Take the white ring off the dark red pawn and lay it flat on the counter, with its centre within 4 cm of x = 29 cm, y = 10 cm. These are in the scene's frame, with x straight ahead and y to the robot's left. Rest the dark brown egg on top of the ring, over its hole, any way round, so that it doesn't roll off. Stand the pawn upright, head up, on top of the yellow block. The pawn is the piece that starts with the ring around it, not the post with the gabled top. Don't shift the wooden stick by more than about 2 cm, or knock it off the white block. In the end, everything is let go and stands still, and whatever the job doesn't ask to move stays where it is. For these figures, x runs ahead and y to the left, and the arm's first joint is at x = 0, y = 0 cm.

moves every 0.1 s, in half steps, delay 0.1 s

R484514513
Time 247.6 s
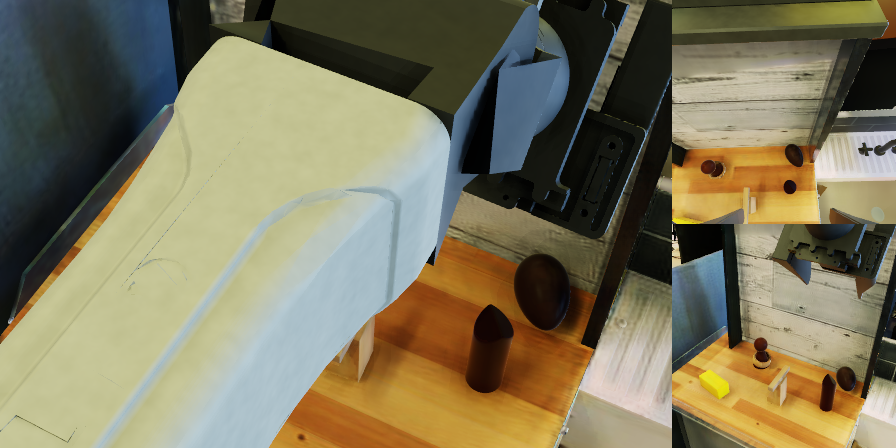C553 R524598338533567567589502454074

R466526525502504502500
R450546534501508504500
R442574529495514507500
R447586522491518508500
R451592522491524508493
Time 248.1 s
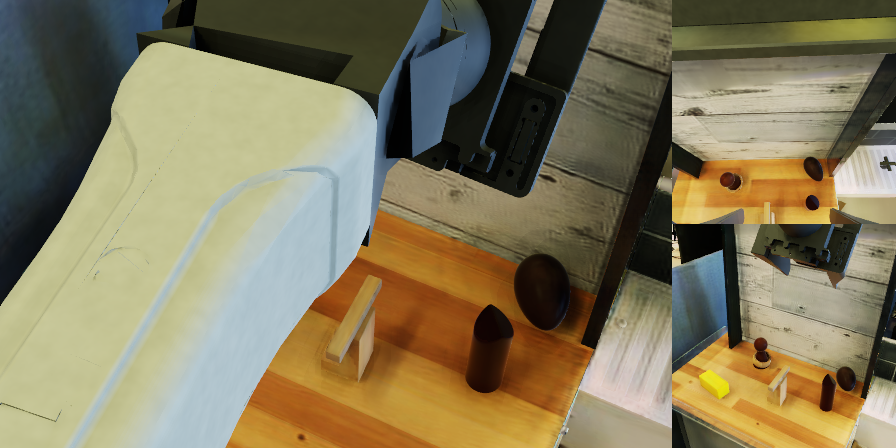C553 R514600347533561572589505455074

R452596524489526508493
R452602524487528509500
R452598525489528508500
R452594527493530505500
R454590527495530505500
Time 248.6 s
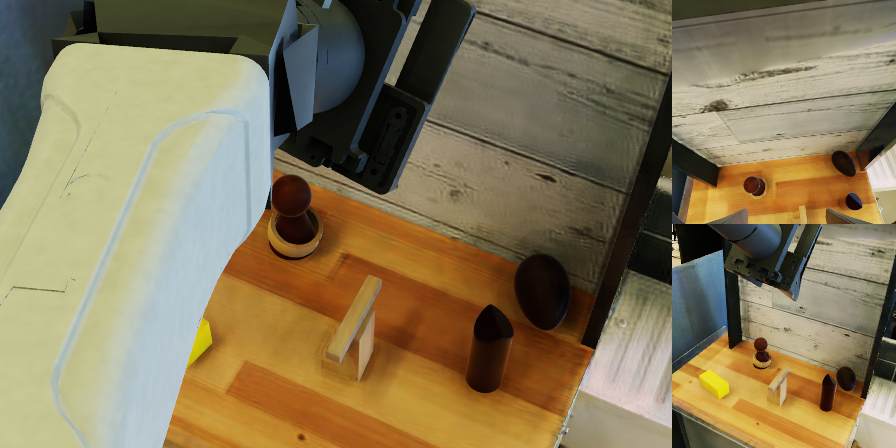C553 R502610356538561570584509446067

R454590525495528505492
R455592523493528503492
R454592525493528503500
R459596520494526503500
R467586521496522503500
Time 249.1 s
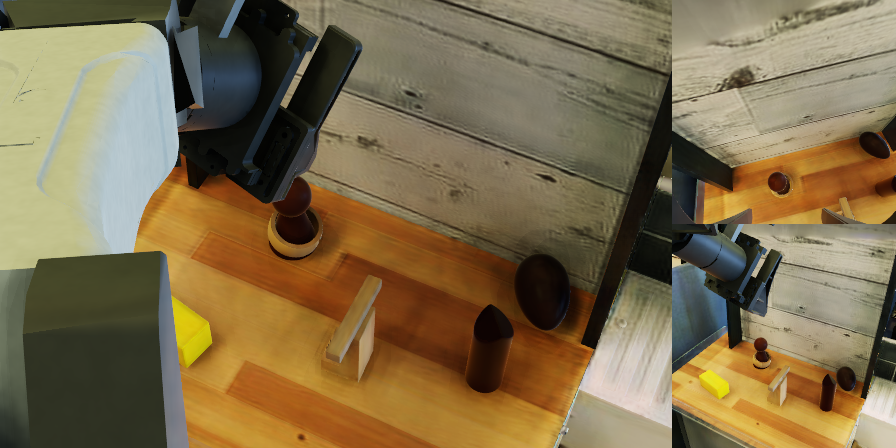C553 R490624363544563564577510437060

R478576514498520500500
R483572507496516499500
R488558502496512499500
R493554497494510499500
R497552494494508499500
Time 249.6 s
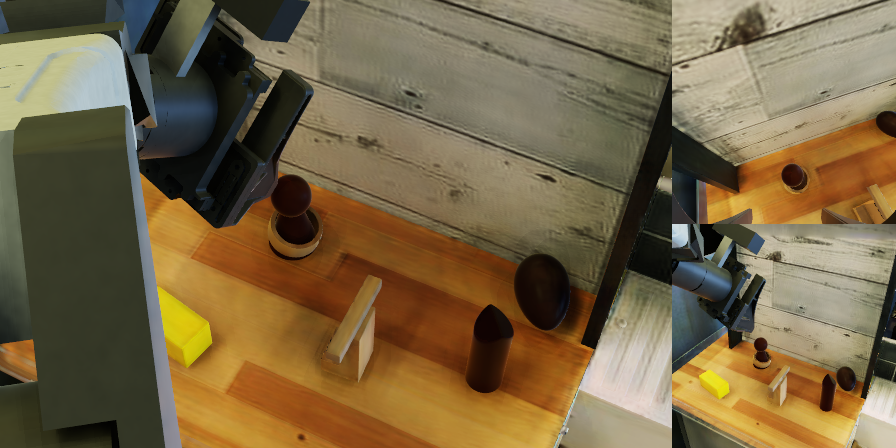C553 R486632367548562561572512431059

R499554494493506497500
R498554490493504497500
R499556486491504498500
R500562480487504498500
R499566476485504497500
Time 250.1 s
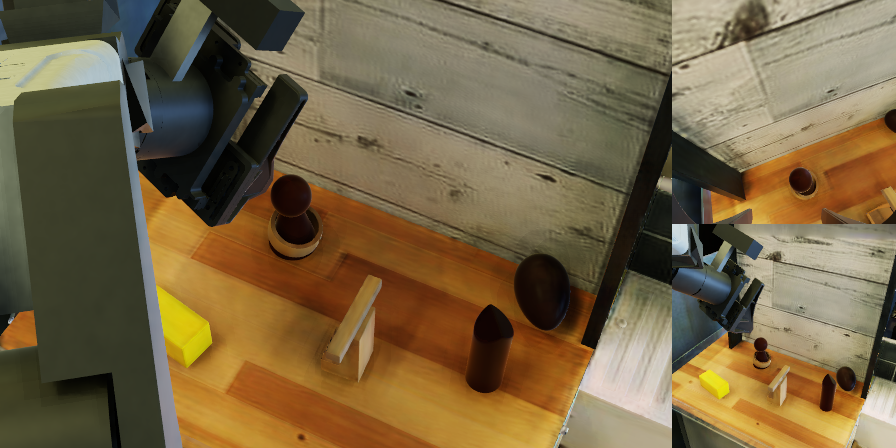C553 R486634370549561562570515430059

R499568476485502497500
R499560476487502496500
R503556473487502496500
R503552473487502496500
R503550473485502497500
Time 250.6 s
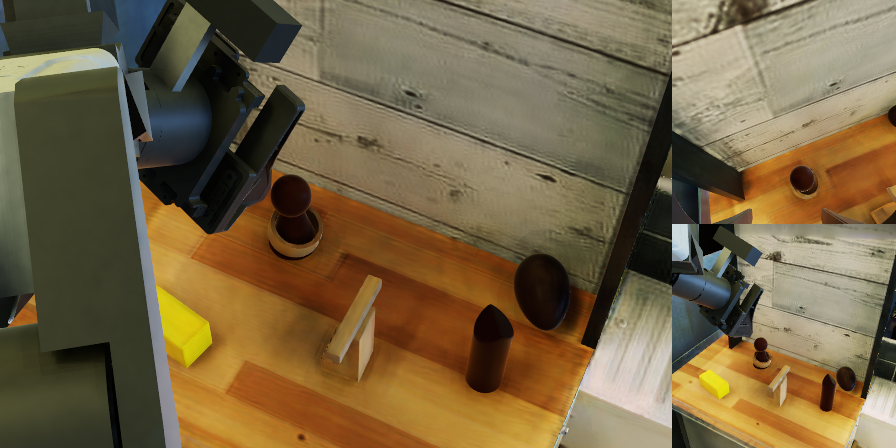C553 R485636370550561562570515430059

R503550473485502497500
R503550473485502497500
R503544475487500496500
R503526483491500498500
R501508494
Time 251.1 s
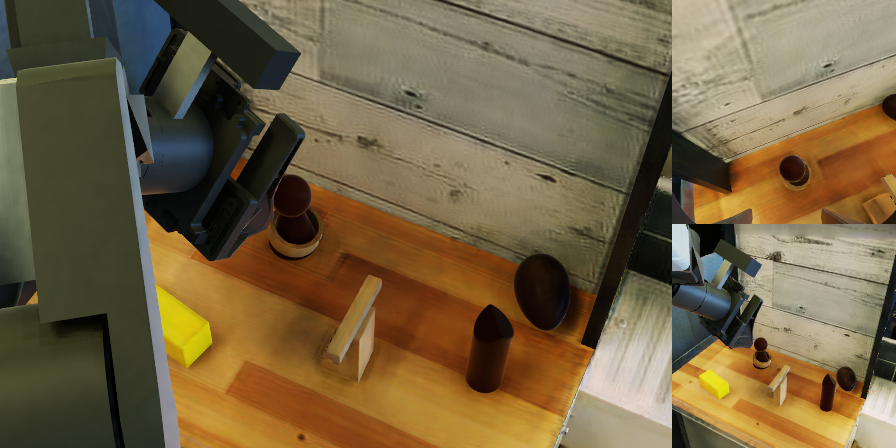C553 R486643367551564558569510429059

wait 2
R502486510504502501500
R504474522509502502500
R517490533508502500500
R527504544508502500500
R539524554506502499500
R549536556
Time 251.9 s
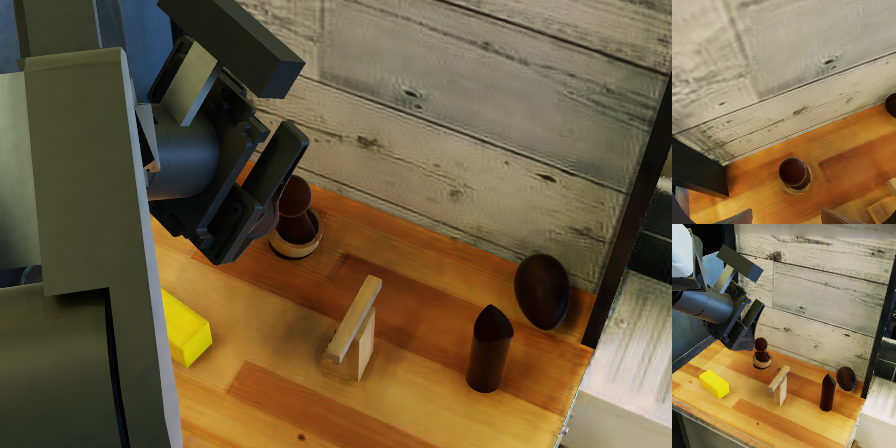C553 R488646370552562558568511427059

R540528549
R529528533500494500500
R516524521498494500500
R513526514498494500500
R512520510
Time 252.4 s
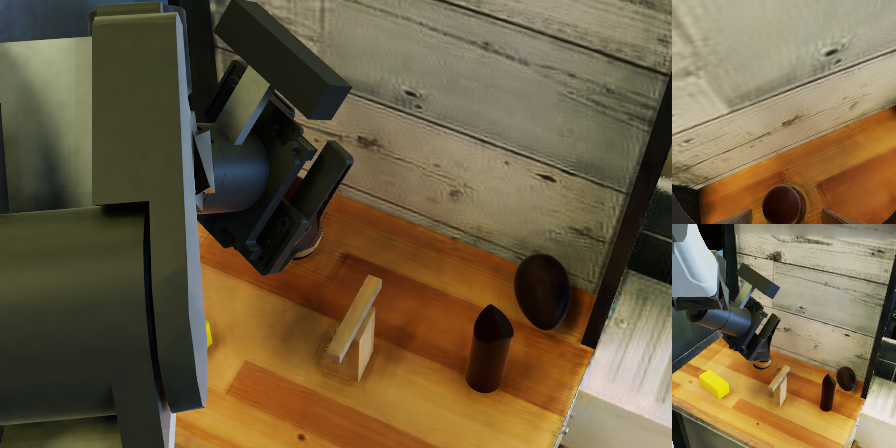C553 R494655373553563556567509426059

R510518510
R508522509
R507526505496496501500
R506522501496496499500
R507516503
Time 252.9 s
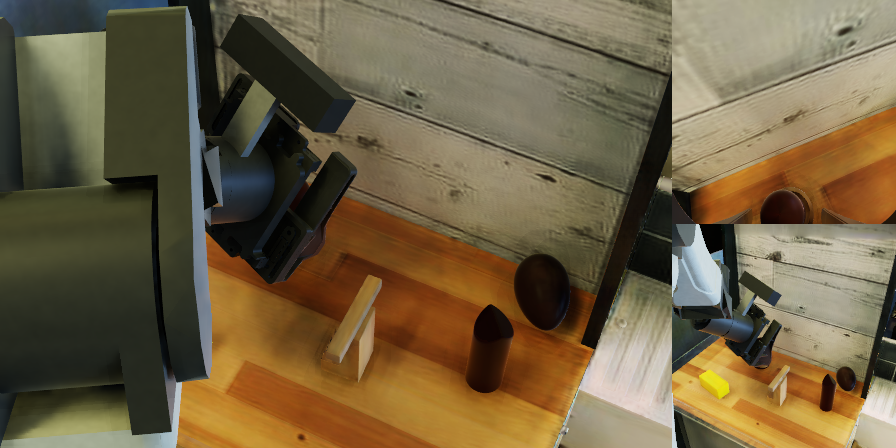C553 R494659374553563556568508427059

R505514505
R505518503498496500500
R504522499
R502518500
R502512500
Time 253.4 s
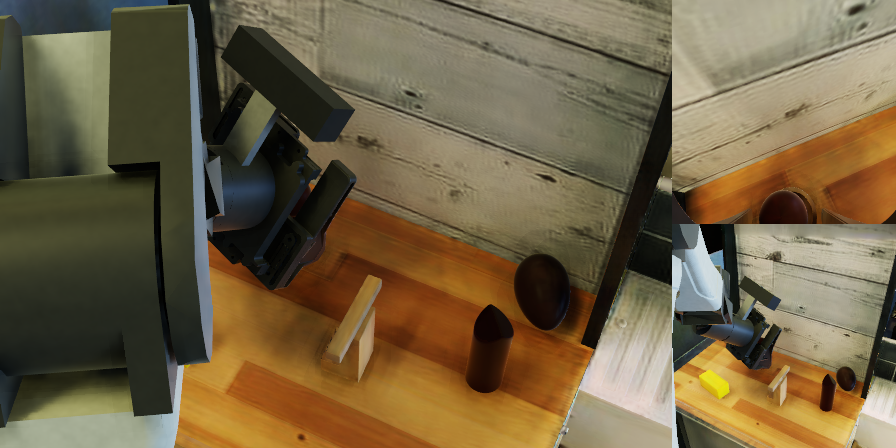C553 R494662375553563557568509427059

R502508502
R502506502
R502504502
R502504502
R502504502
R504504499
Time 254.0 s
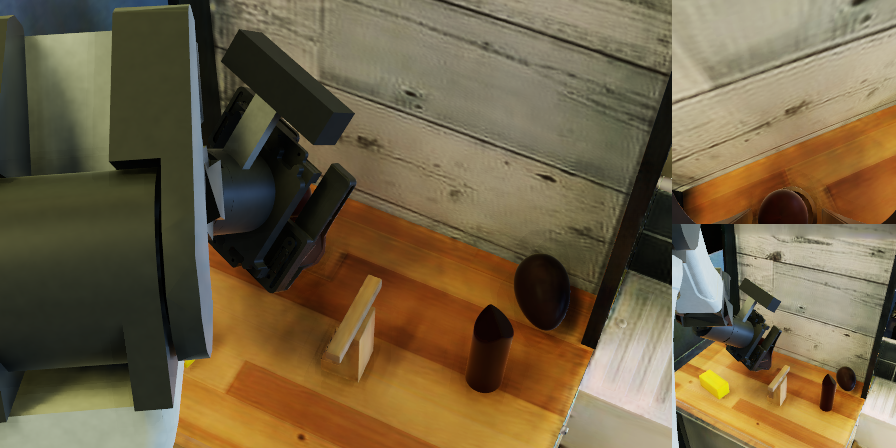C553 R494662375553563557568509427059

R504504499
R504504499
hold
hold
hold
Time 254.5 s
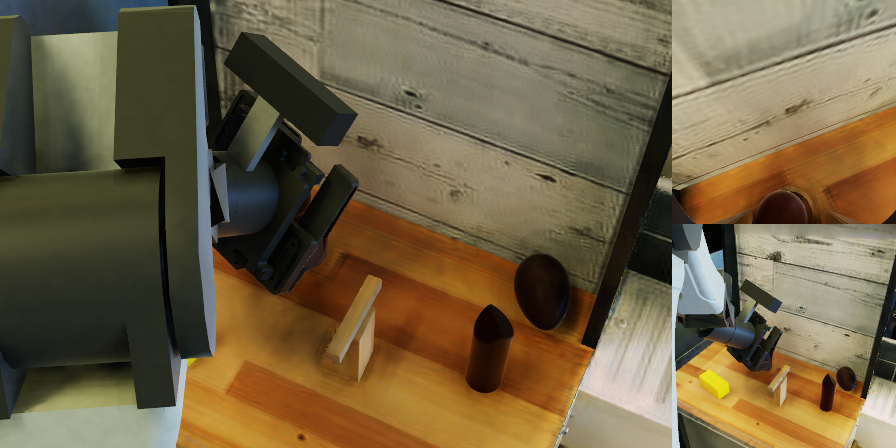C553 R494663375552564557569508428059

hold
R500498500500500500495
R500498500500500500495
R500498500500500500490
R500498500500500500490
R500498500500500500490
R500498500500500500490
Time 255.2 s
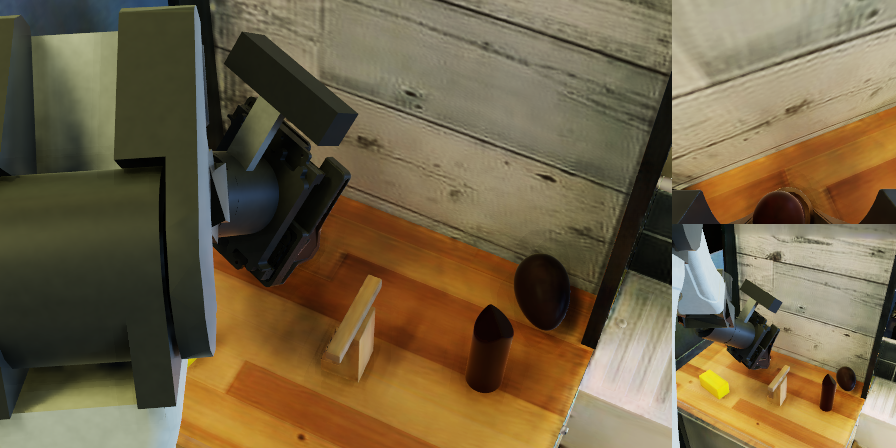C553 R494663375552564557569508428042

R500498500500500500495
R500498500500500500490
R500498500500500500495
R500498500500500500495
R495486515504498501495
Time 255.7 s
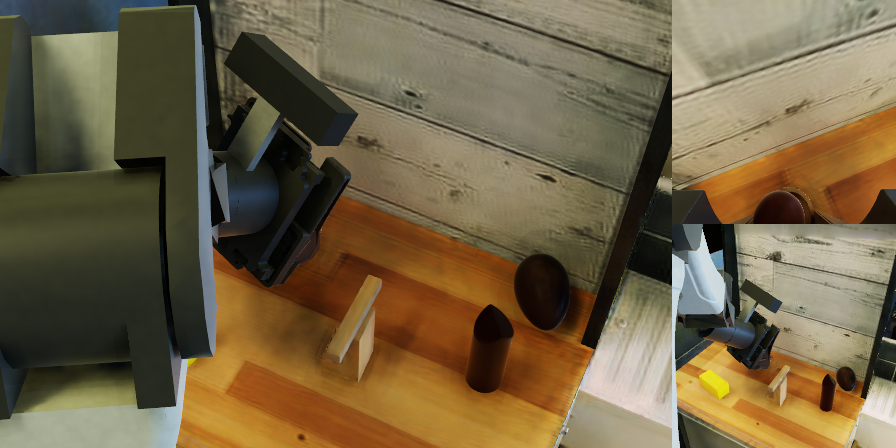C553 R494663375552564557569508428040

R489474529508498500505
R489474529506498497500
R489474529500498492500
R490466531500498488500
R492460530499500486500
R491450526504500489500
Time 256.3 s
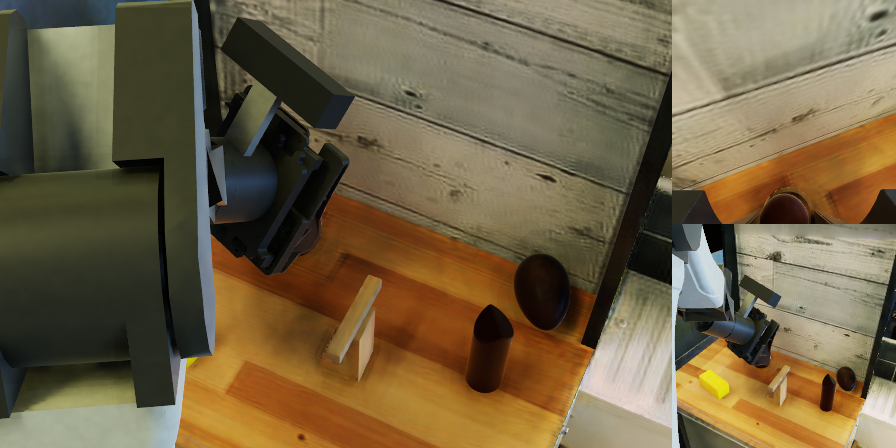C553 R494660376554564556570504428040

R491440526506500491500
R494428522509500494500
R493410526513500495500
R491388528516500497500
R490370532520500498500
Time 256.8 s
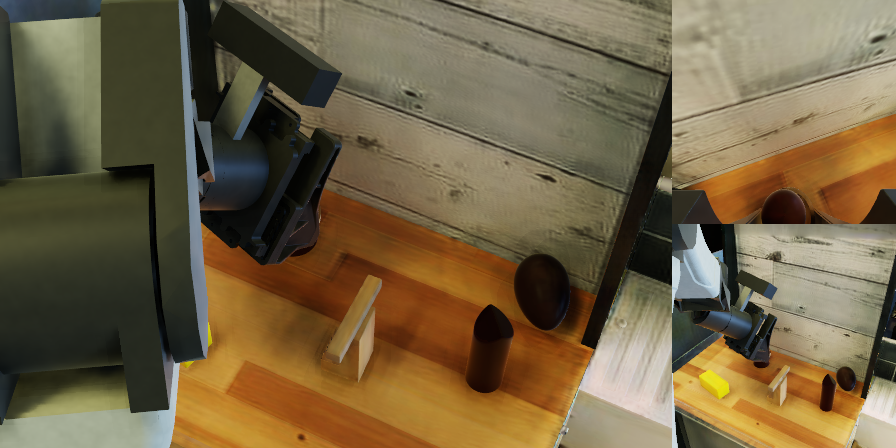C553 R495657375556565552570497428040

R489360529520500498500
R489360518518498499500
R491368498514498497500
R490376481514496497500
R489398461514494497500
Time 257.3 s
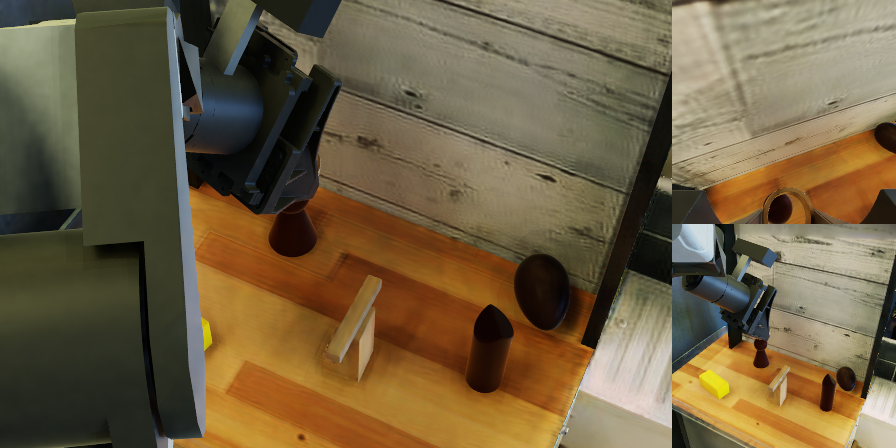C553 R495639372556565552570497429040

R489420445514492497500
R491454443506492499500
R492482436502492498500
R490496429502490500500
R488498427504490499500
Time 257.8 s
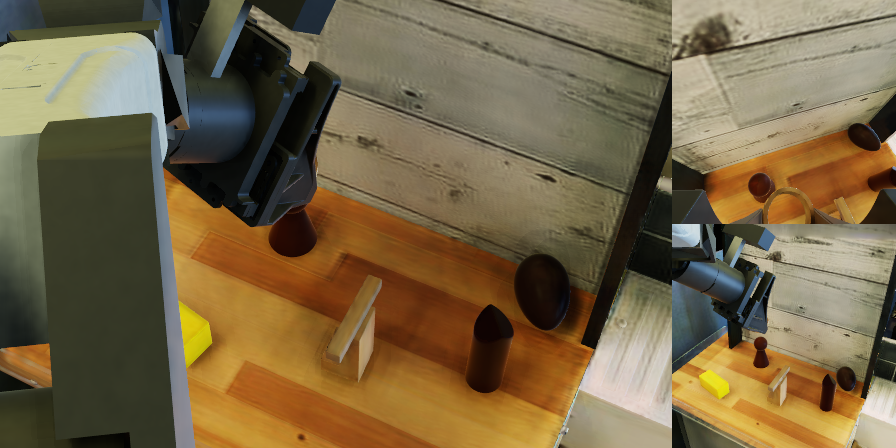C553 R494633359554563556573498431040

R485496434508488500500
R484500436508488500500
R486506436506488501500
R487520441504488499500
R488532445504488501500
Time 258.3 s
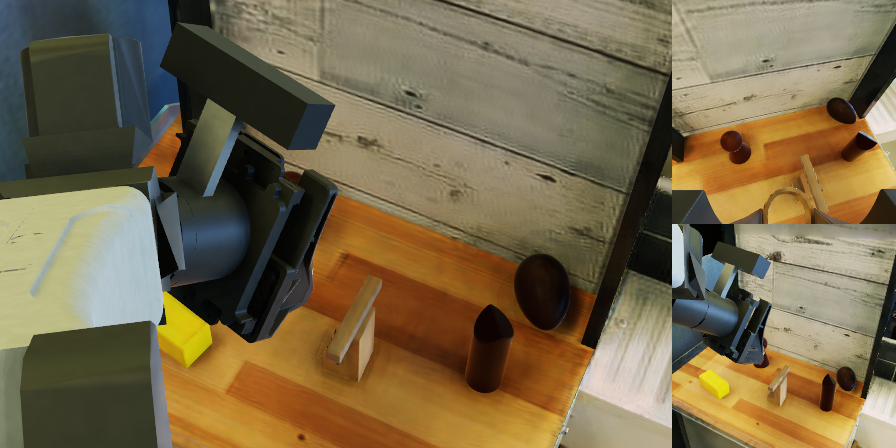C553 R494637344551562559576499435040

R488538449502490500500
R490548459500490500500
R489548476502492500500
R491546483500492500500
R491544483498492500500
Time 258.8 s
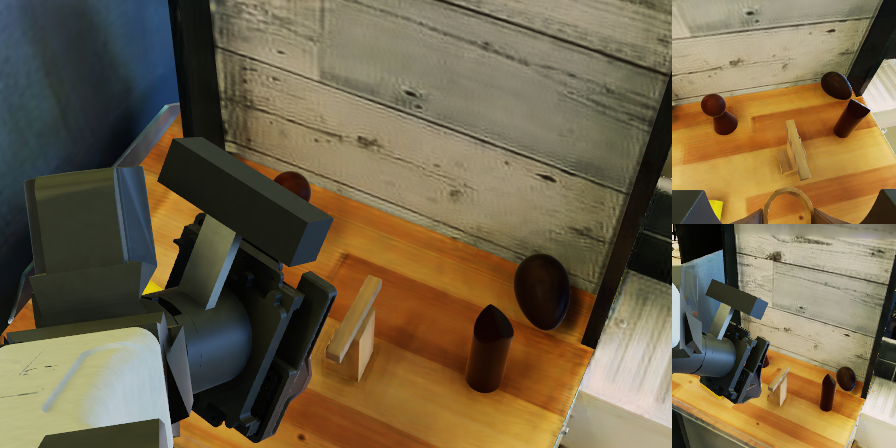C553 R493648336549562561579499439040

R493534487496494499500
R495530493
R494524501
R494524499
R493522497
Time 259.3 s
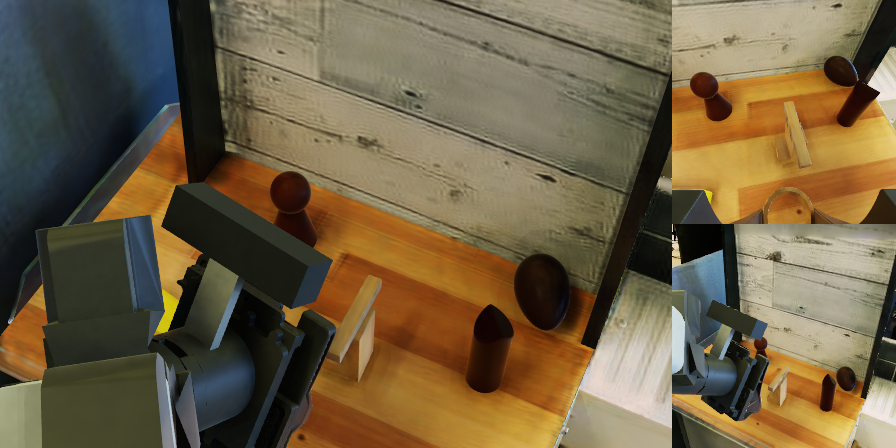C553 R493655334548563561580497440040

R494518499
R494516501
R494516501
R494514501
R496510499
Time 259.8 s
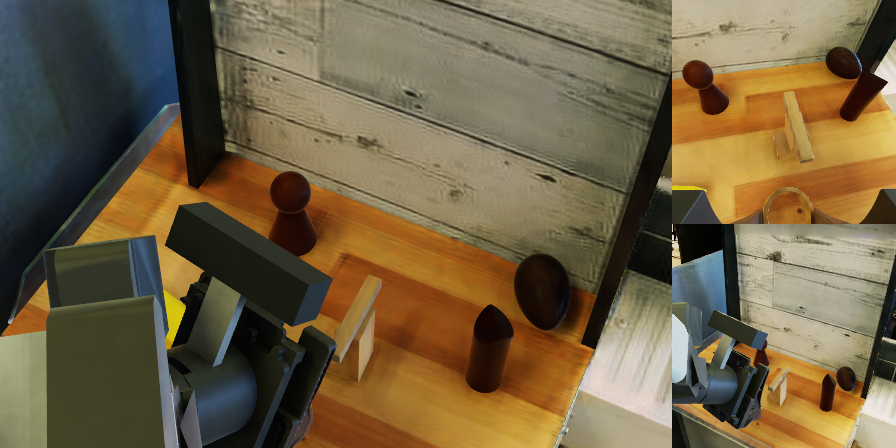C553 R493658334548563561580497440040

R494504501
R494500501
R494500503
R494498503
R494498503
R494500501
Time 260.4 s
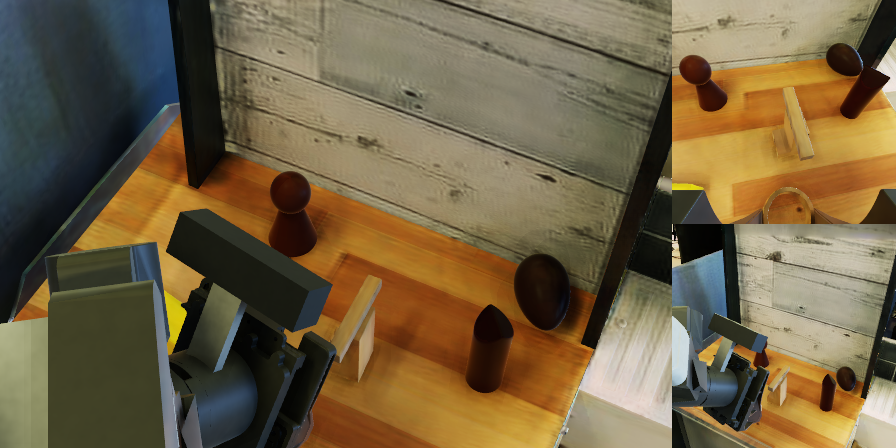C553 R493659334548563561580497440040

R494500501
R498500500
hold
hold
R500506500
R500512500
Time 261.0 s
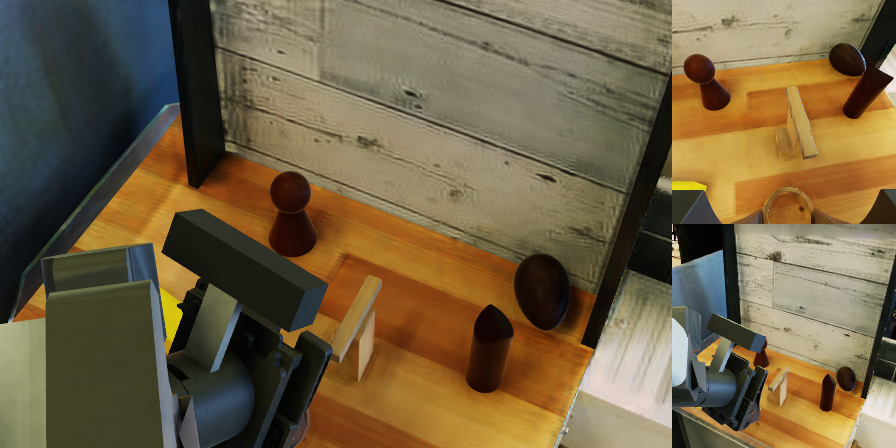C553 R493659335547563562581498441040

R500518500
R500520498
R500520498
R500518498
R500514498
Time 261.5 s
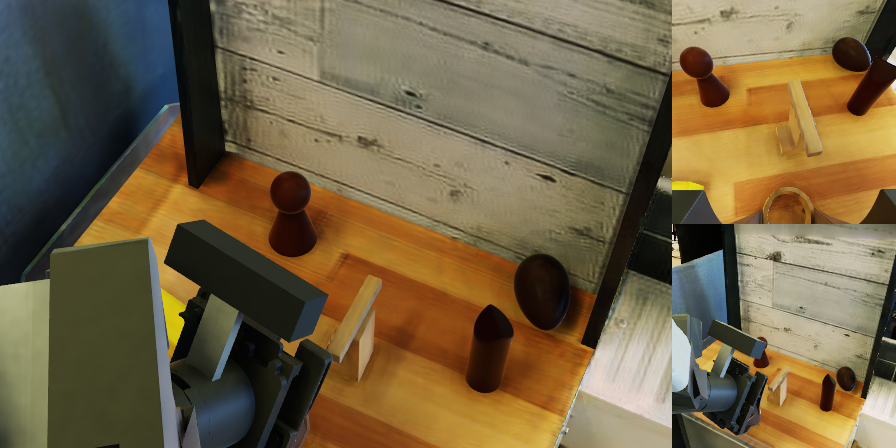C553 R493663335547563562581498441040

R500506498
hold
hold
hold
R500500502502500502516
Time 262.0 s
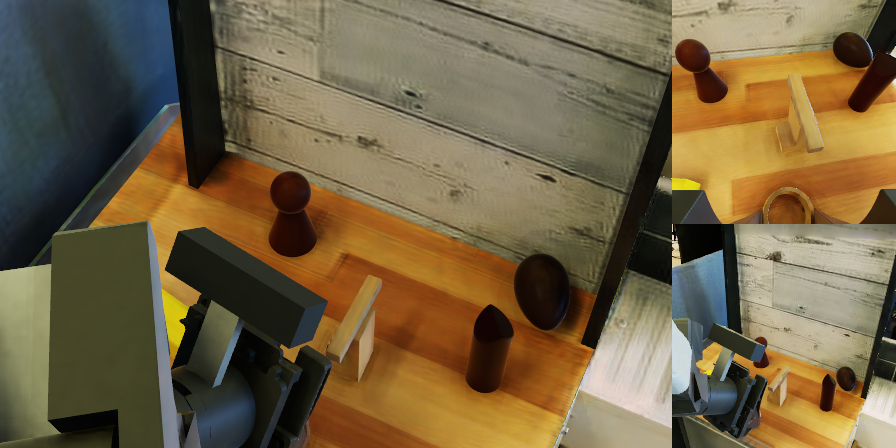C553 R493663334547563562581497441040

R500500500502500502516
R500500500500500500511
hold
hold
hold
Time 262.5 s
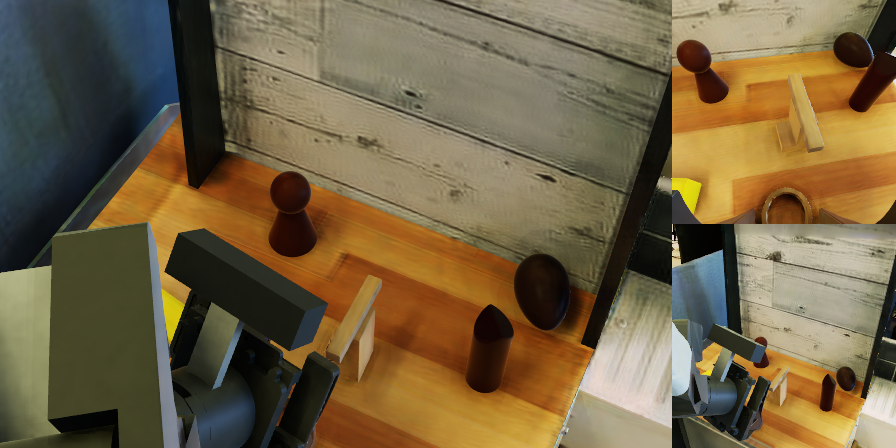C553 R492663335547563562581498441055

hold
R496478523509500502500
R492456544519500504500
R493434540519502504500
R494414532517502503500
R503384526515500501500
R511364524514498499500
R540370537509494496500
R566388548502492491500
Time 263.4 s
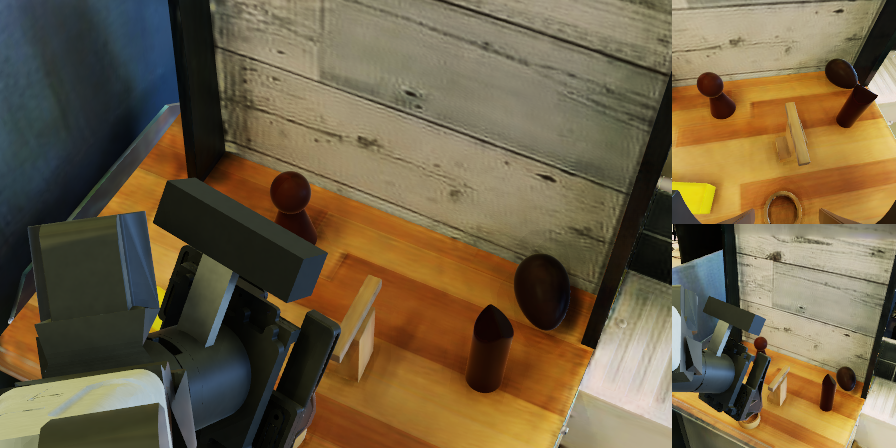C553 R494646335547562563581498441055

R583428549496488489500
R578456546491482487500
R574474545490480490500
R573480549490478490500
R573478553494480489500
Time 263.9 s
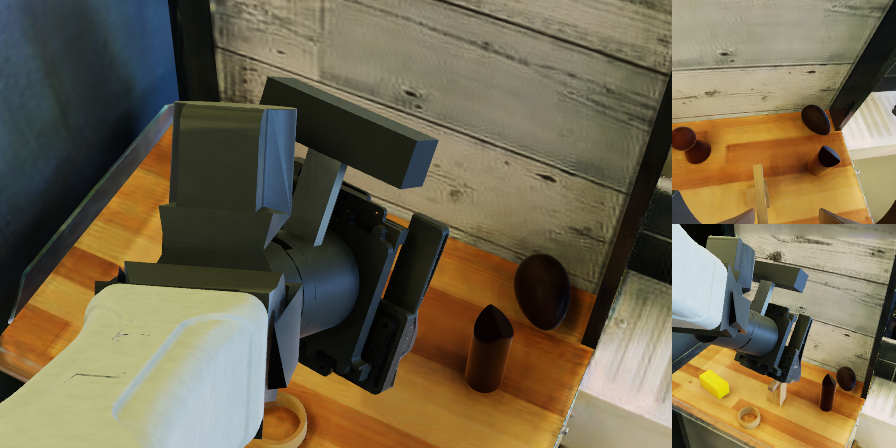C553 R512640341548564560583489445055

R574476555496480489500
R571484552496482491495
R566490548494482491495
R559494544497484493500
R550492539498486492500
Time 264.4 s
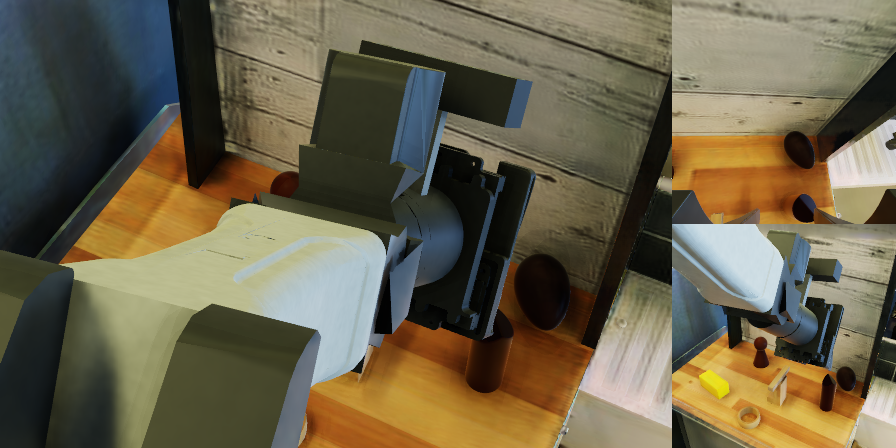C553 R525641348546566559586483453050

R539496533501490494500
R528498529501492496500
R523500526502494498500
R523496524
R523494526
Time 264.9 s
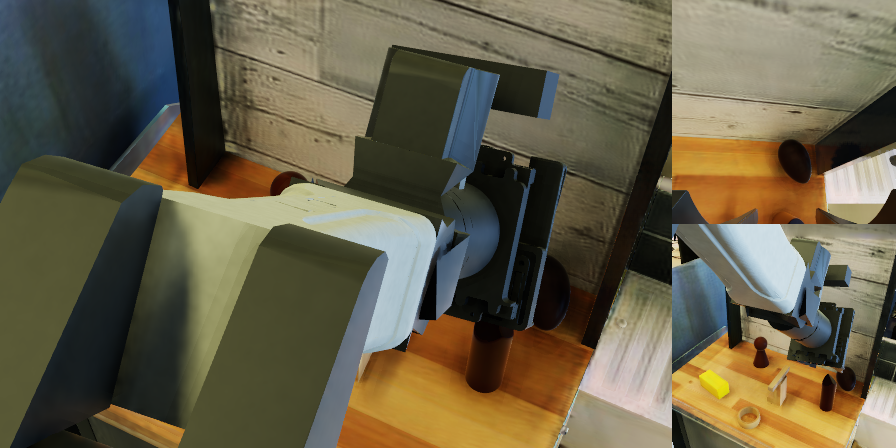C553 R529645350543568559588480457050

R523492526506498497500
R523494524
R523492522504500497500
R520488521
R518484521506500497500
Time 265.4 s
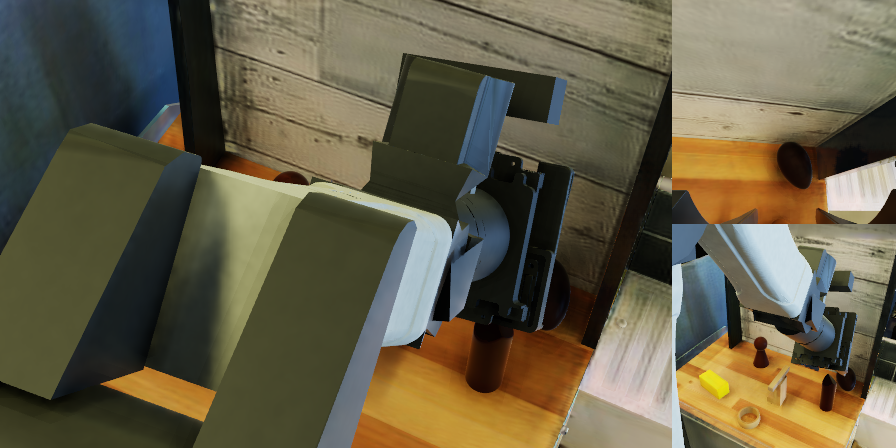C553 R530647352543569559589480458050

R516482519506500497500
R516482517506500497500
R516482517506502497500
R516482517506502497500
R513484514506500497500
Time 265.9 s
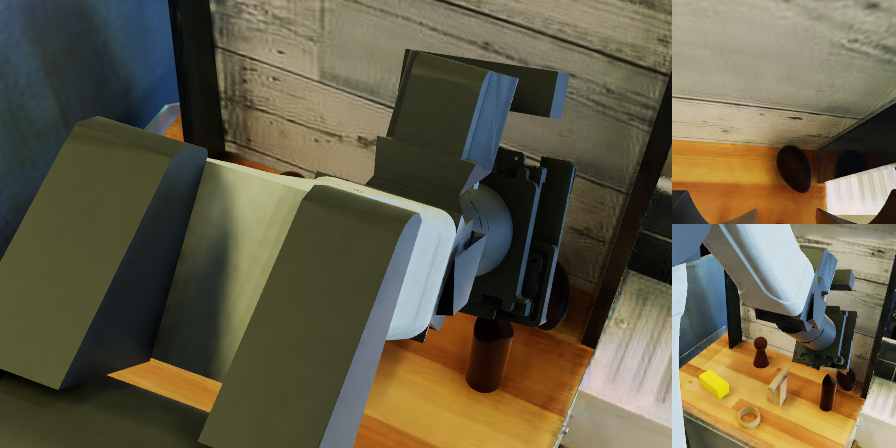C553 R531646353543568559589480458050

R509492506
R504498501
hold
hold
hold
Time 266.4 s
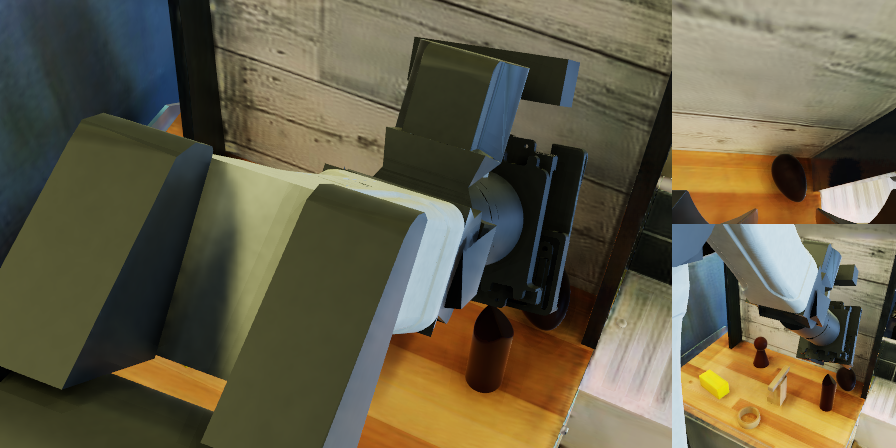C553 R533645354544567560588479458050

R508514511500502498500
R516528519499504494500
R518536519497504494500
R516532511495504495500
R518522511497504494500
R519516513499504494500
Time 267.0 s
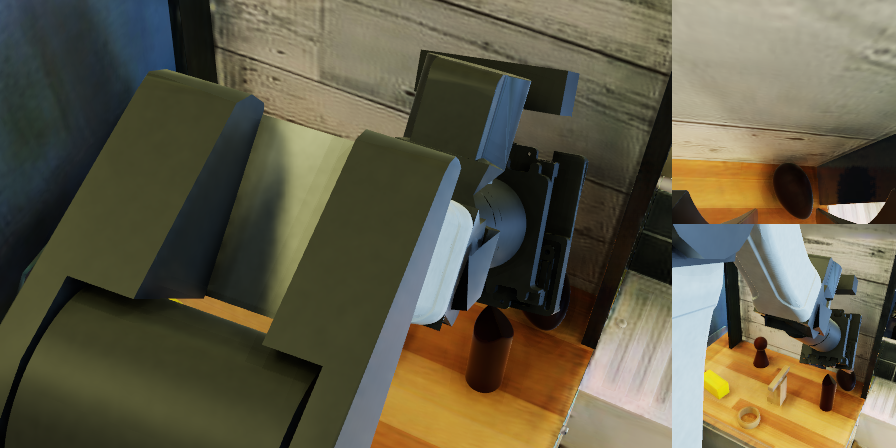C553 R535652358545566560588478458050

R519516513499504494500
R520520508
R515514503
R515512501
R513508504
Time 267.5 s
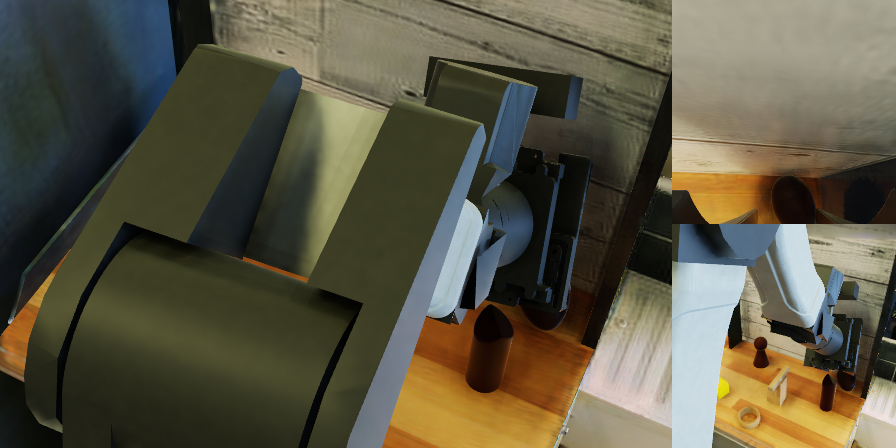C553 R537655360546566560588477458050

R515510505
R515512503
R513514504
R513514506
R511510504
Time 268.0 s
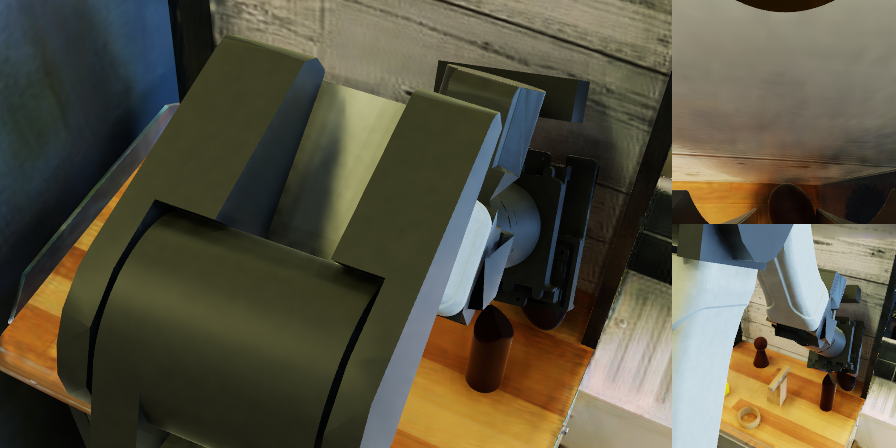C553 R539658362547565559587476457050

R508504500
R504500499
hold
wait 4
R502502498500500500495
R502502498498500500495
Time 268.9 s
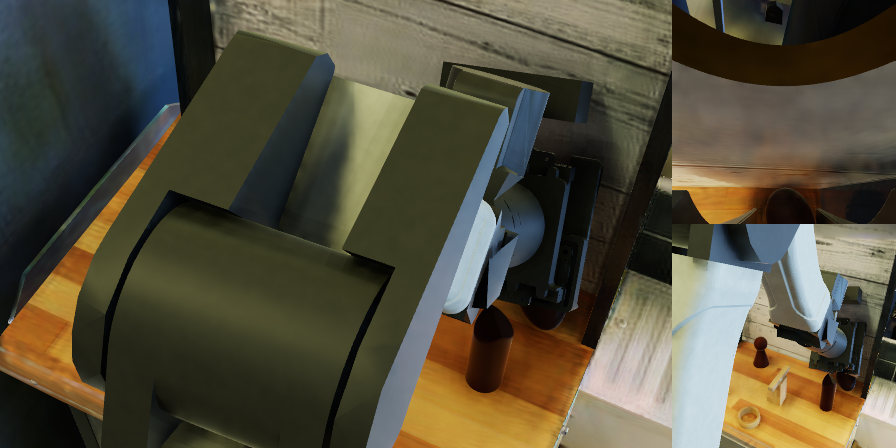C553 R540658362548565559587476457047

R500502498498500500490
R500502498498500500490
R500502498498500500490
R500502498498500500490
R500502498500500500495
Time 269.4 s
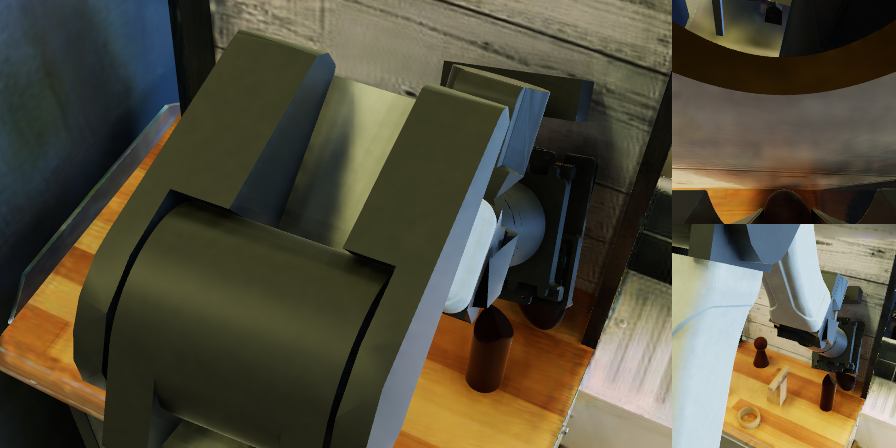C553 R540658363548565559587476457039

R500502498500500500495
R502484502504500499495
R503466507507500497505
R497452505507498497500
R490440500507498497500
R489428498509498496500
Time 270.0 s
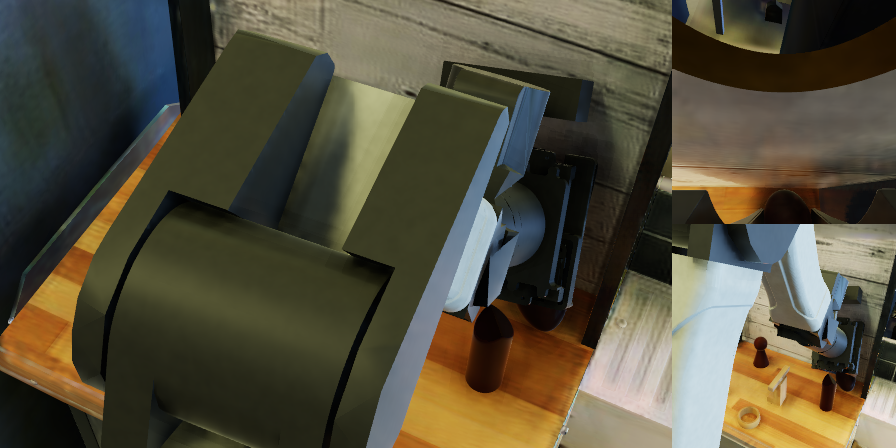C553 R540657361547566558587475457039

R491420498511498496500
R490416490509500496500
R486418482508498498500
R478398472508498498500
R468380461510496498500
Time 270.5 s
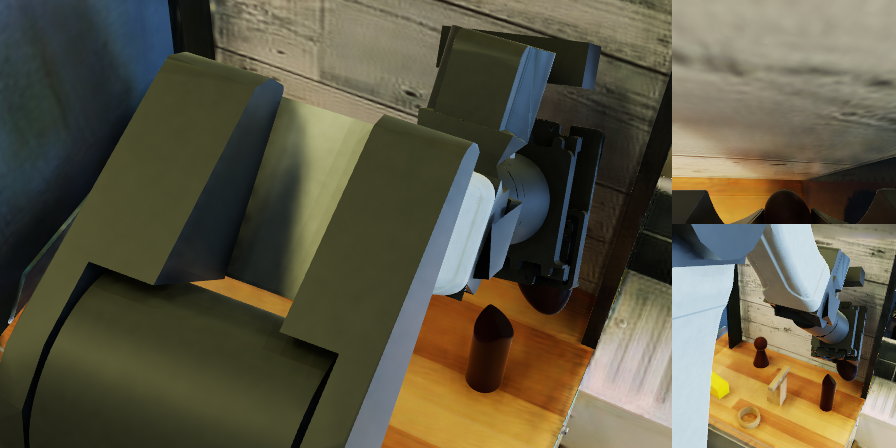C553 R538646358547567558587475457039

R455388458512494500500
R445410456513492502500
R433442448507488505500
R420480442502488510500
R414500443502486512500
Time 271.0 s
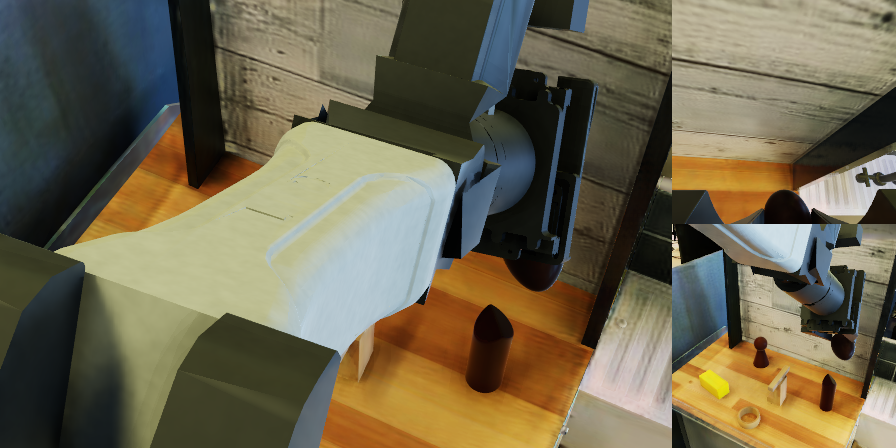C553 R531628349546564562588476459039

R408508446504488511500
R431510460504492511500
R434514462504492511500
R431520456504492511500
R414526445502490512500
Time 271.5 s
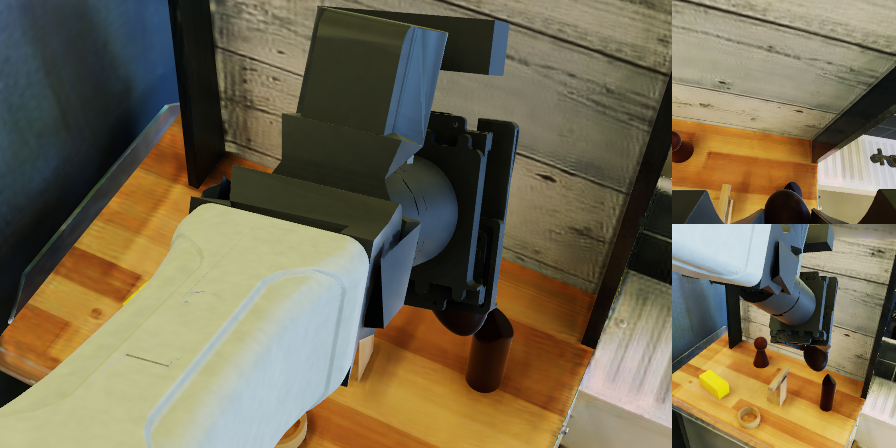C553 R518629341539566565592479466039

R435520459502494512500
R441524458502498510500
R441532456502498510500
R435538449500498510500
R444536454500500510500
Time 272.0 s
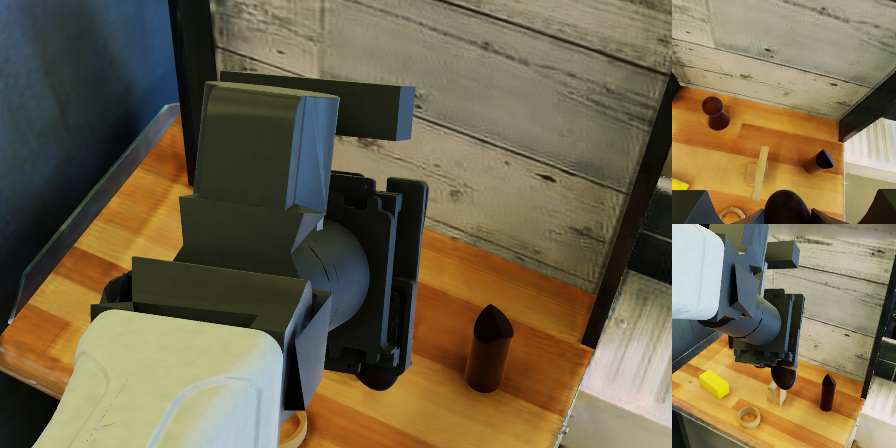C553 R505633334531568566595483472039

R461536465500502508500
R474536470499504506500
R481538475499504506500
R484532481501502506500
R485528485
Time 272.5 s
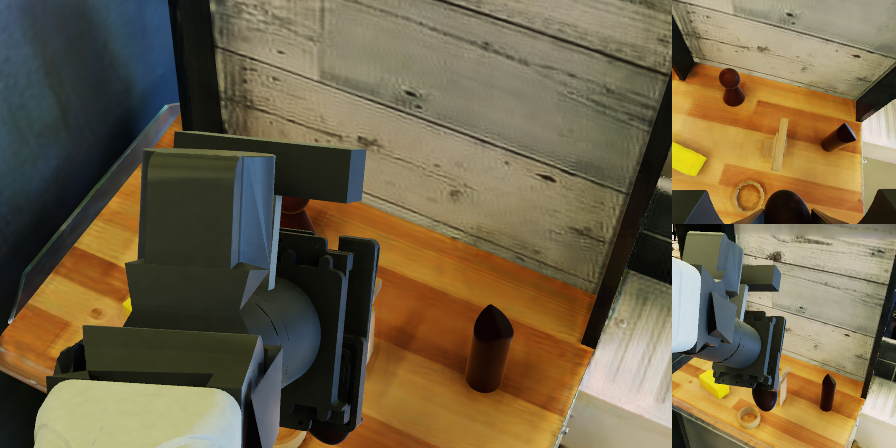C553 R500639330530570565595485473039

R485526485
R484526483
R484526483
R487524484501502504500
R489520486
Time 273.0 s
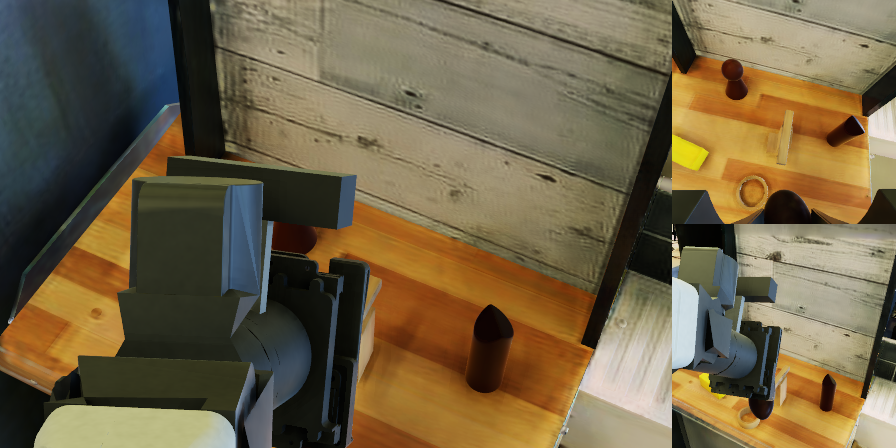C553 R499642328529570565595485473039

R492516489
R491514487
R490514488
R490514488
R491514487
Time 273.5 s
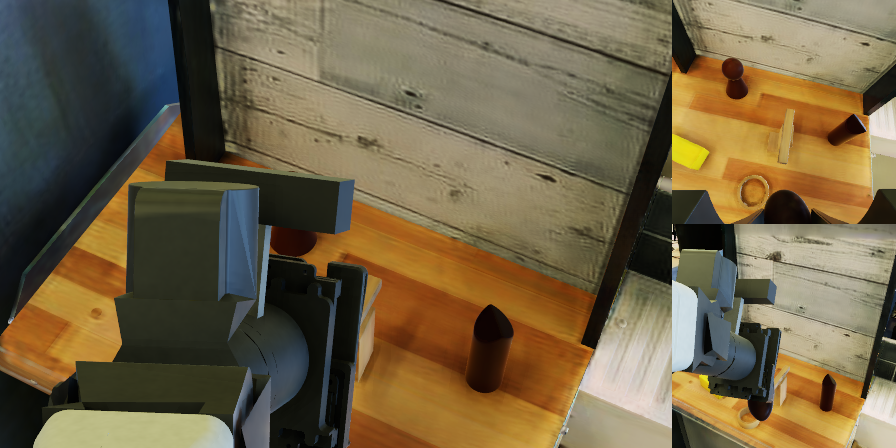C553 R498642328529570565595486473039

R494510491
R497502496
R498496502
R498496502
hold
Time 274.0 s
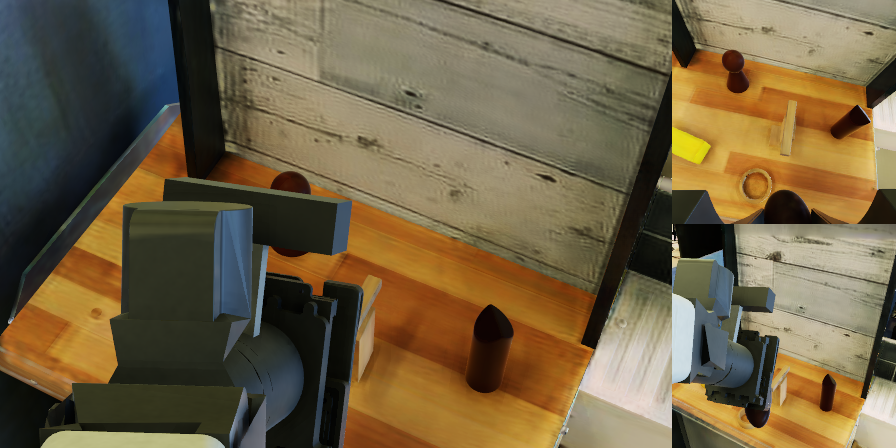C553 R498644327529571565595487472039

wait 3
R500484512504500499500
R501470524508500500500
R491476538508500500500
R484484554508500500500
R475504562
R476522555500500502500
R480526543
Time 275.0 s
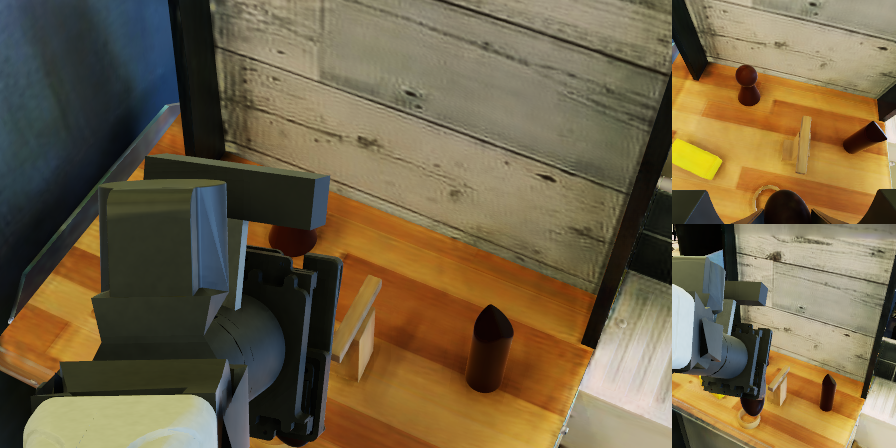C553 R494646334527569567596488474039

R487522529498502500500
R492516524500502500500
R497516517
R500518508496502501500
R498520502
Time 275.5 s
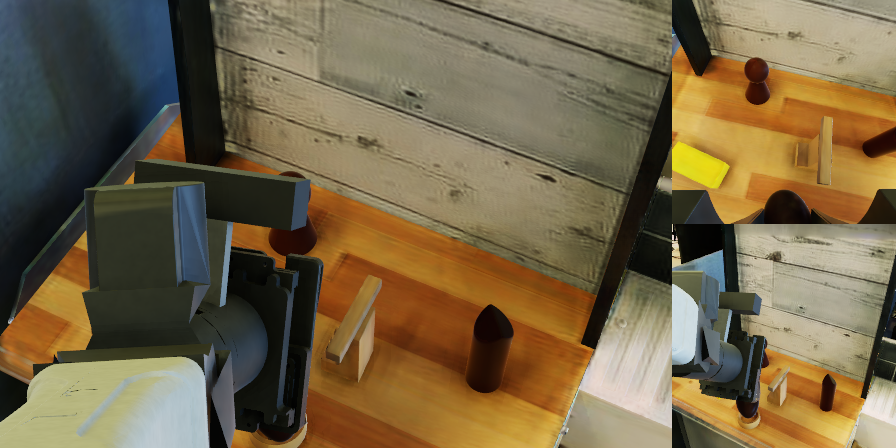C553 R492650337527569567596488473039

R498524502
R498524502
R500530498494500499500
R499530494494500499500
R500526492492500500500
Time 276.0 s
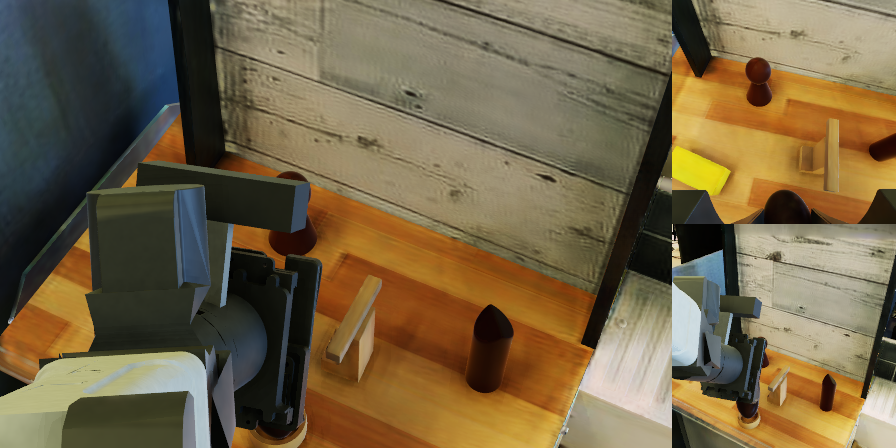C553 R492653338527569567596489473039

R500520492494500499500
R501514494494500499500
R501514494494502499500
R501514494494502499500
R501514494494500499500
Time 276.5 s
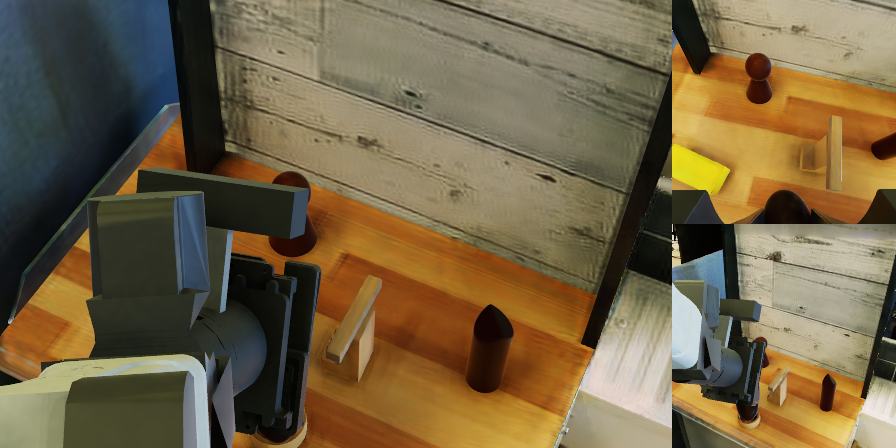C553 R492654338527570566596488473039

R501510496
R501506496
hold
hold
R502502498498500500518
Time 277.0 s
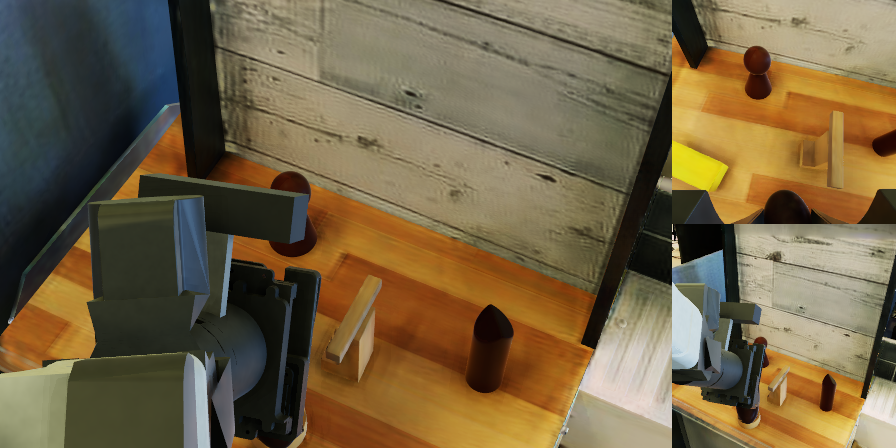C553 R492655337528570566595488473039

R500502498498500500518
R500502500498500500512
hold
hold
R499496504
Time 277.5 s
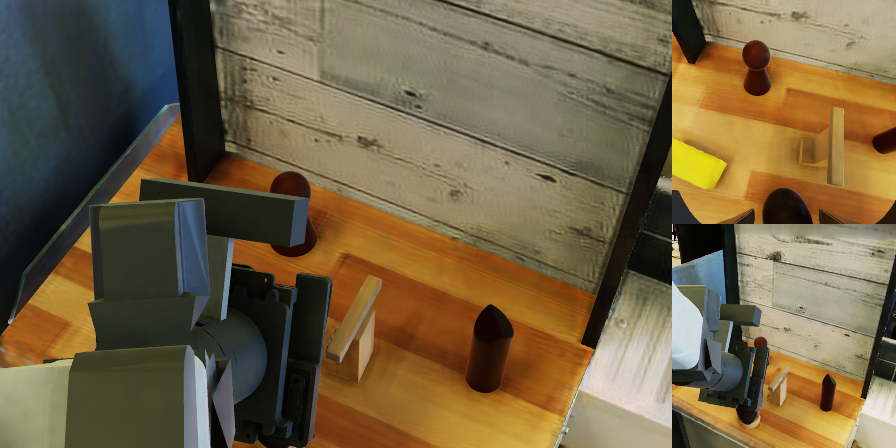C553 R492656336528571564595487473055

R499496504
R496470523510500500500
R496444544521500502500
R499420539521500502500
R501398528518502501500
R500396543515500503500
R500400565513496506500
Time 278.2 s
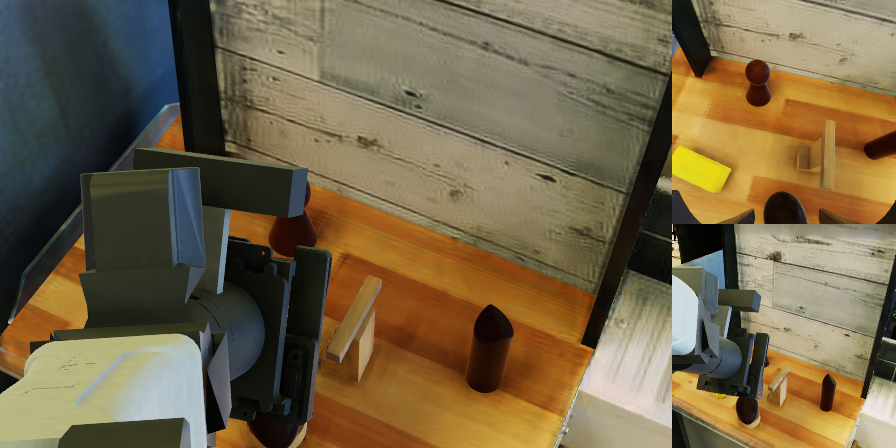C553 R492646338528570566595488473055

R502416587518494507500
R504436595518492507500
R501458591514490508500
R498472565509490506500
R499474567511490506495
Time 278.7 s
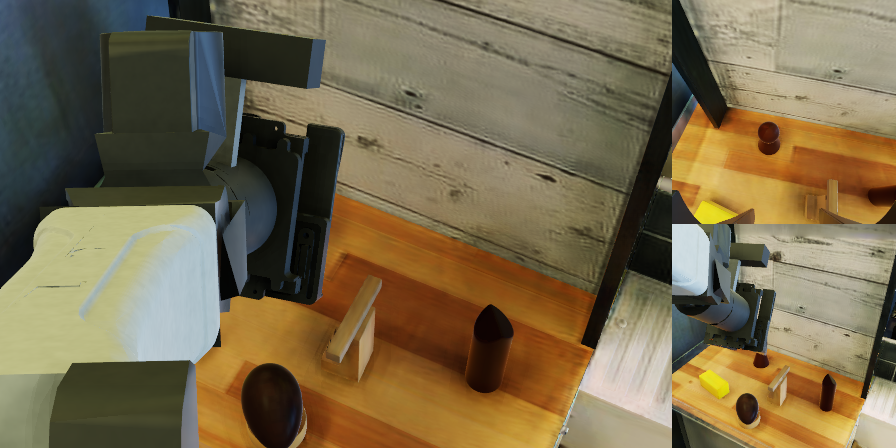C553 R492636354523566571596495474055

R499476571511490506495
R500480573511490504500
R500480565511490504500
R498480545509492502500
R500490533506494501500
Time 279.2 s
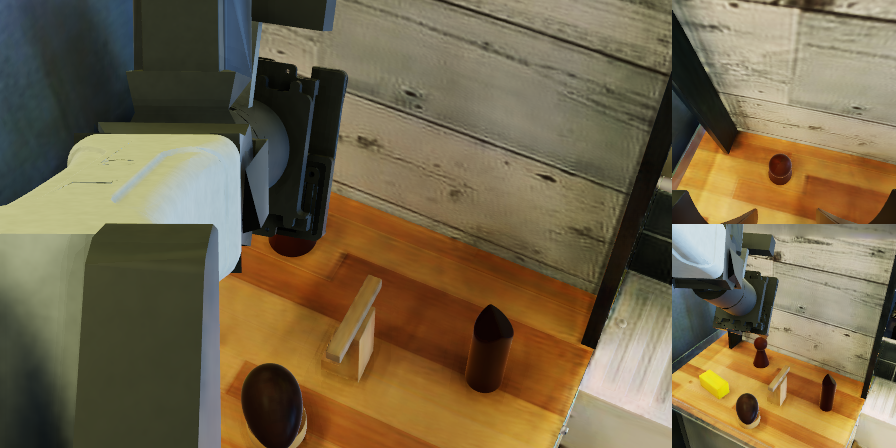C553 R492635364518565574597499477050

R499498527506496501500
R501504526504496499500
R501506524
R501502524504496499500
R501498524506496501500
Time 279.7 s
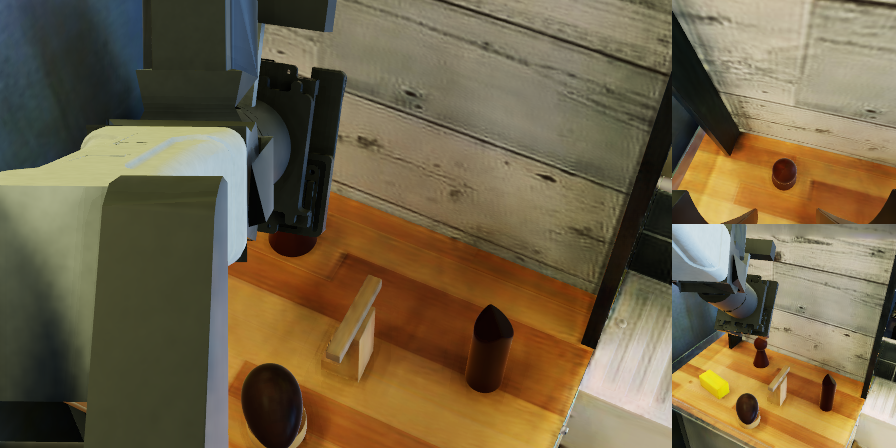C553 R492639365517566573598499479050

R501498524506496501500
R502498522506498499500
R503496518
R503490518
R503488516506498499500
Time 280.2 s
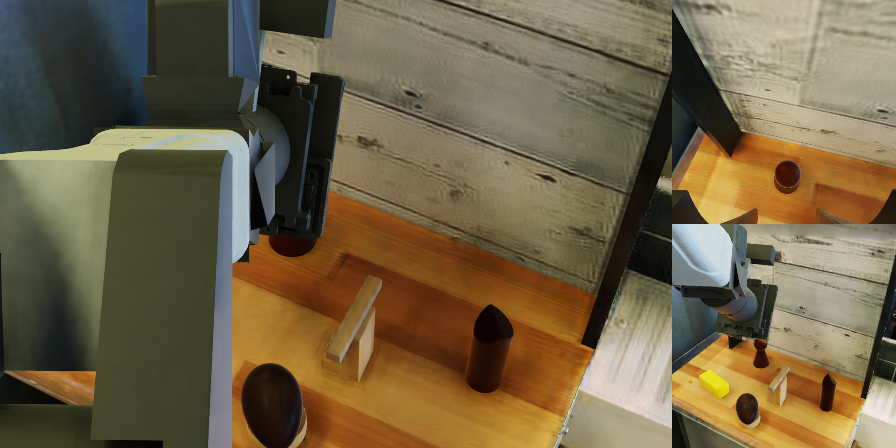C553 R491641366516566574598500479050

R503486516506498499500
R503488514
R504492509
R503496506
hold
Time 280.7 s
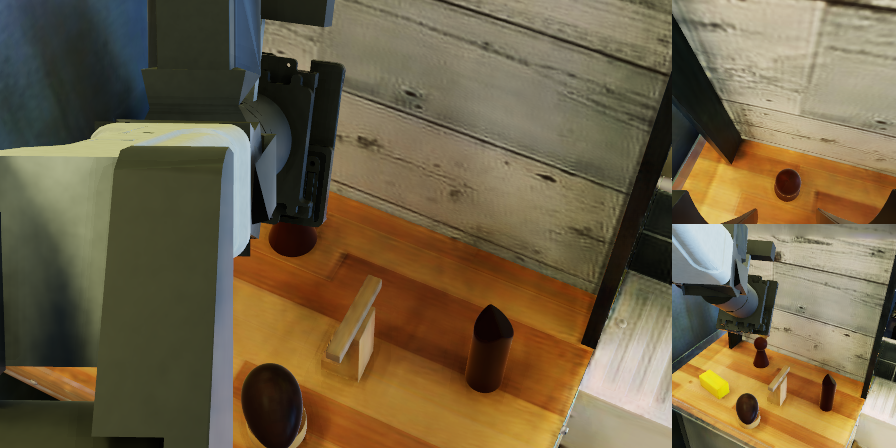C553 R492639368516564575598499480050

hold
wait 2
R504512520
R509524537
R510538541
R510544531
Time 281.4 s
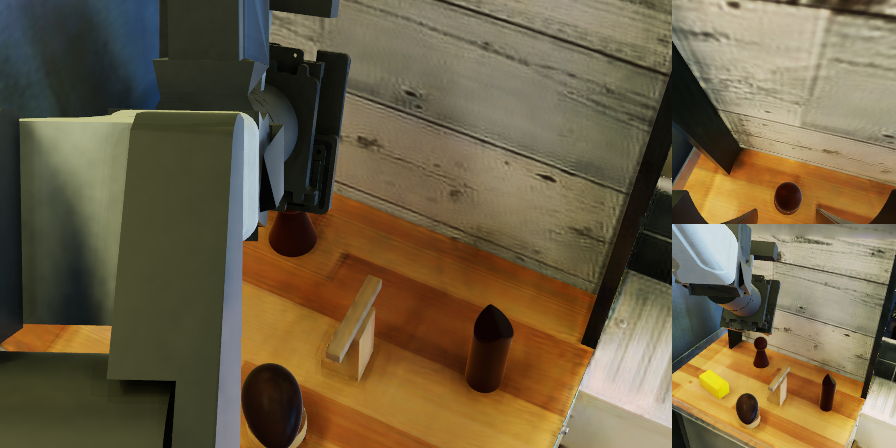C553 R493642374516563576598499480050

R506534519
R503528514
R502522510
R502522508
R500516502
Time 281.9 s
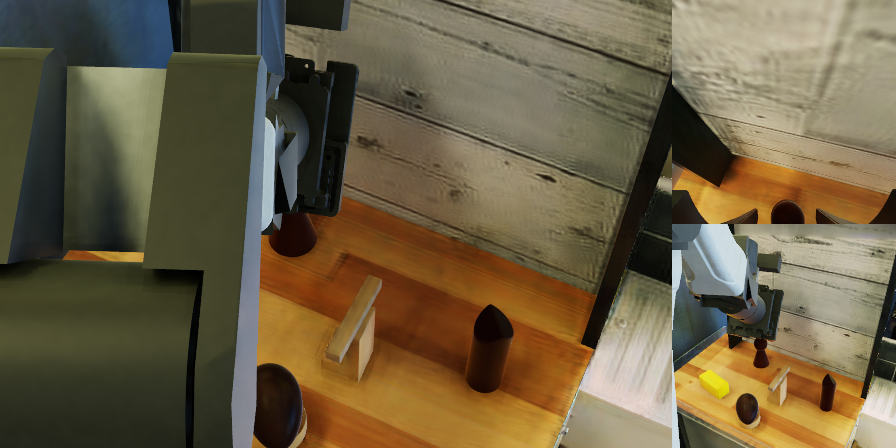C553 R494649377516563576598499480050

R500516500
R500516500
R500520498
R499524494
R498524492
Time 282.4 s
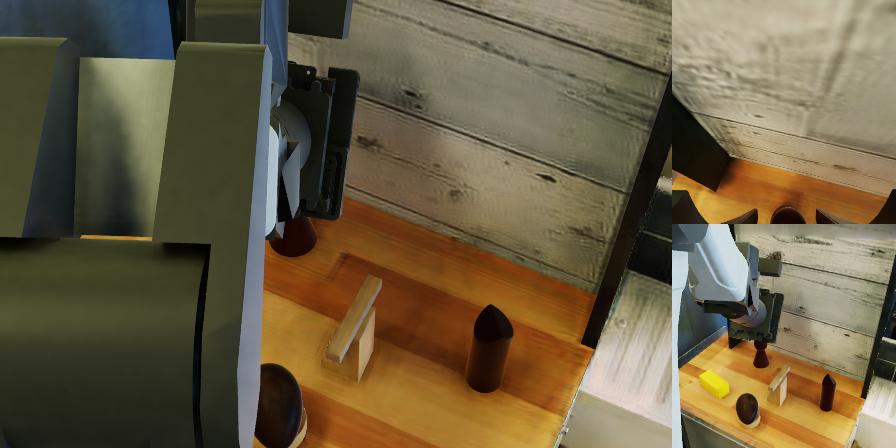C553 R494651379516563576598500480050

R500520490
R500518488
R500514488
R500514488
R500514488
R500514488
R500514488
R500514488
R500512488
R500512488
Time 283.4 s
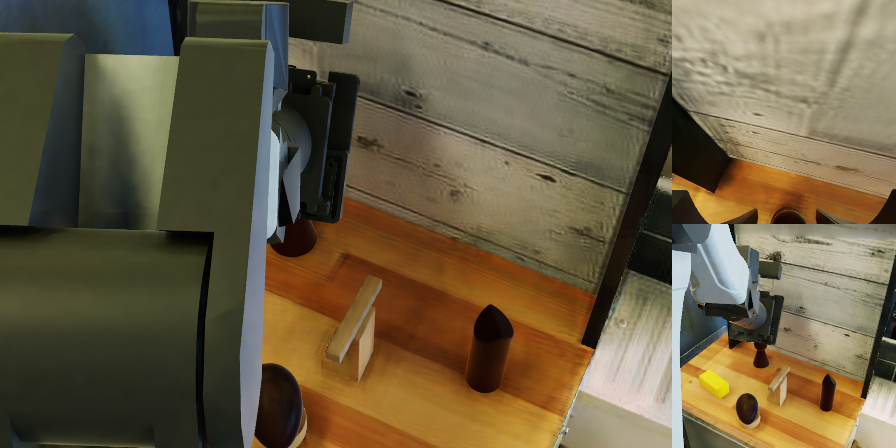C553 R494652379516563576598500480050

R498510492
R499504496
hold
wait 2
R500500500500500500495
R500500500500500500495
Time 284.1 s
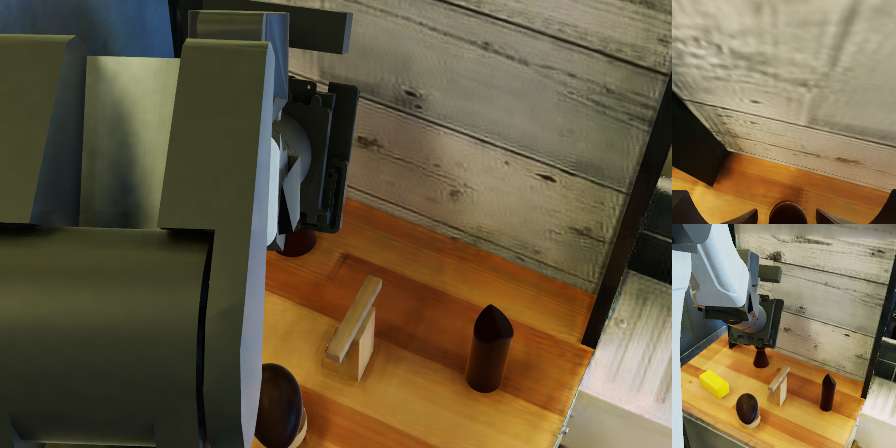C553 R494653377516564575598499480048

R500500500500500500490
R500500500500500500490
R500498500500500500495
R500500500500500500490
R500500500500500500490
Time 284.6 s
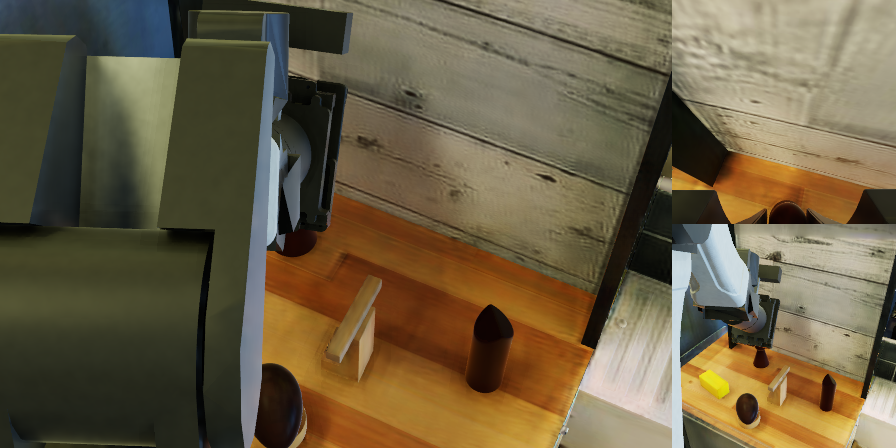C553 R494653377516564575598499480029

R500500500500500498490
R500500500500500500495
R500500500500500500495
R499470515508498498495
R501442526516500499505
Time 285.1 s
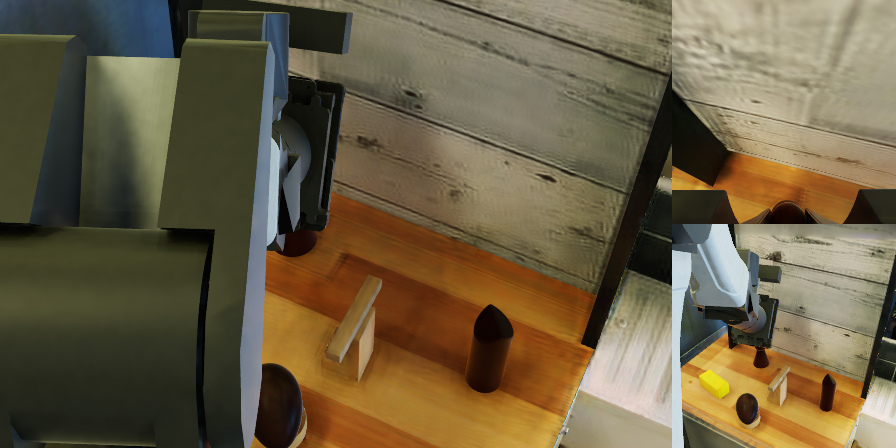C553 R494653377515564575598499480028

R495422525516498499500
R490404524516498499500
R476384503512498500500
R467368488512498500500
R451378479516498501500
R440398475520500500500
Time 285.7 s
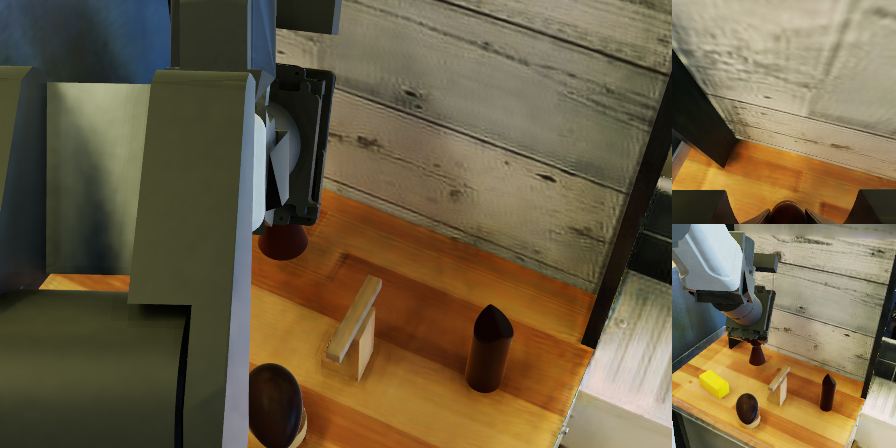C553 R490642372514566574599499483028

R437430457515504501500
R439472438505506503500
R448488441503508504500
R458488451505510503500
R466482460507510503500
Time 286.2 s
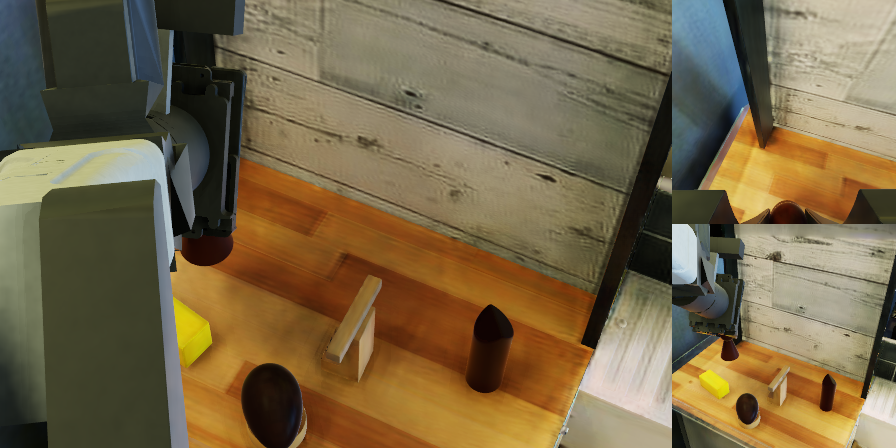C553 R477638362512564576599499486028

R479476477507510503500
R487482484507510503500
R491490487507510503500
R489496486507508503500
R488492492507506503500
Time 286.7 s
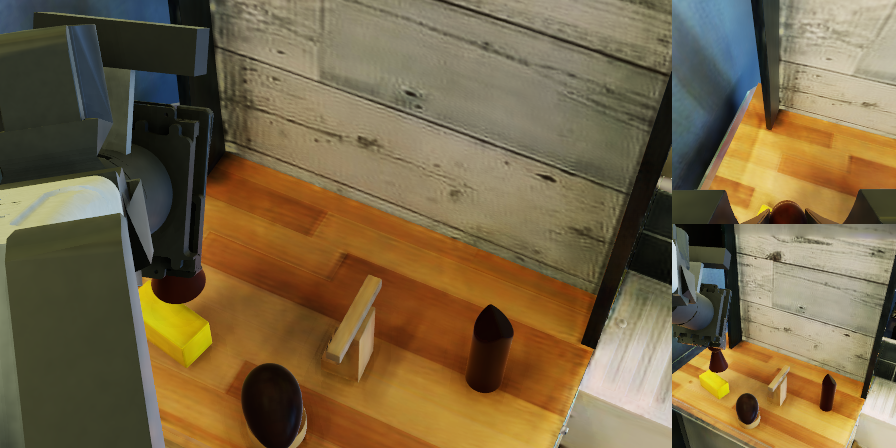C553 R474641357514566574599498483028

R489486496509506502500
R489486498509506502500
R489490496507506503500
R489490496507506503500
R490488500509506502500
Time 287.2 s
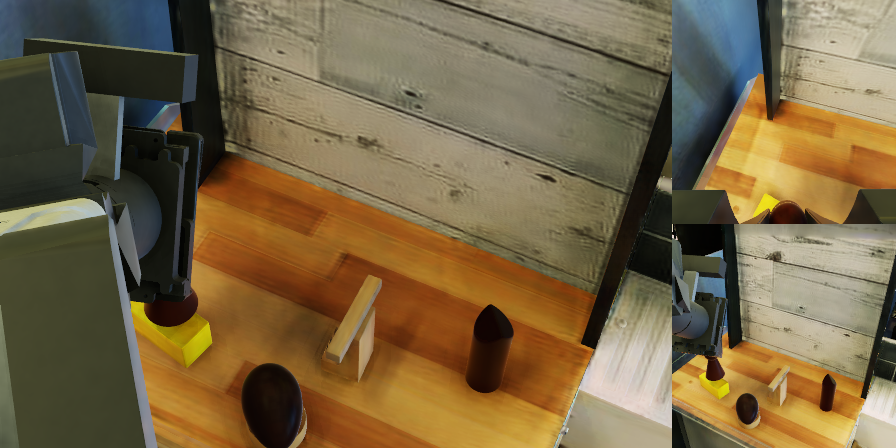C553 R473643355515566574598497482028

R492486502509504502500
R495482505507504503500
R497482505507504503500
R497482505507504503500
R497480505507504503500
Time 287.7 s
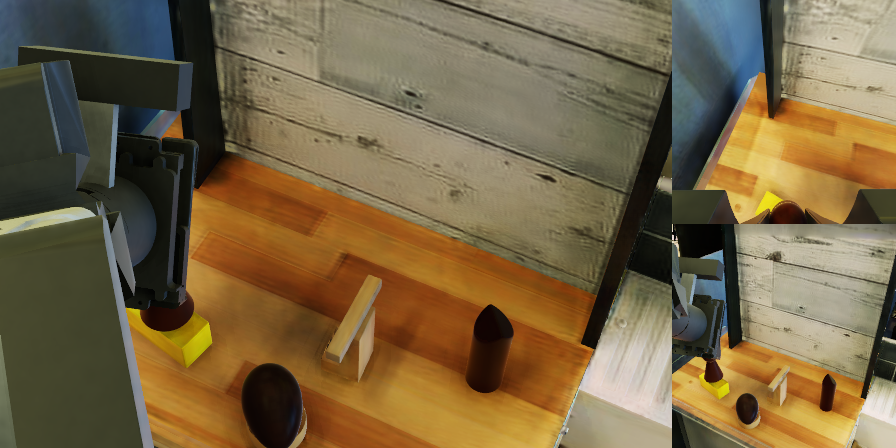C553 R473643355515566574598498482028

R497482505507504503500
R497482505507502503500
R497486505
R498492502
R498496502
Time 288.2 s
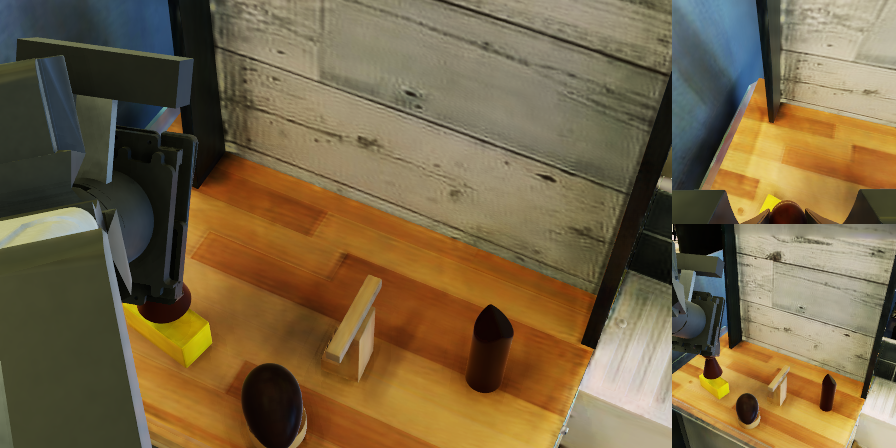C553 R472642355516564575598499480028

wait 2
R498504500
R498512500
R500516498
R502526491
R502532489494500499500
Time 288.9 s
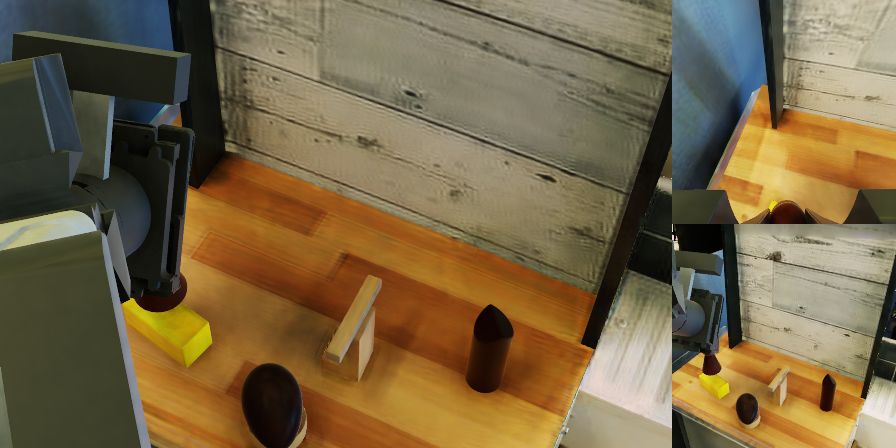C553 R472641356515561577598501480028

R502536489493500497500
R502534489493500497500
R502532489491500498500
R504532489489500498500
R504532489489500498500
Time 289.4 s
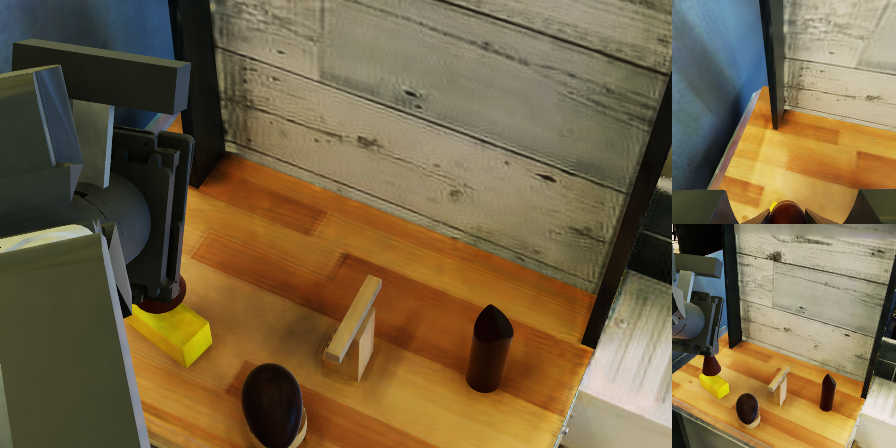C553 R471641356515560578598501481028

R504532491489500498500
R504532491489500498500
R502526491491500498500
R503514493
R501508496
R502504498
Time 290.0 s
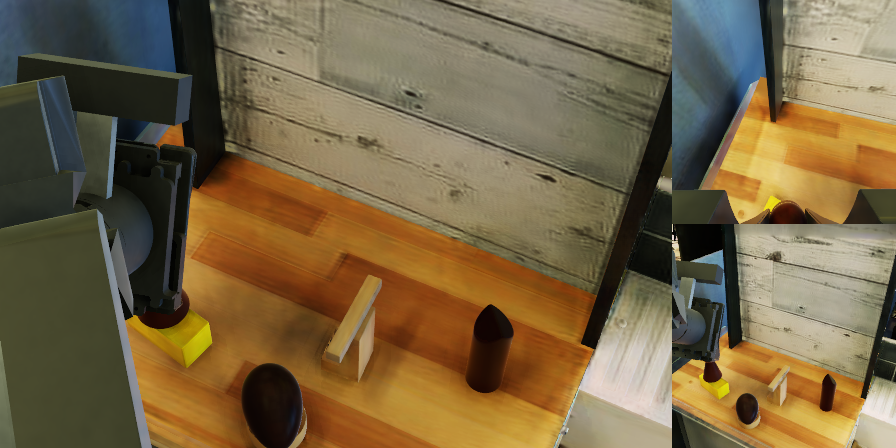C553 R472645356515563576598500481028

R502504498
hold
hold
hold
R500500498500500500525
R500500500500500500525
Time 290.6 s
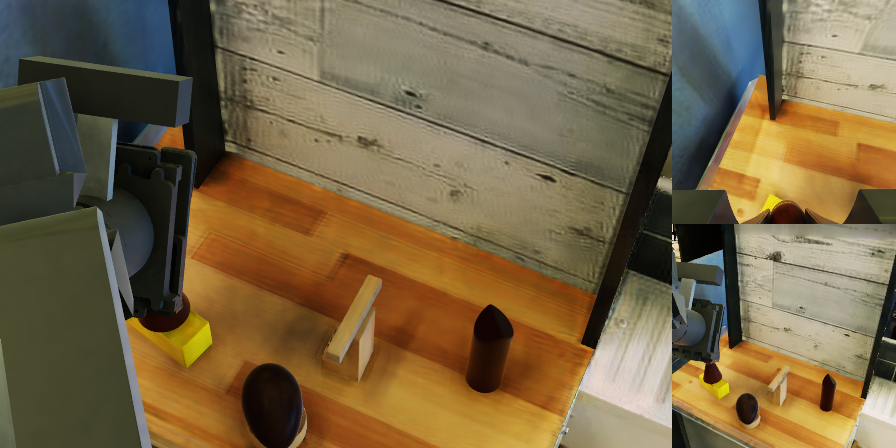C553 R472645355515563576598499481036

R500500500500500500516
hold
hold
hold
hold
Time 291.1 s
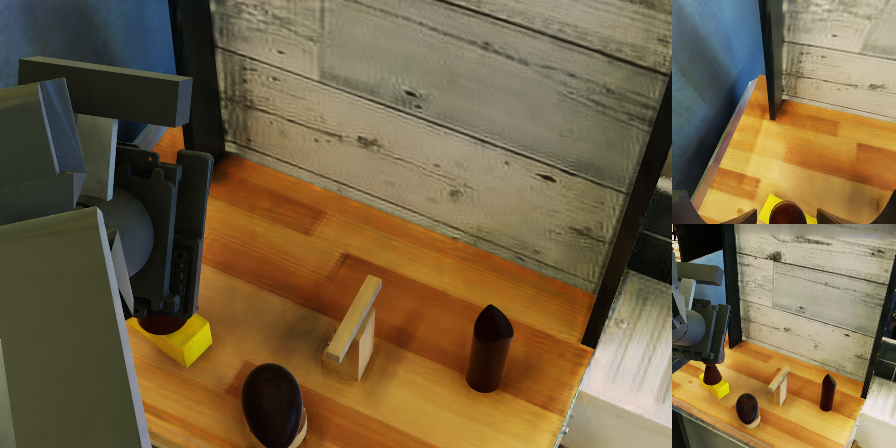C553 R472645355515563576598499481051

hold
R497472515509500502500
R492444530517500505500
R492426520517500505500
R494406511517502505500
R501388504507502507500
R503380504498502509500
R506392509488500510500
R509408515482500514500
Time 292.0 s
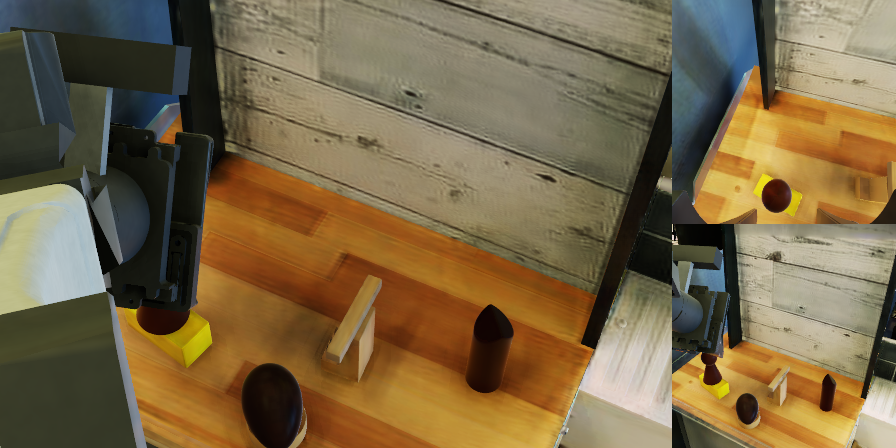C553 R474635349517573566598496480051

R510422512479500516500
R510436508474498515500
R505454507480496514500
R502462512490494512500
R500466512496494509500
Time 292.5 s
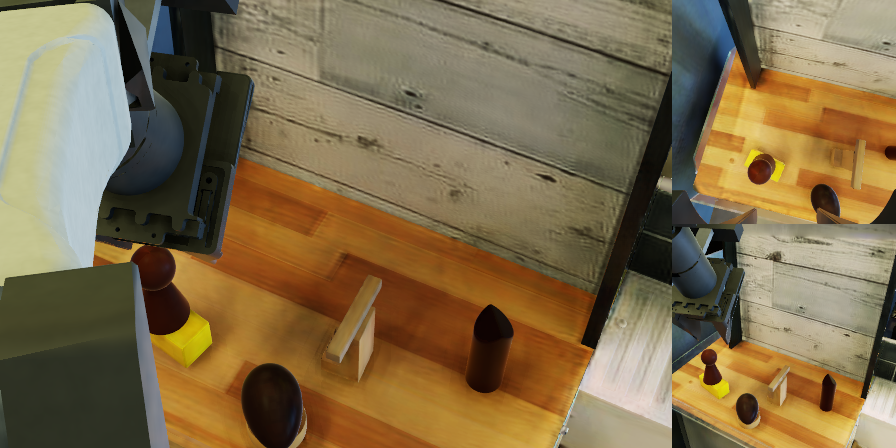C553 R478627345513587548597497478051

R502468512495492507500
R504468511495494505500
R506468511497494505500
R503470516501494504500
R502474520505494503500
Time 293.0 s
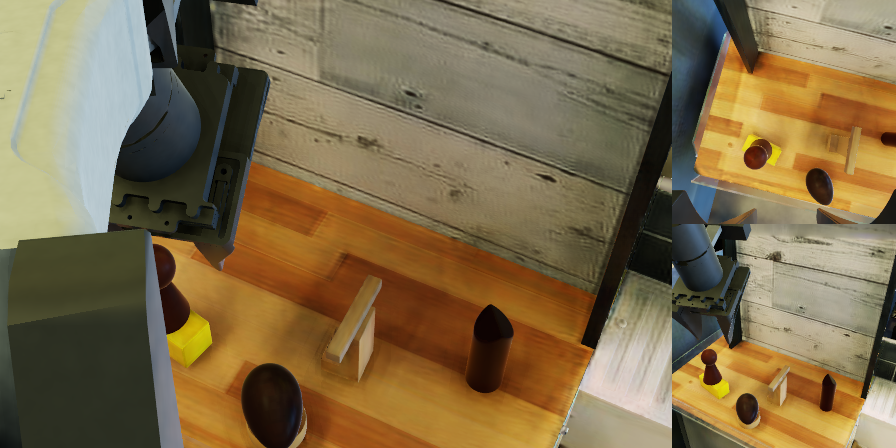C553 R479625343511591540598498479051

R500476522507494503500
R500478520508496500500
R500476520508496500500
R499476518508496500500
R499480516506496501500
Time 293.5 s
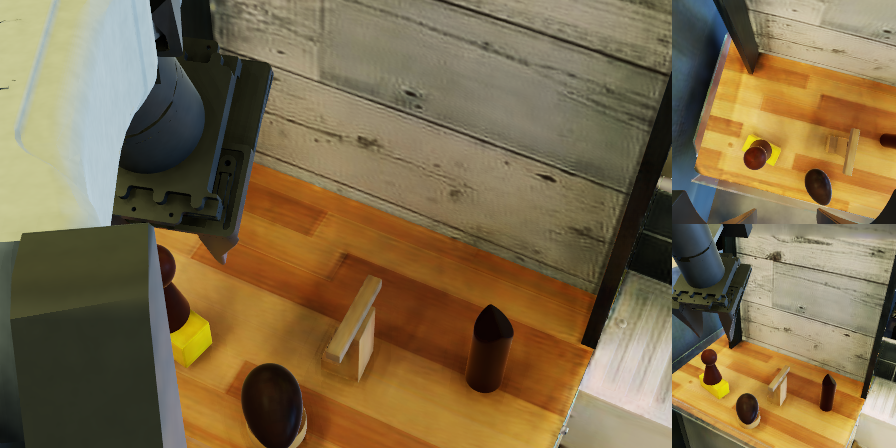C553 R479624345510591541598498480051

R500488508
R501494504
hold
hold
hold
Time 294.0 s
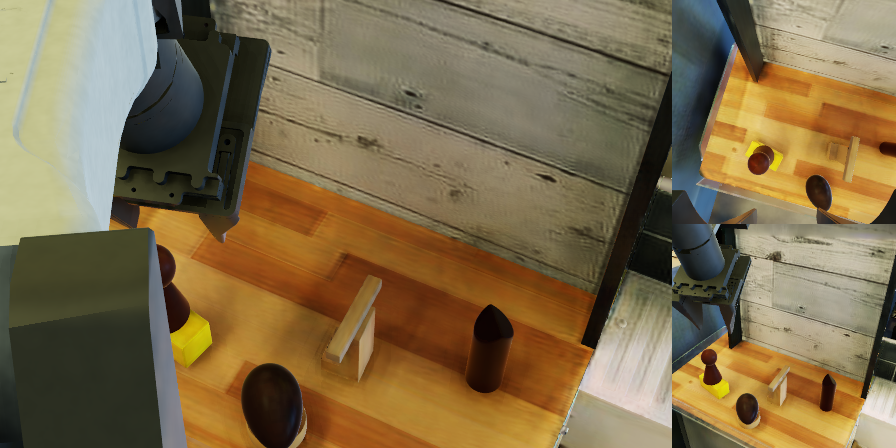C553 R479622346509590543598499481051

hold
hold
hold
hold
hold
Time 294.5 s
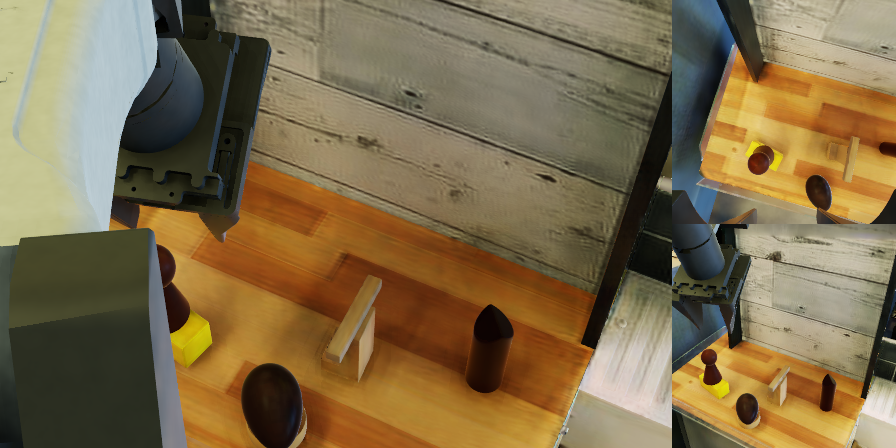C553 R479622346509590543598499481051

hold
hold
hold
hold
hold
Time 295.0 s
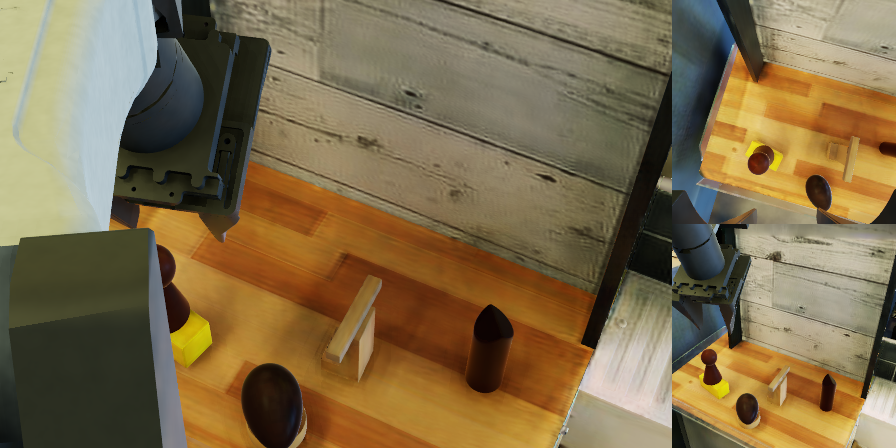C553 R479622346509590543598499481051

done
